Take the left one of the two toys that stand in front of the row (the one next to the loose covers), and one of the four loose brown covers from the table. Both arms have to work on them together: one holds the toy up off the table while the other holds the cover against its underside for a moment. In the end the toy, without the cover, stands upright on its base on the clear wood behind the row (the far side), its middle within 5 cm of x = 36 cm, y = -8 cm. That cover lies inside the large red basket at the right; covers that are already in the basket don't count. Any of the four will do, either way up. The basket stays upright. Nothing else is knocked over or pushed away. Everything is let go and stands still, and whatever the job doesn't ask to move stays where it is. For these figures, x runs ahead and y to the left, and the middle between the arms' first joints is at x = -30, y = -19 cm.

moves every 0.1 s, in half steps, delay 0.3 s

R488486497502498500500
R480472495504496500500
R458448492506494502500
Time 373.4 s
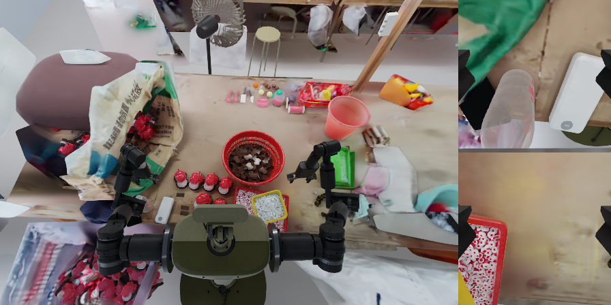C558 R603815394500600502600500503080e628778353 L392820392500600497600500505080e375783350

R440430489508492504500e484458537
R432422489510490504500e482448541
R435420487510488504500
R433420487510488504500
R432420489510488504500
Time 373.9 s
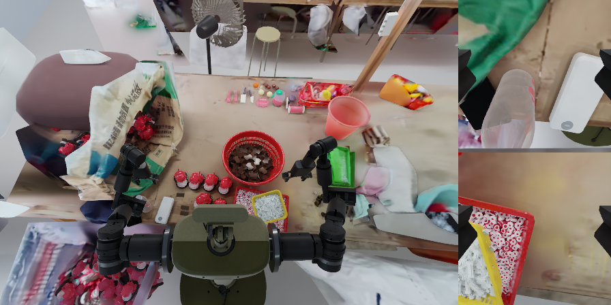C558 R592803392497600507600502507079e624773358 L392820392500600497600500505079e375783350

R434420489510488504500
R434420489510488502500e470424535
R452440494508492502500
R470460495506494502500
R486482497e502476504
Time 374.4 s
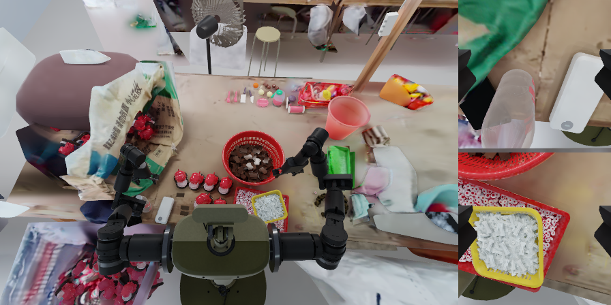C558 R574782389492598515598505517079e616758368 L392820392500600497600500505079e375783350

R498494500e512486501
R504500500
hold
hold
R504500502
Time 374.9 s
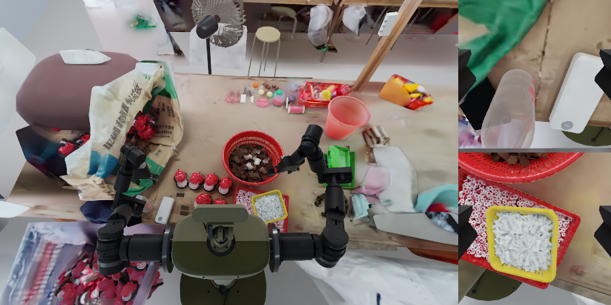C558 R568775387490598518598506521079e613749372 L392820392500600497600500505079e375783350

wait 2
R494506502e498502500
R476522509e490512498
R451544518502500500500e482528495
R429566522504498502500e474540493
R409588527508496502500e469552488
R395604527512494501500e463558482
R385612522516490501500e457562478
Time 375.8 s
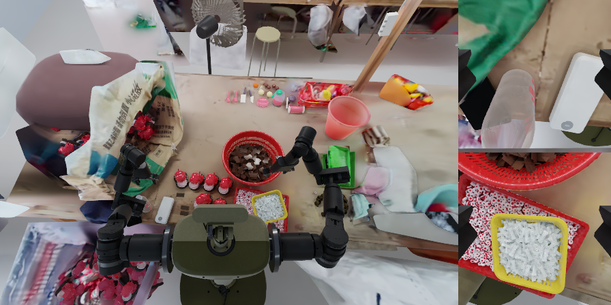C558 R561782390490598520598506521079e610753371 L392820392500600497600500505079e375783350

R377614516520484503500e457564472
R370610503524480505500e456566468
R358602489528474507500e454564462
R355584471528468509500e456558462
R352570453529464511500e458554458
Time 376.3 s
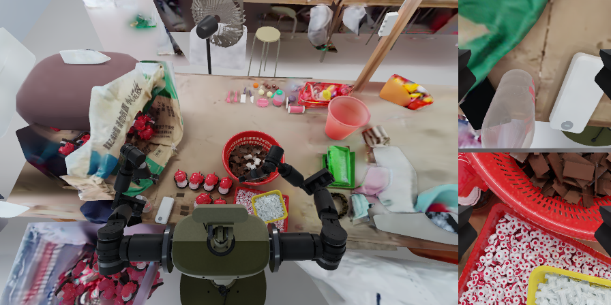C558 R530810396485593532595505531079e601768365 L392820392500600497600500505079e375783350

R355550437529462513500e462548458
R362532425527462515500e466542460
R378516420523464517500e472534465
R400504423519468515500e477526471
R427498438515476511500e481518477
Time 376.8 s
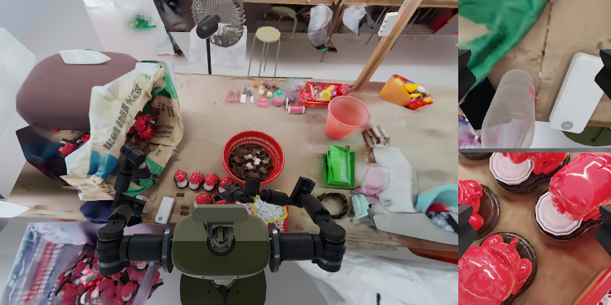C558 R492828385463580548580502560079e590783355 L392820392500600497600500505079e375783350

R456498462508486506500e489510487
R485500485e496504496
hold
hold
hold
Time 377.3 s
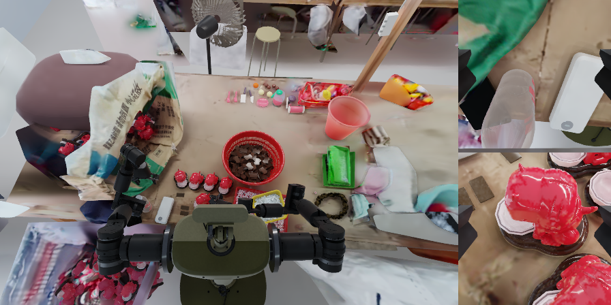C558 R472830370445569547566500576079e585788349 L392820392500600497600500505079e375783350

hold
R496504510
R491506518502502502500
R489508517
R489510517 Le476490499
R489510515 Le470486498
R491510514
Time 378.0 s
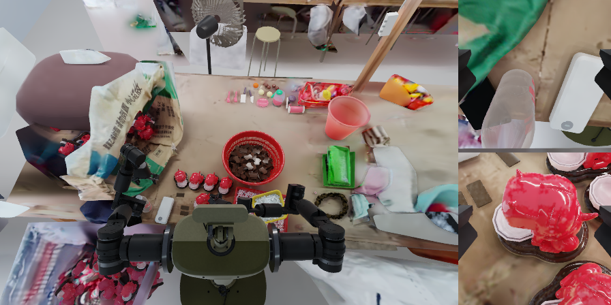C558 R471830372445568548566500575079e585788349 L392820392500600497600500505079e375783350

R496506508
R496506506
R494508506 Le466484498
R492510508 Le464482498
R492508506
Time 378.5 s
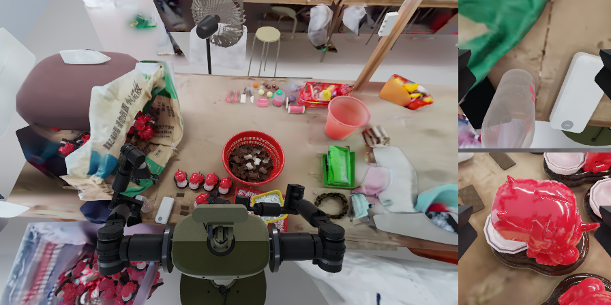C558 R469833376445568549566500575079e584788349 L392820392500600497600500505079e372782350

R494506506
R494506504
R494506504 Le468482498
R496506504 Le466480498
R496506504
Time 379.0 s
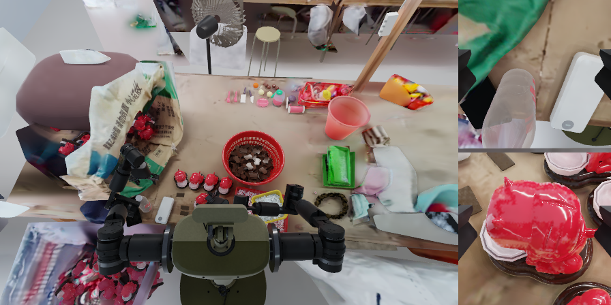C558 R467835377445568548566500575079e583789349 L392820392500600497600500505079e368780350

R498504502
R498502502
R496504504 Le476484499
R496504504 Le474482499
R498502502
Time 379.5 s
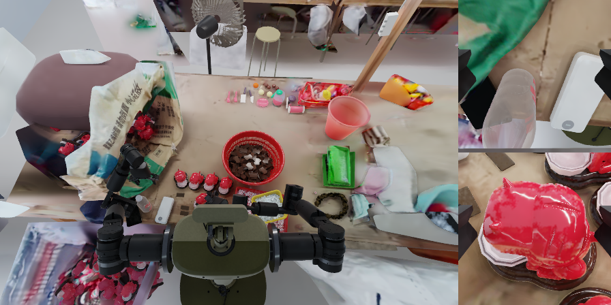C558 R466836378445568548566500575079e582789348 L392820392500600497600500505079e365778350

R498502502
R498504502
R498504502
R498504504 Le482486499
R498502504 Le482486499
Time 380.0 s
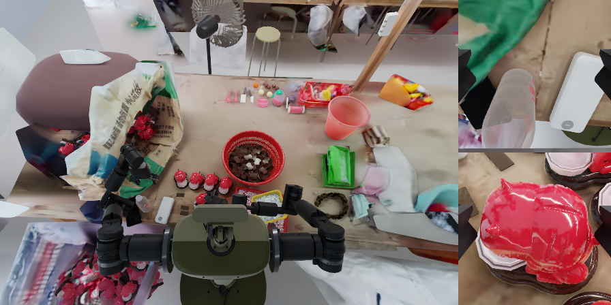C558 R465837379445568548566500575079e582789348 L392820392500600497600500505079e362776349

R496502502
R496504502
R498504502
R500502502500500500493 L500500500500500500493
R500500500500500500493 L500500500500500500493
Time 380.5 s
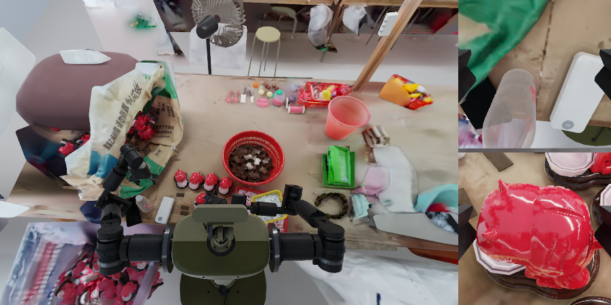C558 R464838379445568548566500575079e582789348 L391820392500600497600500505079e360775349

R500500500500500500493 L500500500500500500493
R500500500500500500486 L500500500500500500486
R500500500500500500486 L500500500500500500486
R500500500500500500493 L500500500500500500486
R500500500500500500493 L500500500500500500486
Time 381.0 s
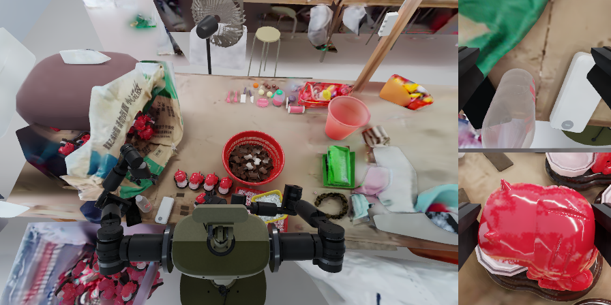C558 R464838379445568548566500575071e581789348 L392820392500600497600500505070e360775349

R500500500500500500493 L500500500500500500486
L500500500500500500486
L500500500500500500493
hold
hold
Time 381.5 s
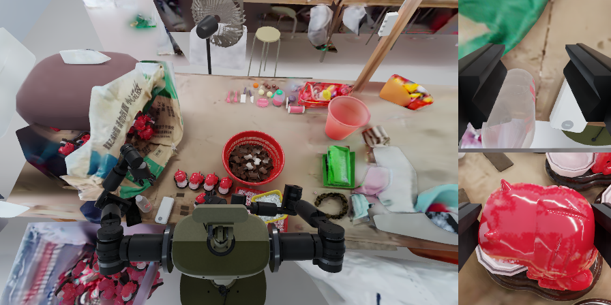C558 R464838379444568548566500575070e581789348 L392820392500600497600500505040e360774349

hold
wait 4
R500492500
R500484500
R500464504
R502448506
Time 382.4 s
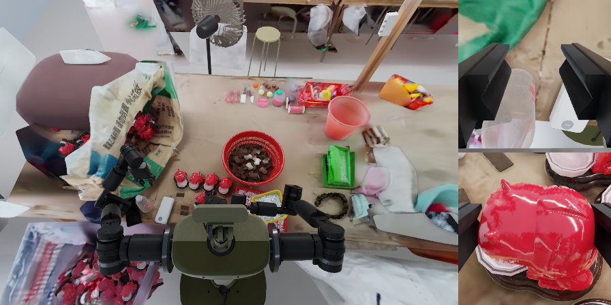C558 R464838379445568548566500575070e581788348 L392820392500600497600500505036e360774349

R503430512
R505416518
R507410520
R507414520
R505430516
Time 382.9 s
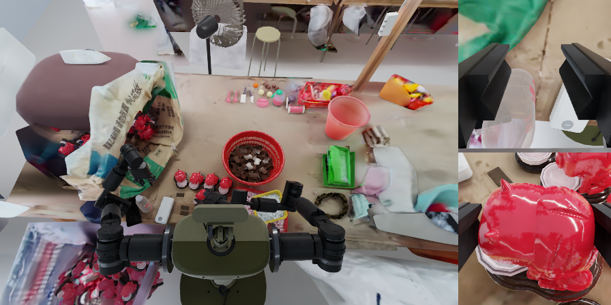C558 R465826381445568548566500575070e580784352 L392820392500600497600500505036e360774349

R503446512
R502474506
R500492502
hold
hold
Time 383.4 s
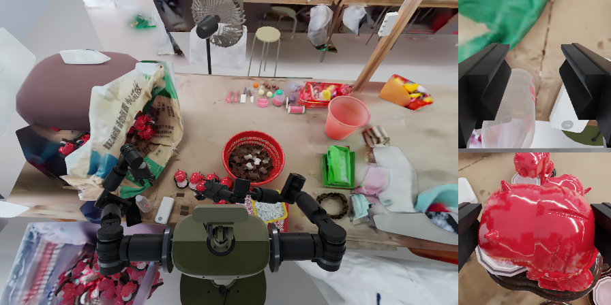C558 R467808385445568548566500575070e578776358 L392820392500600497600500505036e360774349

R502496504496500502490
R503494510492502506490
R505492516483506511490
R507490520479508513490
R507492518481506511490
R507492518481506511490e526496509
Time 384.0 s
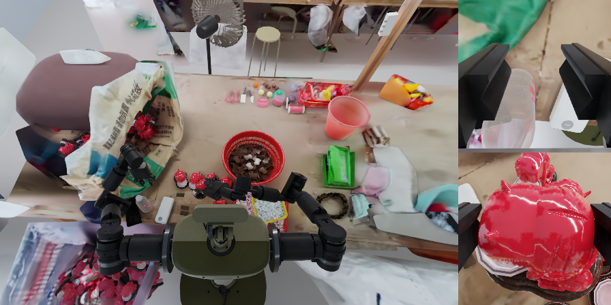C558 R467806386443568546567506574070e579775359 L392820392500600497600500505036e360774349

R509490522479506513490e528496509
R509488522481506513490
R509490522479508513490
R509488522479508515490
R509488520481506513490
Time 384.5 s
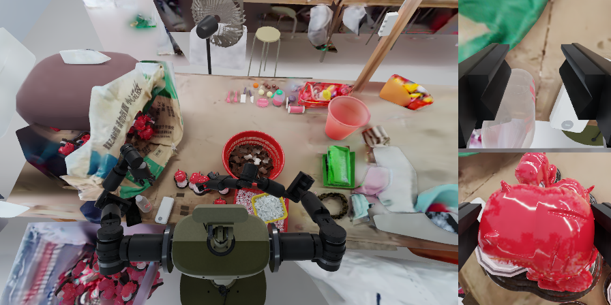C558 R468804391438569537569525568070e585776360 L392820392500600497600500505036e360774349

R507490520479506513490
R507488522477508515490
R509490520479508513490
R509490520481506511490
R509488522479506513490
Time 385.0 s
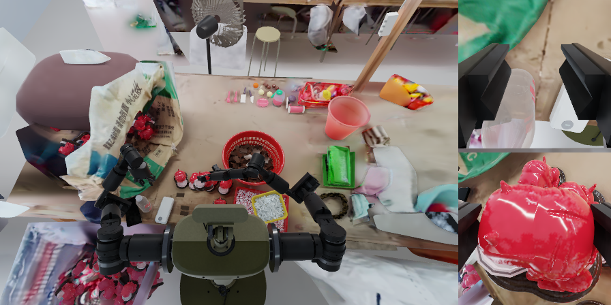C558 R471800397431567528568547556070e590777360 L392820392500600497600500505036e360774349

R507490520479506513490
R507490520479506513490
R507488522477508515490
R507488520481508513490
R509488520481506513490
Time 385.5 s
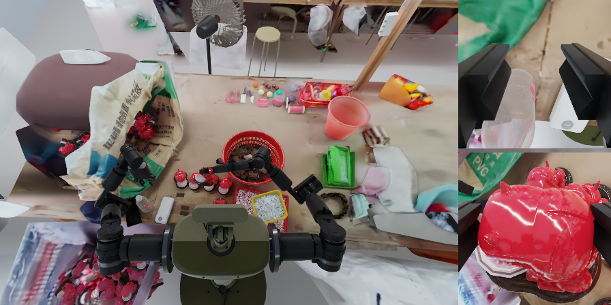C558 R473798403425563520565564541070e592779359 L392820392500600497600500505036e360774349

R509488522477506515490
R507490520479508513490
R507488518481508513490
R509486522477506515490
R507490520479506513490
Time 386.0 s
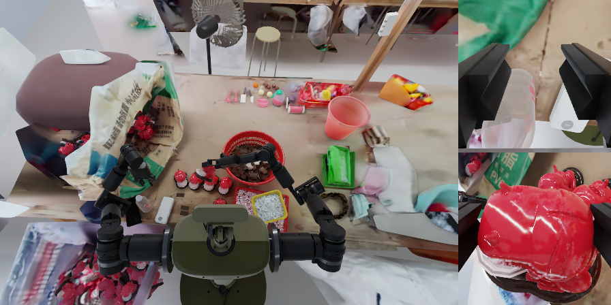C558 R475795408419557513558577525070e593780359 L392820392500600497600500505036e360774349

R507488518481506513490
R509488522479508513490
R507488520479506513490
R507488520479506513490
R507486522477508515490
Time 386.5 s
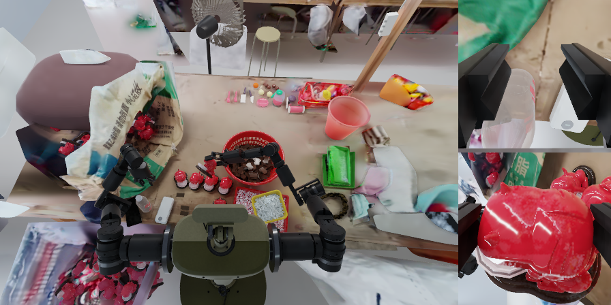C558 R477792415413548509549587505070e593781358 L392820392500600497600500505036e360774349

R507488520481506513490
R507488520481506513490
R509486522477508513490
R507488520479506513490
R507488520481506513490
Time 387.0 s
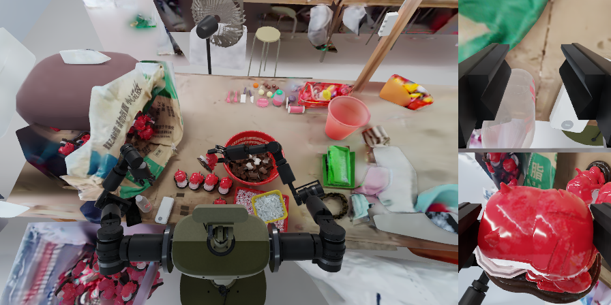C558 R479789420408539506537592485070e591781358 L392820392500600497600500505036e360774349

R507486522479506515490
R507488520479506513490
R507488520479506513490
R509486522479508515490
R507486520479508513490
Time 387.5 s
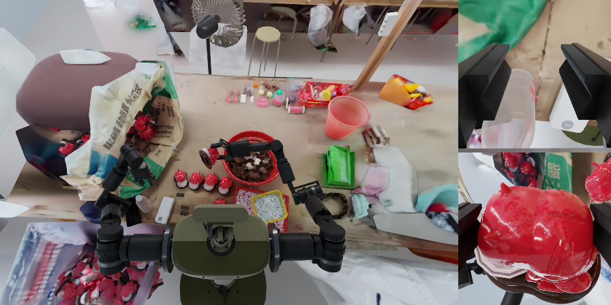C558 R481787426404528505525590465070e589780359 L392820392500600497600500505036e360774349

R507488518481506511490
R507488520481506513490
R507488518481506513490
R505492512488504507490
R503492512490502507490
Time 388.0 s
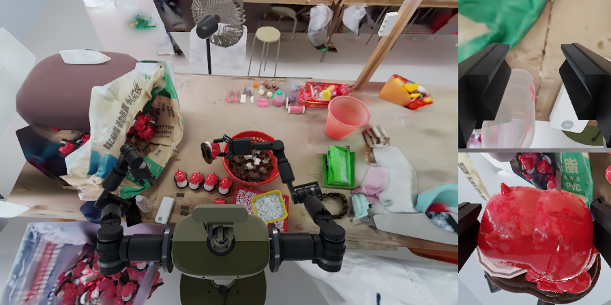C558 R483783432402518507512584448070e588780359 L392820392500600497600500505036e360774349

R503492514488504509490
R503490512488504507490
R505494510490504507490
R505494510490504507490
R502494508492502506490
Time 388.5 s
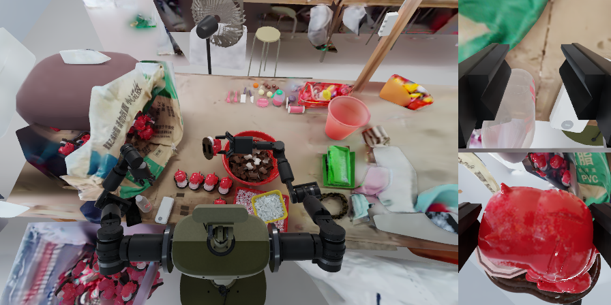C558 R485781435401511509503578437070e586779360 L392820392500600497600500505036e360774349

R502496508494502504490
R504494508494502504490
R504494508494502504490
R502496506494502504490
R502496506494502504490
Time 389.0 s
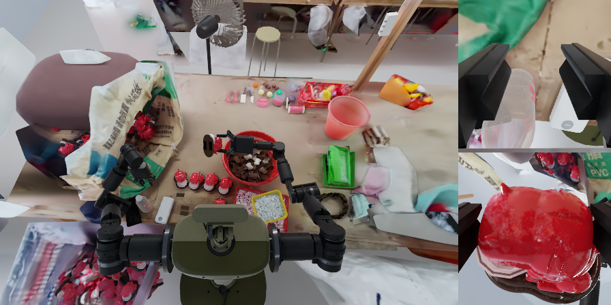C558 R486780438401507511497573431070e586779360 L392820392500600497600500505036e360774349

R502496506496502504490
R502496504496502504490
R502496504
R502498504496500504490
R502498504496500504490
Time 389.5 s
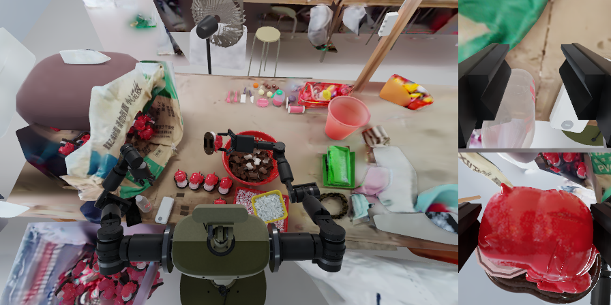C558 R486779439401505512494569428070e585778360 L392820392500600497600500505036e360774349

R500496504496502502490
R500496502
R502498502498500502490
R502498504496500504490
R502498506
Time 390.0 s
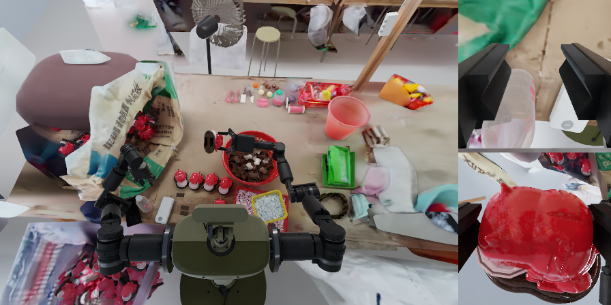C558 R487779440401503513492566426070e585778360 L392820392500600497600500505036e360774349

R502496504496502502490
R502496504496502504490
R500498504
hold
hold
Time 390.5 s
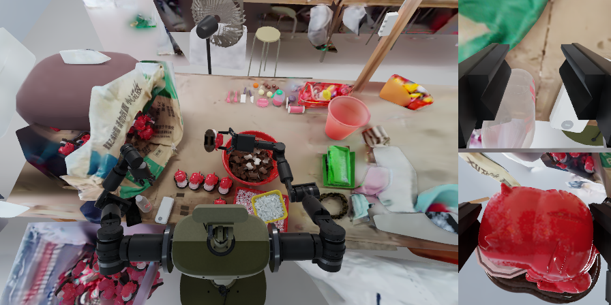C558 R487778441401501514490564424070e585778360 L392820392500600497600500505036e360774349

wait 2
L502500500500502500500e502500500
L512500501500512500500e506500504
L524502501500524498500e510500508
L534502504500536498500e515498513
L542500504500546498500e521498515
L550500503500554498500e525498519
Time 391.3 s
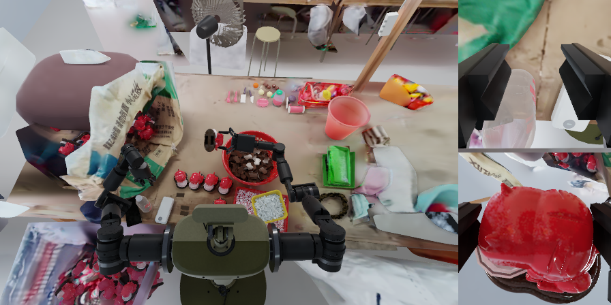C558 R487778442401500515489563423070e584778360 L392820392500600497600500502036e360774350

L556500501500558498500e527496519
L560498501502564498500e531496522
L564498499502568498500e533496522
L564498499502570498500e535494522
L564496497502570498500e535492522
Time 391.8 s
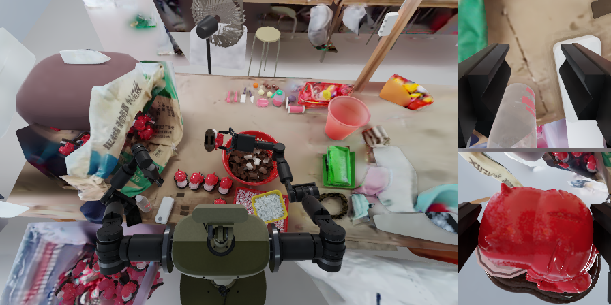C558 R487778442401500515489563423070e584778360 L406820393501600497588498452036e366773354

L562496495502568498500e535490520
L558496495502564498500e533490520
L552496495502560500500e533490518
L548496492502556500500e531490516
L542496494502548500500e527490513
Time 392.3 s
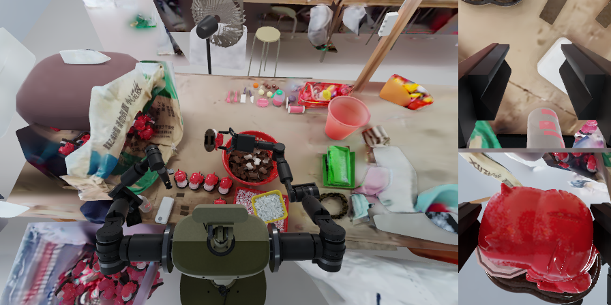C558 R487778442401500515489563423070e584778360 L422819392501600498540498409036e375772360

L532496496502538502500e521492511
L524496495502528502500e516494509
L514498497500518500500e508498504
L504500498500506500500e502500500
hold
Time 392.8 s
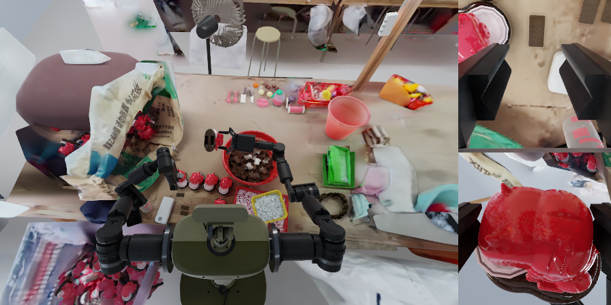C558 R487778442401500515489563423070e584778360 L433818390500600499497499400036e382770363

hold
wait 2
L506534502500498498500e497516490
L512608501498494498500e488548469
L510662495e482568451
L505638488500498502500e484556457
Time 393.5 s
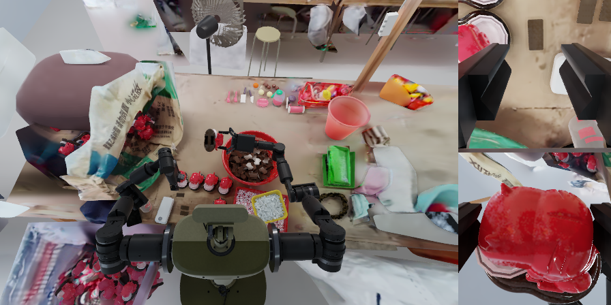C558 R487778442401500515489563423070e584778360 L435819390500600500492500400036e382771363

L501562490e493524480
L500514498
hold
hold
hold
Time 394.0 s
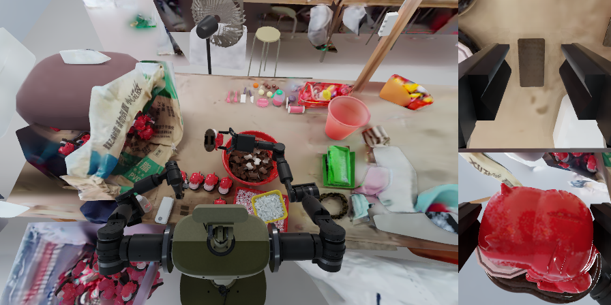C558 R487778442401500515489563423070e584778360 L436846389499600499494499400036e380781355

L500502500
L500502500
L498504500e515524485
L498506500e519530481
L500506496
L498506498
L498506500
L498504500e515520487
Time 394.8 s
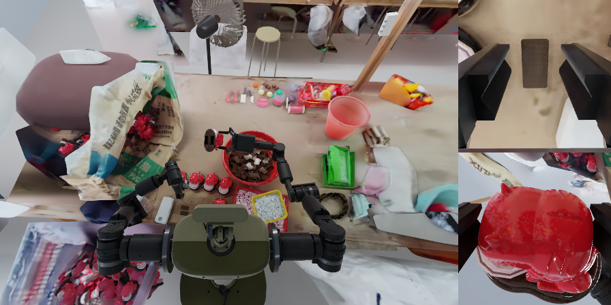C558 R487778442401500515489563423070e584778360 L436847389500600499495499400036e382784353

L498504500e517522485
L500506498
L498506500
L498506500
L498506500
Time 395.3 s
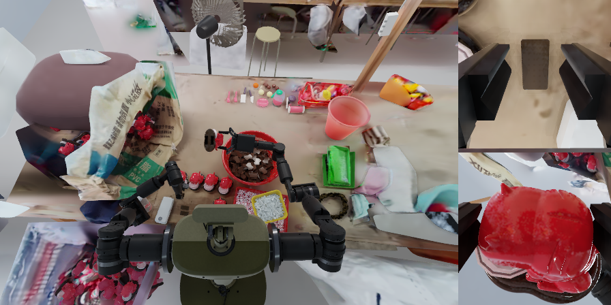C558 R487778442401500515489563423070e584778360 L436847389500600500494500400036e384787351

L498504500e511514489
L498504500e513516487
L500506498
L500506500
L500504500
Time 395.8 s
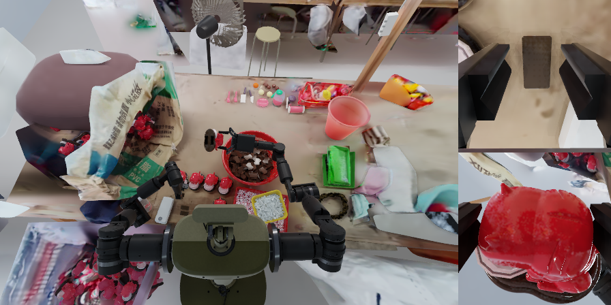C558 R487778442401500515489563423070e584778360 L435848390500600500494500400036e385789350

L500504500
L500506500
L500506500
L500506500e508512490
L500506500e508512490
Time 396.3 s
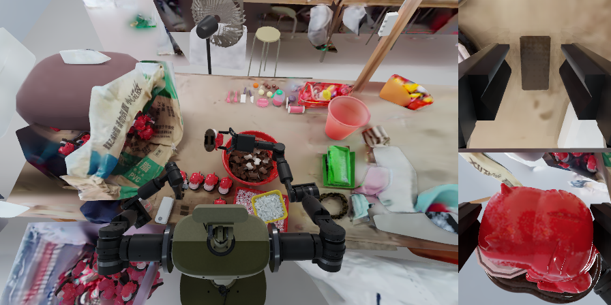C558 R487778442401500515489563423070e584778360 L435849389500600500495499400036e385790349

L500506498
L498504500
L498506500
hold
L500504500
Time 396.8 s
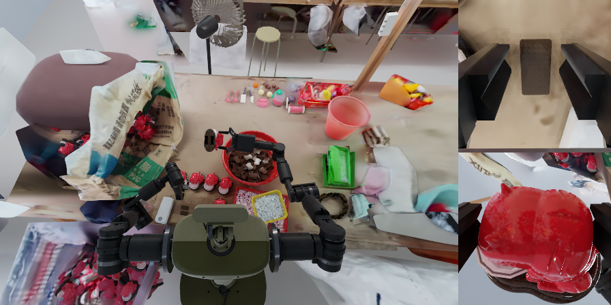C558 R487778442401500515489563423070e584778360 L435851389500600500494500400036e386791348

L500504500
L500504500
L500504500
L500506500e506510492
L500506500e506510490
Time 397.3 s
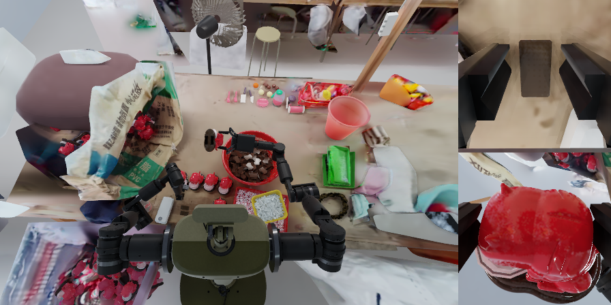C558 R487778442401500515489563423070e584778360 L435852389500600500494500400036e386792347

L500506498
L500506498
L500500500
L500500500
L500500500
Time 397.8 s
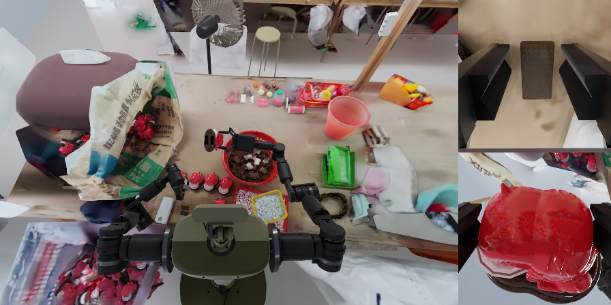C558 R487778442401500515489563423070e584778360 L435853390500600500495500400036e387793346

L500498498
L498496498
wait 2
L500502500500500500495
L500502500500500500495
L500502500500500500495
L500502500500500500495
L500500500500500500495
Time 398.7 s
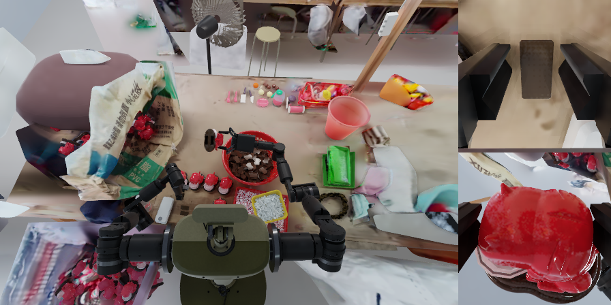C558 R487778442401500515489563423070e584778360 L435853389500600500495500400033e387793346

L500500500500500500495
L500500500500500500495
L500500500500500500495
L500500500500500500495
L500502500500500500495
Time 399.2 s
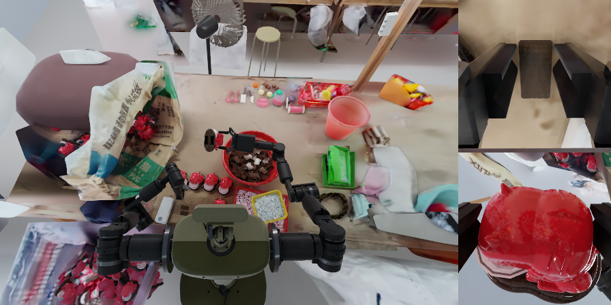C558 R487778442401500515489563423070e584778360 L435852389500600500494500400026e387793346

L500502500500500500495
L500502500500500500495
L500500500500500500508
hold
hold
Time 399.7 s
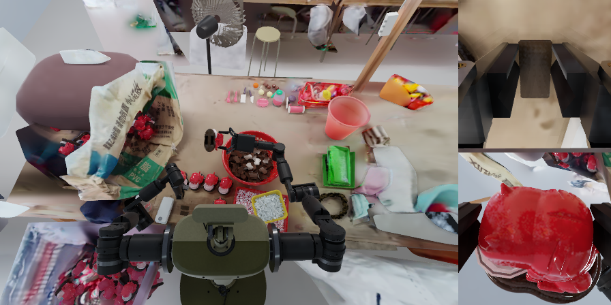C558 R487778442401500515489563423070e584778360 L435852389500600500494500400023e387793346

hold
hold
L500498500
L500496498
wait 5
L500494500
L500488500
L500474500
L500462502
L500450502
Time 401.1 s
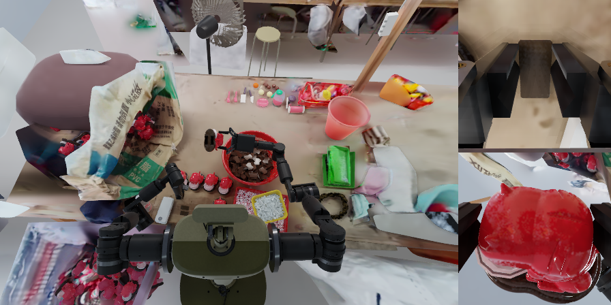C558 R487778442401500515489563423070e584778360 L435852389500600499494499400023e388792347

L500442500
L502464500
L502490500
hold
hold
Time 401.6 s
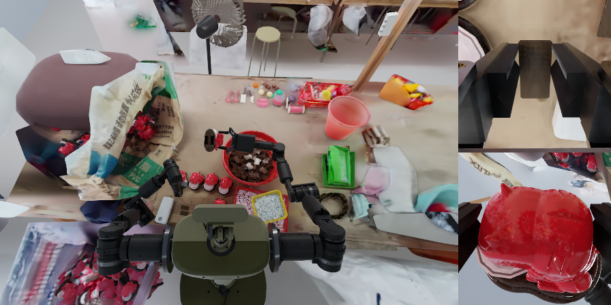C558 R487778442401500515489563423070e584778360 L435842389500600499494499400023e389789350

L502492502500498498500
L504486506502498496500
L509472510504498492500
L515460515504496490500
L517454519505494488500
L517452519505494488500
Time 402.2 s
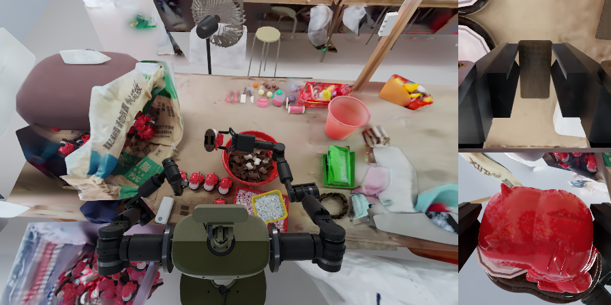C558 R487778442401500515489563423070e584778360 L436838390502600500495500400023e389788351

L515454517507494488500
L517454517507494486500
L517456517505494486500
L517454519505494486500
L517456519505494488500
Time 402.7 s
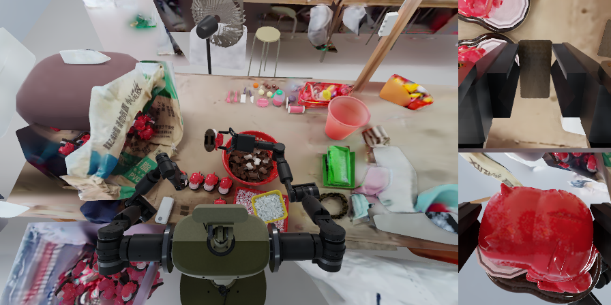C558 R487778442401500515489563423070e584778360 L440826394513599506501506400023e391786354

L517458519505494488500
L517458519505494486500
L517458517505494486500
L517458517505494488500
L517460519505496488500
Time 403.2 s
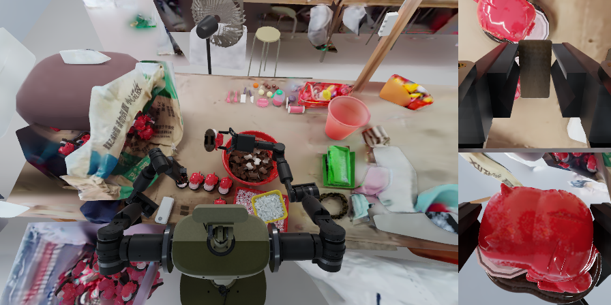C558 R487778442401500515489563423070e584778360 L444814399524596511508509401023e392783356

L517462519505496486500
L517462517505494486500
L515462517505494486500
L515464519505494486500
L517464519503494486500
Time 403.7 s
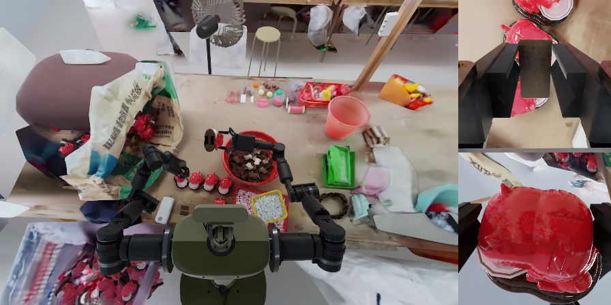C558 R487778442401500515489563423070e584778360 L448804404534593516514512402023e393780358

L517464517503496486500
L517464517505496486500
L517468517503494486500
L517468519503494486500
L517468519503496486500
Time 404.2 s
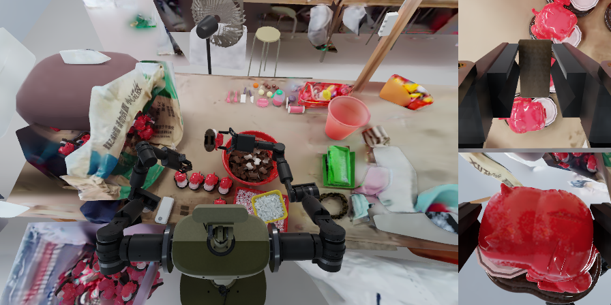C558 R487778442401500515489563423070e584778360 L453794409545587522521513403023e395779359

L517470517503496486500
L517470517503496486500
L517470517503494486500
L517470517503494486500
L517472519503496486500
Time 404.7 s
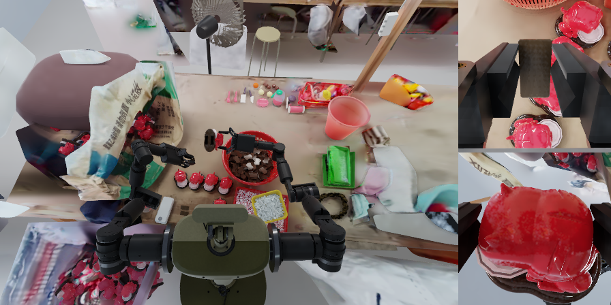C558 R487778442401500515489563423070e584778360 L457786413555580526527513405023e396778360

L517474519503496486500
L515474517503496486500
L515474517503496486500
L517476519503496486500
L517476519503496484500
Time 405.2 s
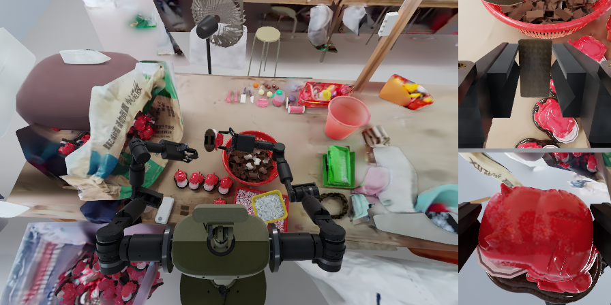C558 R487778442401500515489563423070e584778360 L462778418563571531533512406023e398778360

L517478517501496484500e492506496
L517480517501496486500e490504496
L515480517503496486500
L515480517503496486500
L515480517501498486500
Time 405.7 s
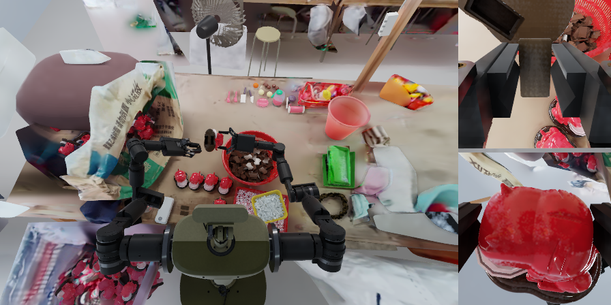C558 R487778442401500515489563423070e584778360 L466772423571561535538509408023e399779359

L515482517501498486500
L517482517501496486500
L517484517501496484500e492512492
L515484517503498484500e486512491
L513488517503498488500
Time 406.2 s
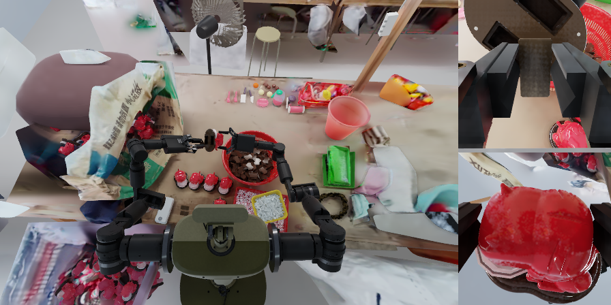C558 R487778442401500515489563423070e584778360 L471767428577551538542504409023e400781357

L511490513501498490500
L508494508500498494500
L504498504
L502498500e486500501
Le486498501
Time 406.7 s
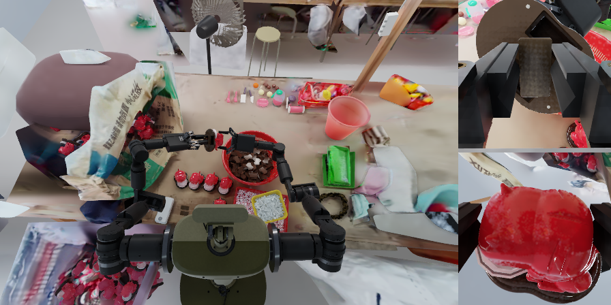C558 R487778442401500515489563423070e584778360 L474763431582541540544501410023e400784355

hold
hold
hold
hold
hold
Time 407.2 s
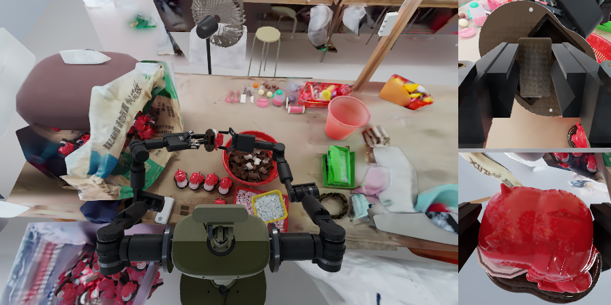C558 R487778442401500515489563423070e584778360 L474763432582541541544501410023e399784355

L500502500
L502502500
L504502502
L506502502
L506502500e486498501
L504502500e484498501
L502502502
hold
L504502500
L506502500
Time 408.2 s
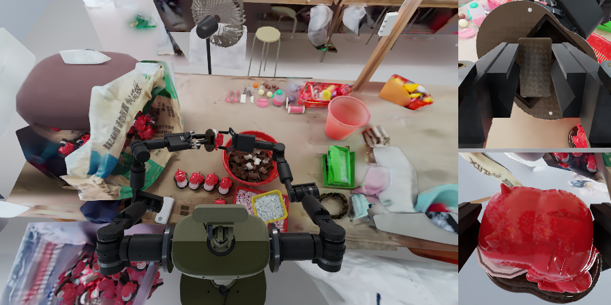C558 R487778442401500515489563423070e584778360 L475763432582541541545501410023e398784355

L504500502
L504502502
L506502500e488500499
L506502500e488498501
L504502502
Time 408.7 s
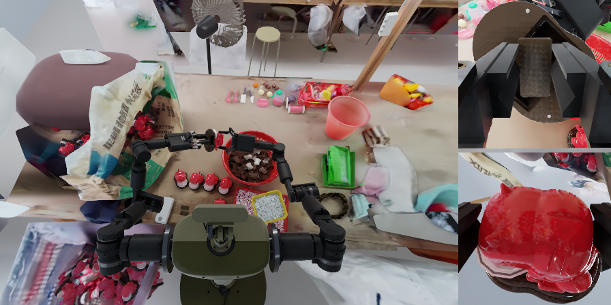C558 R487778442401500515489563423070e584778360 L476764432582541541544501410023e398784355

hold
L502502500
L502502502
L504504502
L504504500
L504504502
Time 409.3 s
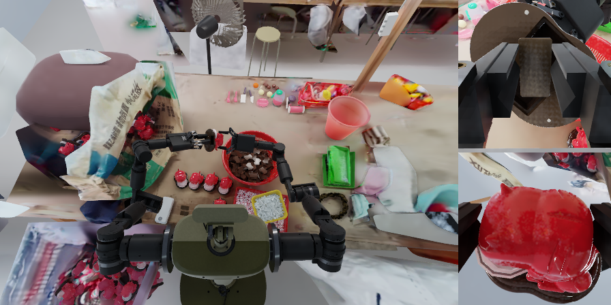C558 R487778442401500515489563423070e584778360 L477764433582541541544501410023e397784355

L504502502
L504502502
L504504502e490500499
L504504502e488500499
hold
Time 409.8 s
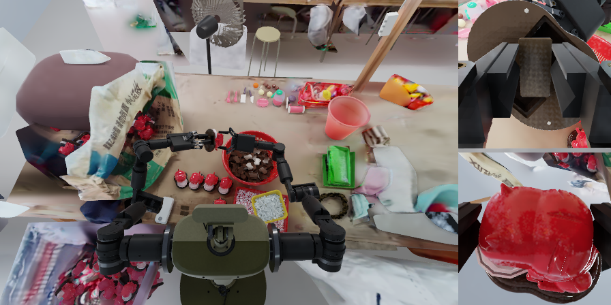C558 R487778442401500515489563423070e584778360 L478765433582541541545500410023e397784355

L504502500
L504502500
L504504502
L504504502
L504504502
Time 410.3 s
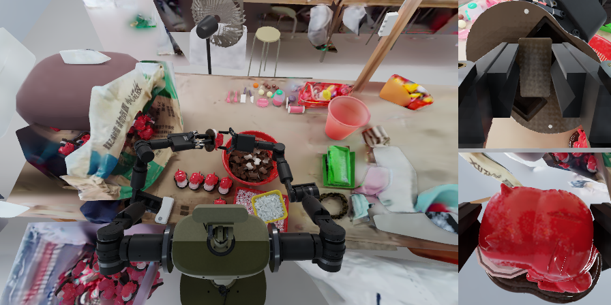C558 R487778442401500515489563423070e584778360 L479765434582541541544501410023e396784355

L504504500
L504504500
L504504502
L504504502
L504502500
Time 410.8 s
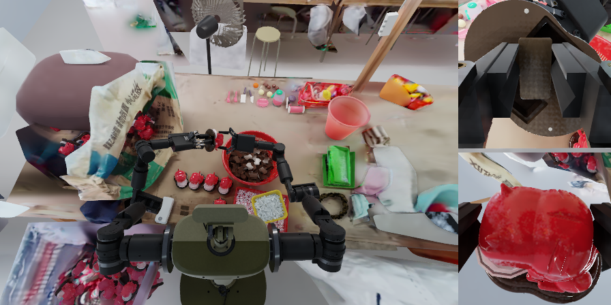C558 R487779442401500515489563423070e584778360 L480766434582541541545501411023e396784355

L500500500
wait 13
L494492498
L488486493
L482480491
L479474489
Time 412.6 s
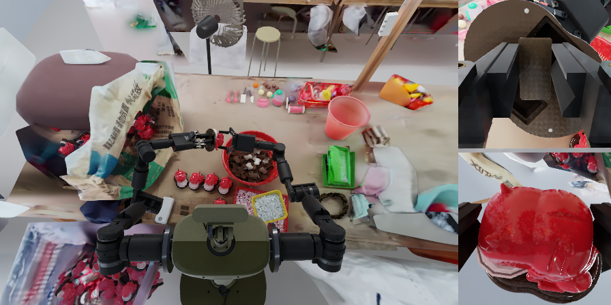C558 R488779442401500515488563423070e584778360 L480766435582540541545500411023e397784355

L479474489
L478476491
L486486495
L496496500
hold
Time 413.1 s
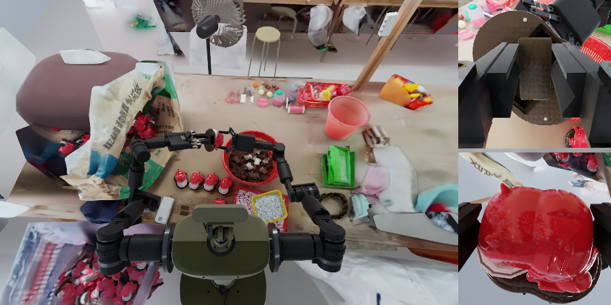C558 R487778442401500515488563423070e584778360 L476761432582541540544500410023e394782356

hold
R496504498500500498490e500502498
R484518497508500490490e496500500
R468536494521498481490e492492504
R454552492531496472490e488486505
R446566489540492464490e482482507
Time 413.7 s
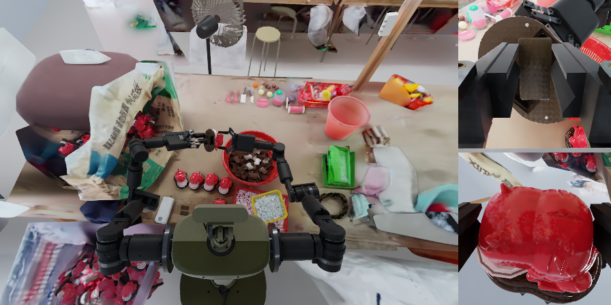C558 R486779442401501515490564424070e584777360 L475760431582541541544501410023e393781357

R444580489550490458490e478480507
R448584491558486455490e478478507
R456588496565482451490e476474509
R466586504571478447490e476472507
R475580511575474446490e474472507
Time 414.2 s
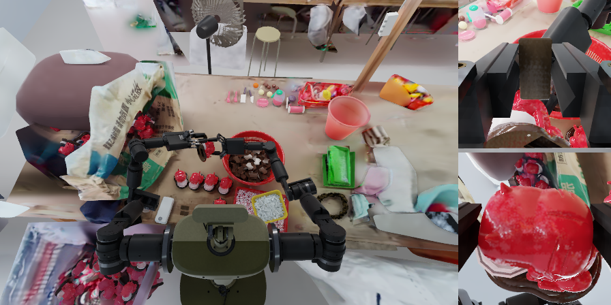C558 R474796439405527514518587454070e580774361 L475760431582541541544501410023e393781357

R487568519577470446490e476474505
R495556528577468448490e476472505
R500542534575466450490e478474505
R502528538571466451490e478474505
R504514538562468457490e482476503
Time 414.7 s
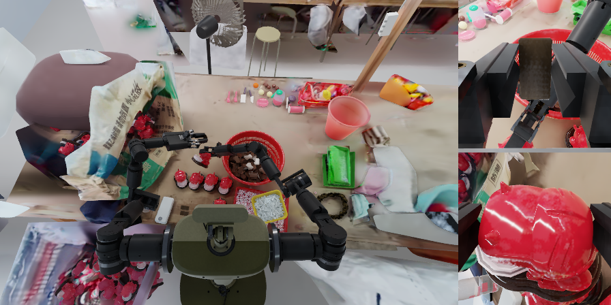C558 R467817442422558523563574525070e574767363 L475760431582541541544501410023e393781357

R504504536554472461490e484480503
R504500532546476468490e488484501
R501496522533482478490e494490502
R501496514519490487490e496494500
R500498506506496494490e498496500
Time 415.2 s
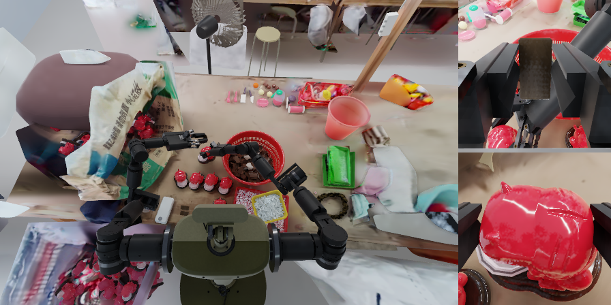C558 R468823452439568541566516573070e569761364 L475760431582541541544501410023e393781357

hold
hold
hold
hold
hold
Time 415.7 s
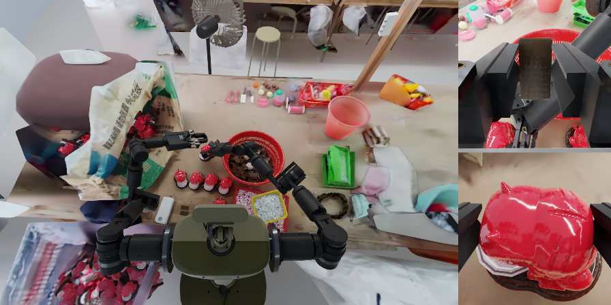C558 R469823454442568545562501578070e567760364 L475760431582541541544501410023e393781357

R500504500
R500504500
R500504500
R500504500
R500506500
R500506500
R500506498
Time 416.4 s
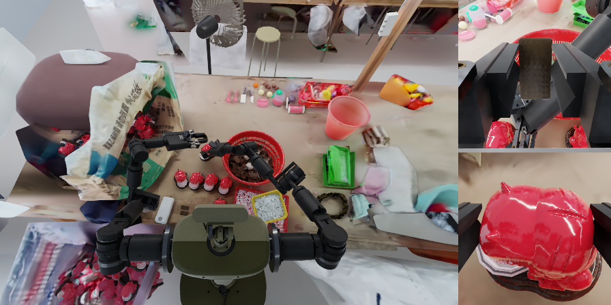C558 R469823455442568545562500578070e567760364 L475760431582541541544501410023e393781357

R500504498
R500506500
R500504500
R500504500
R500506500
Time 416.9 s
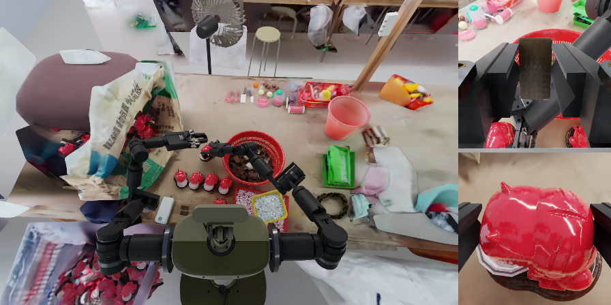C558 R469824455442568546562500578070e567760364 L475760431582541541544501410023e393781357

R498506500
R500506500
R500504500
R500504500
R500506500
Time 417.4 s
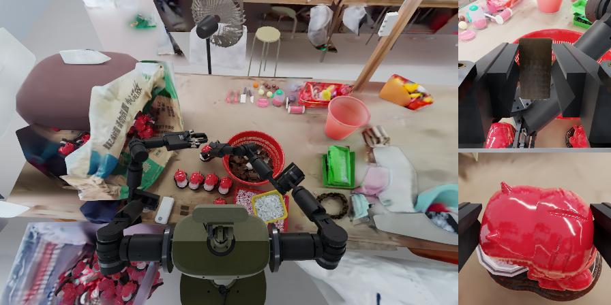C558 R469825455443568546562500578070e566760363 L475760431582541541544501410023e393781357

R498506498
R498504498
R500504500
R500504500
R500504500
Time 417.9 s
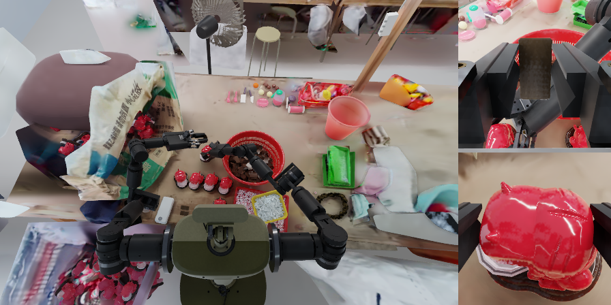C558 R469827455442568546562500578070e566760363 L475760431582541541544501410023e393781357

R500506500
R500506500
R498504498
R498504498
R500506500
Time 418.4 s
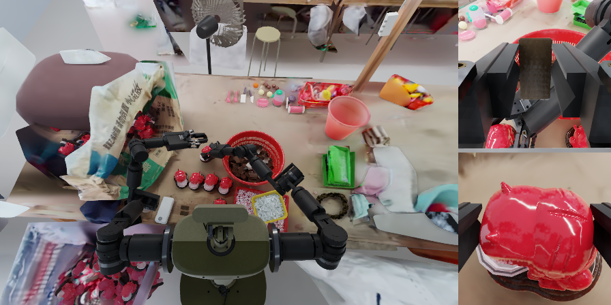C558 R469828455443568546562500578070e566761363 L475760431582541541544501410023e393781357

R500506500
R500504500
R500504500
R500504500
R500504500
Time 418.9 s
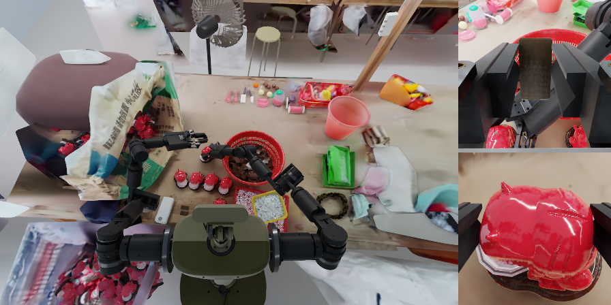C558 R469829455442568546562500578070e565761363 L475760431582541541544501410023e393781357

R498506500
R498506500
R500504498
R500504500
R500506500
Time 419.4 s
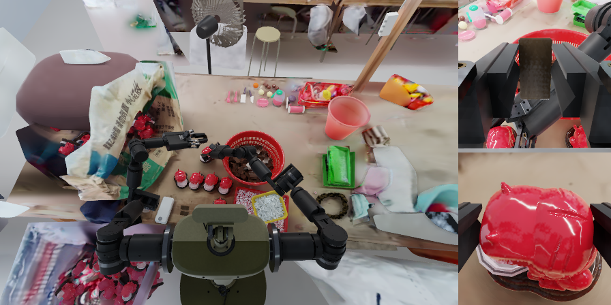C558 R469830455443568546562500578070e564761362 L475760431582541541544501410023e393781357

R500504500
R498504500
R498504500
R500504498
R500504498
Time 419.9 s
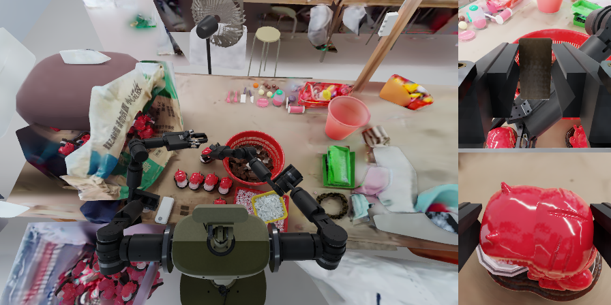C558 R469832455443568545562500578070e564761362 L475760431582541541544501410023e393781357

R500504500
R500506500
R500506500
R500506500
R500504500
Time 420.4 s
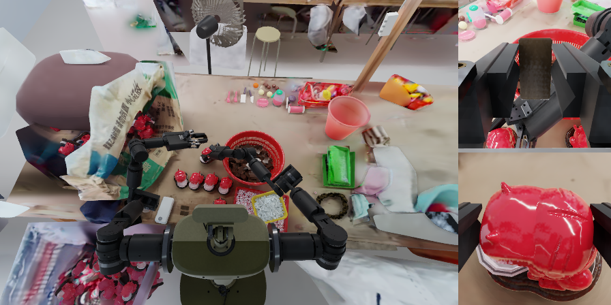C558 R469833455442568546562500578070e563761362 L475760431582541541544501410023e393781357

R498504500
R498506500
R500504500
R500504500e502508498
R500504500
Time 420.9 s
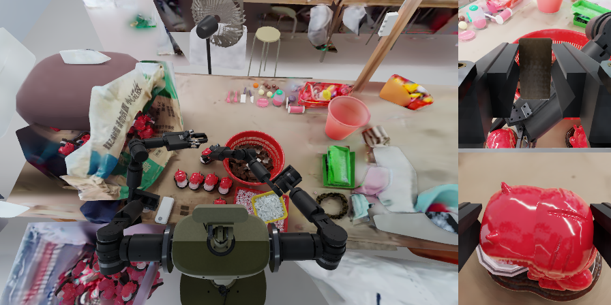C558 R469834455443568545562500578070e562761361 L475760431582541541544501410023e393781357

R500506498
R500506498
R500506500
R500504500
R498504500
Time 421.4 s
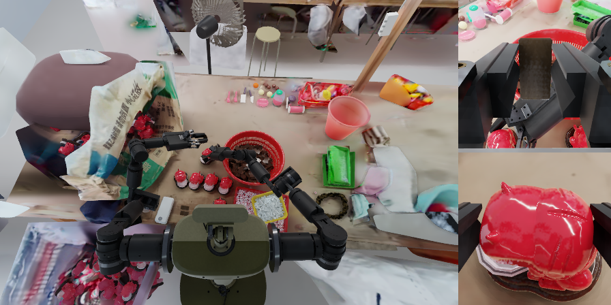C558 R469835455442568546562500578070e562761361 L475760431582541541544501410023e393781357

R500506498
R500500500
R500500500
hold
hold
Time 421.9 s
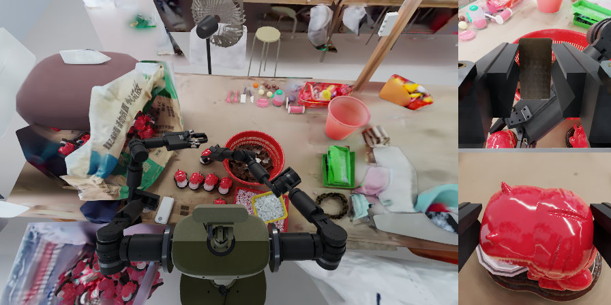C558 R468836455442568546562500578070e561761361 L475760431582541541544501410023e393781357

R500500500500500500514
R500500500500500500508
R500500500500500500507
hold
hold
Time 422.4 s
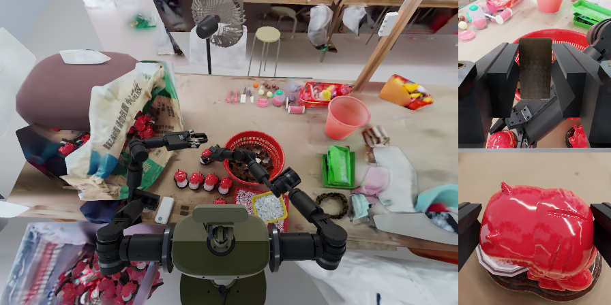C558 R468836455442568546562500579070e561761361 L475760431582541541544501410023e393781357

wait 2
R506494496
R510486491
R523474483
R533462476
R541456474
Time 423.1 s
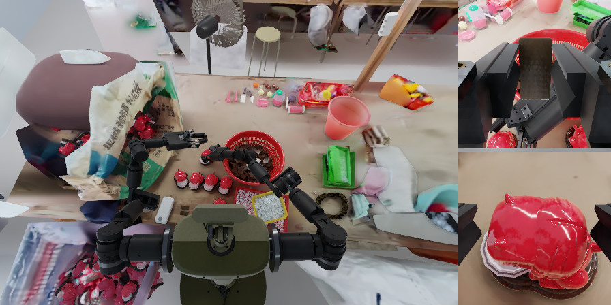C558 R468834454442567546562501578075e564763361 L475760431582541541544501410023e393781357

R543452474
R549440480500502498500
R557430483498504496500
R561422487498504496500
R561416489498504496500
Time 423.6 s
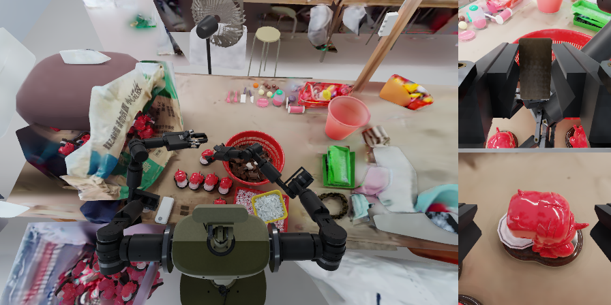C558 R477822447442568545562501578075e581769364 L475760431582541541544501410023e393781357

R561418487498506496500
R563416487498506496500
R569420487498506496500
R569420485498506498500
R571422486498506496500
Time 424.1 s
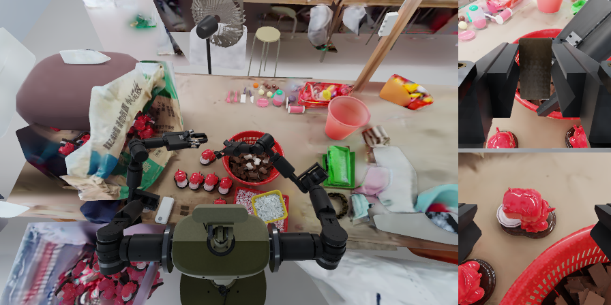C558 R493802443446571546566501575075e596763368 L475760431582541541544501410023e393781357

R571422486498506496500
R569422485498506496500
R571422486498506496500
R571420484498506498500
R567422485498508498500
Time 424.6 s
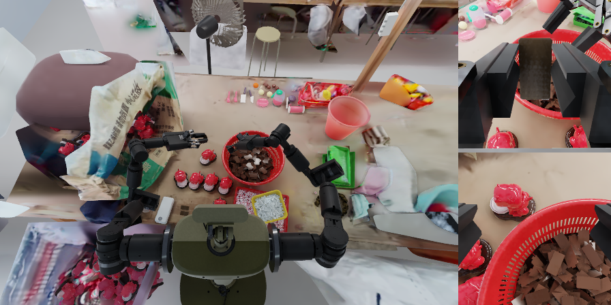C558 R511781439451574547570501571075e607752371 L475760431582541541544501410023e393781357

R567424485498508496500
R565426485498506496500
R547446490
R530466494
R514484497
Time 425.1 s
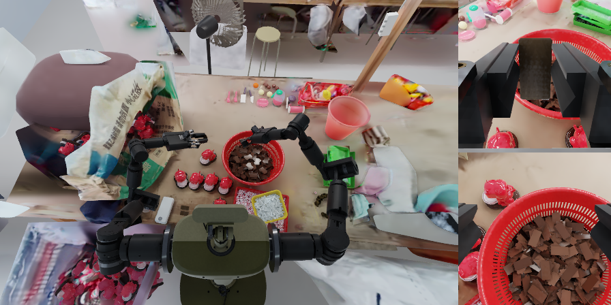C558 R529761434457576548575500566075e616740372 L475760431582541541544501410023e393781357

R504496500
hold
hold
L510510502496500500500e504500500
L536540508486498503500e516500503
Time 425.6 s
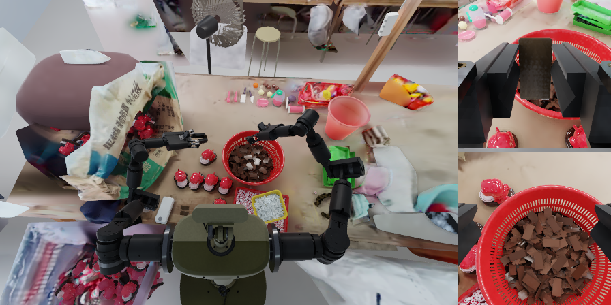C558 R535755433458576549576500565075e619735372 L475760431582541541544501410023e394781357

L567580513476494507500e532500504
L595616513469492512500e546500504
L610642504467490518500e556498505
L614662494469488524500e562496503
L613670482477486529500e568494501
L601662475486488531500e570492500
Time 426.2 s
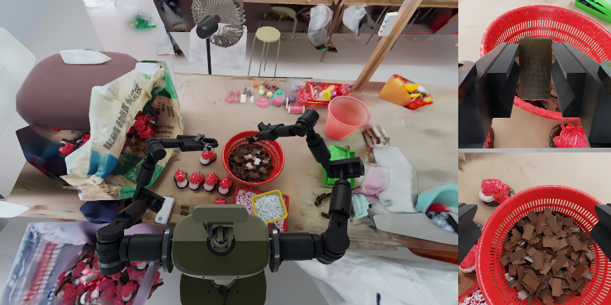C558 R535755433458576549576500565075e619735372 L487775434578551536548488413023e399781358

L585644474494490532500e570488498
L569618477503492528500e564488495
L551586485509496522500e552490493
L537562490509498518500e542490494
L522532495507498510500e526492497
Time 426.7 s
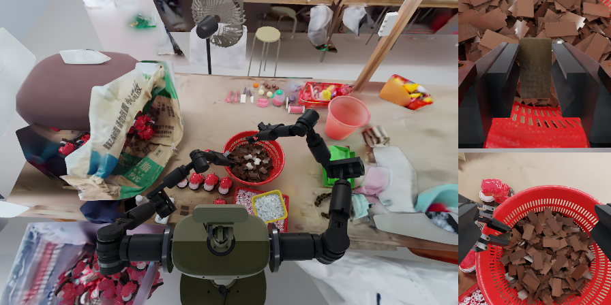C558 R535755433458576549576500565075e619735372 L516821429554577533564488424023e418779358

L510510499e508498498
hold
hold
hold
hold
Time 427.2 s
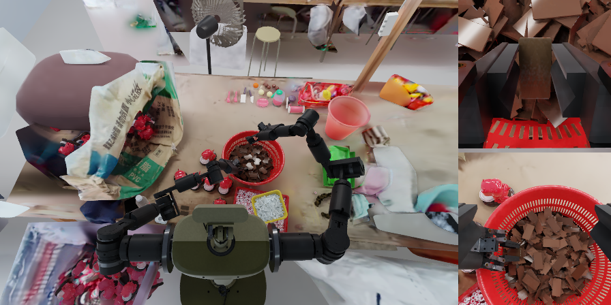C558 R535755433458576549576500565075e619735372 L523833427545581538566499425023e426777357

L500500500500500500514
L500500500500500500512
L500500500500500500510
hold
hold
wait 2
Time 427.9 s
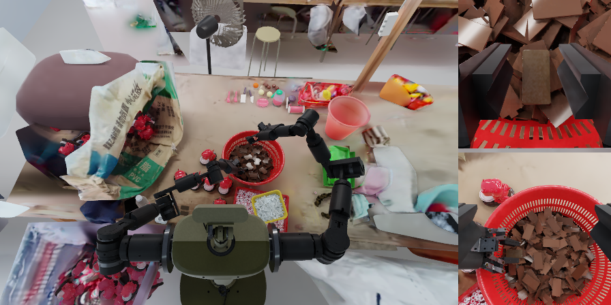C558 R535755433458576549576500565075e619735372 L523833427545581538566500425033e426777357

L498490498
L496482496
L492460494
L488442491
L487424489
L483412487
L481402485
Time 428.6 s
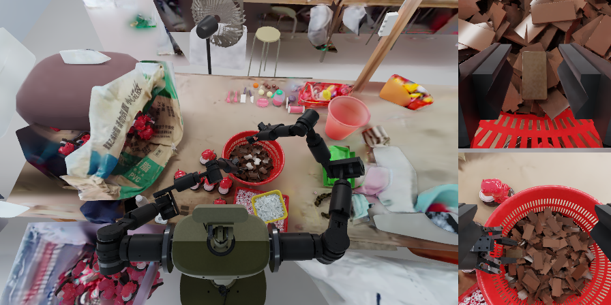C558 R535755433458576549576500565075e619735372 L522827426545581538566499425033e425776358

L479400485
L481400485
L481402485
L487430489
L492456494e487462519
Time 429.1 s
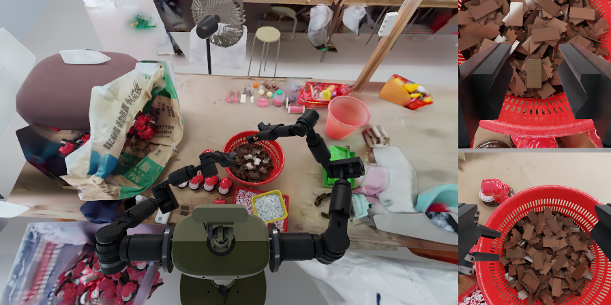C558 R535755433458576549576500565075e619735372 L518805422545581538566499425033e424769363

L496480496e487474515
L498494500
hold
hold
hold
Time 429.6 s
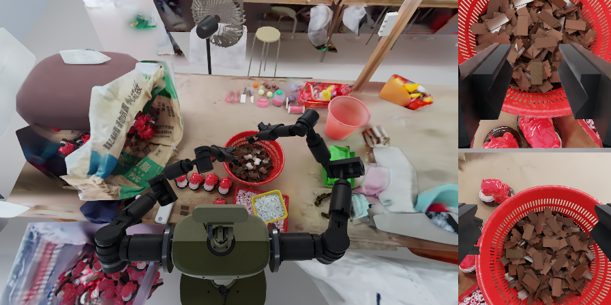C558 R535755433458576549576500565075e619735372 L514789420544581539566500425033e422759368

hold
hold
hold
hold
hold
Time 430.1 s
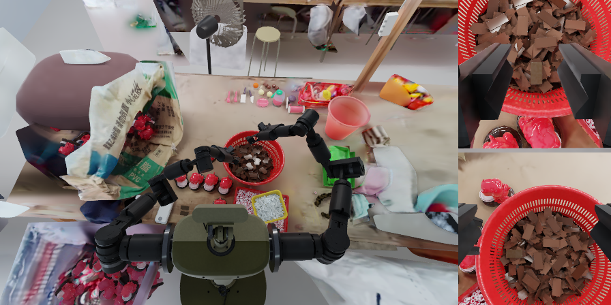C558 R535755433458576549576500565075e619735372 L514789420544581539566500425033e422759368

hold
hold
hold
hold
hold
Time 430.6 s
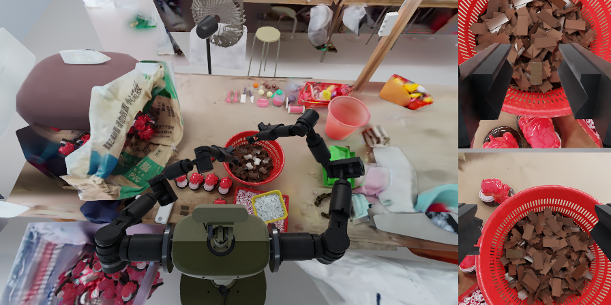C558 R535755433458576549576500565075e619735372 L514789420544581539566500425033e422759368

done
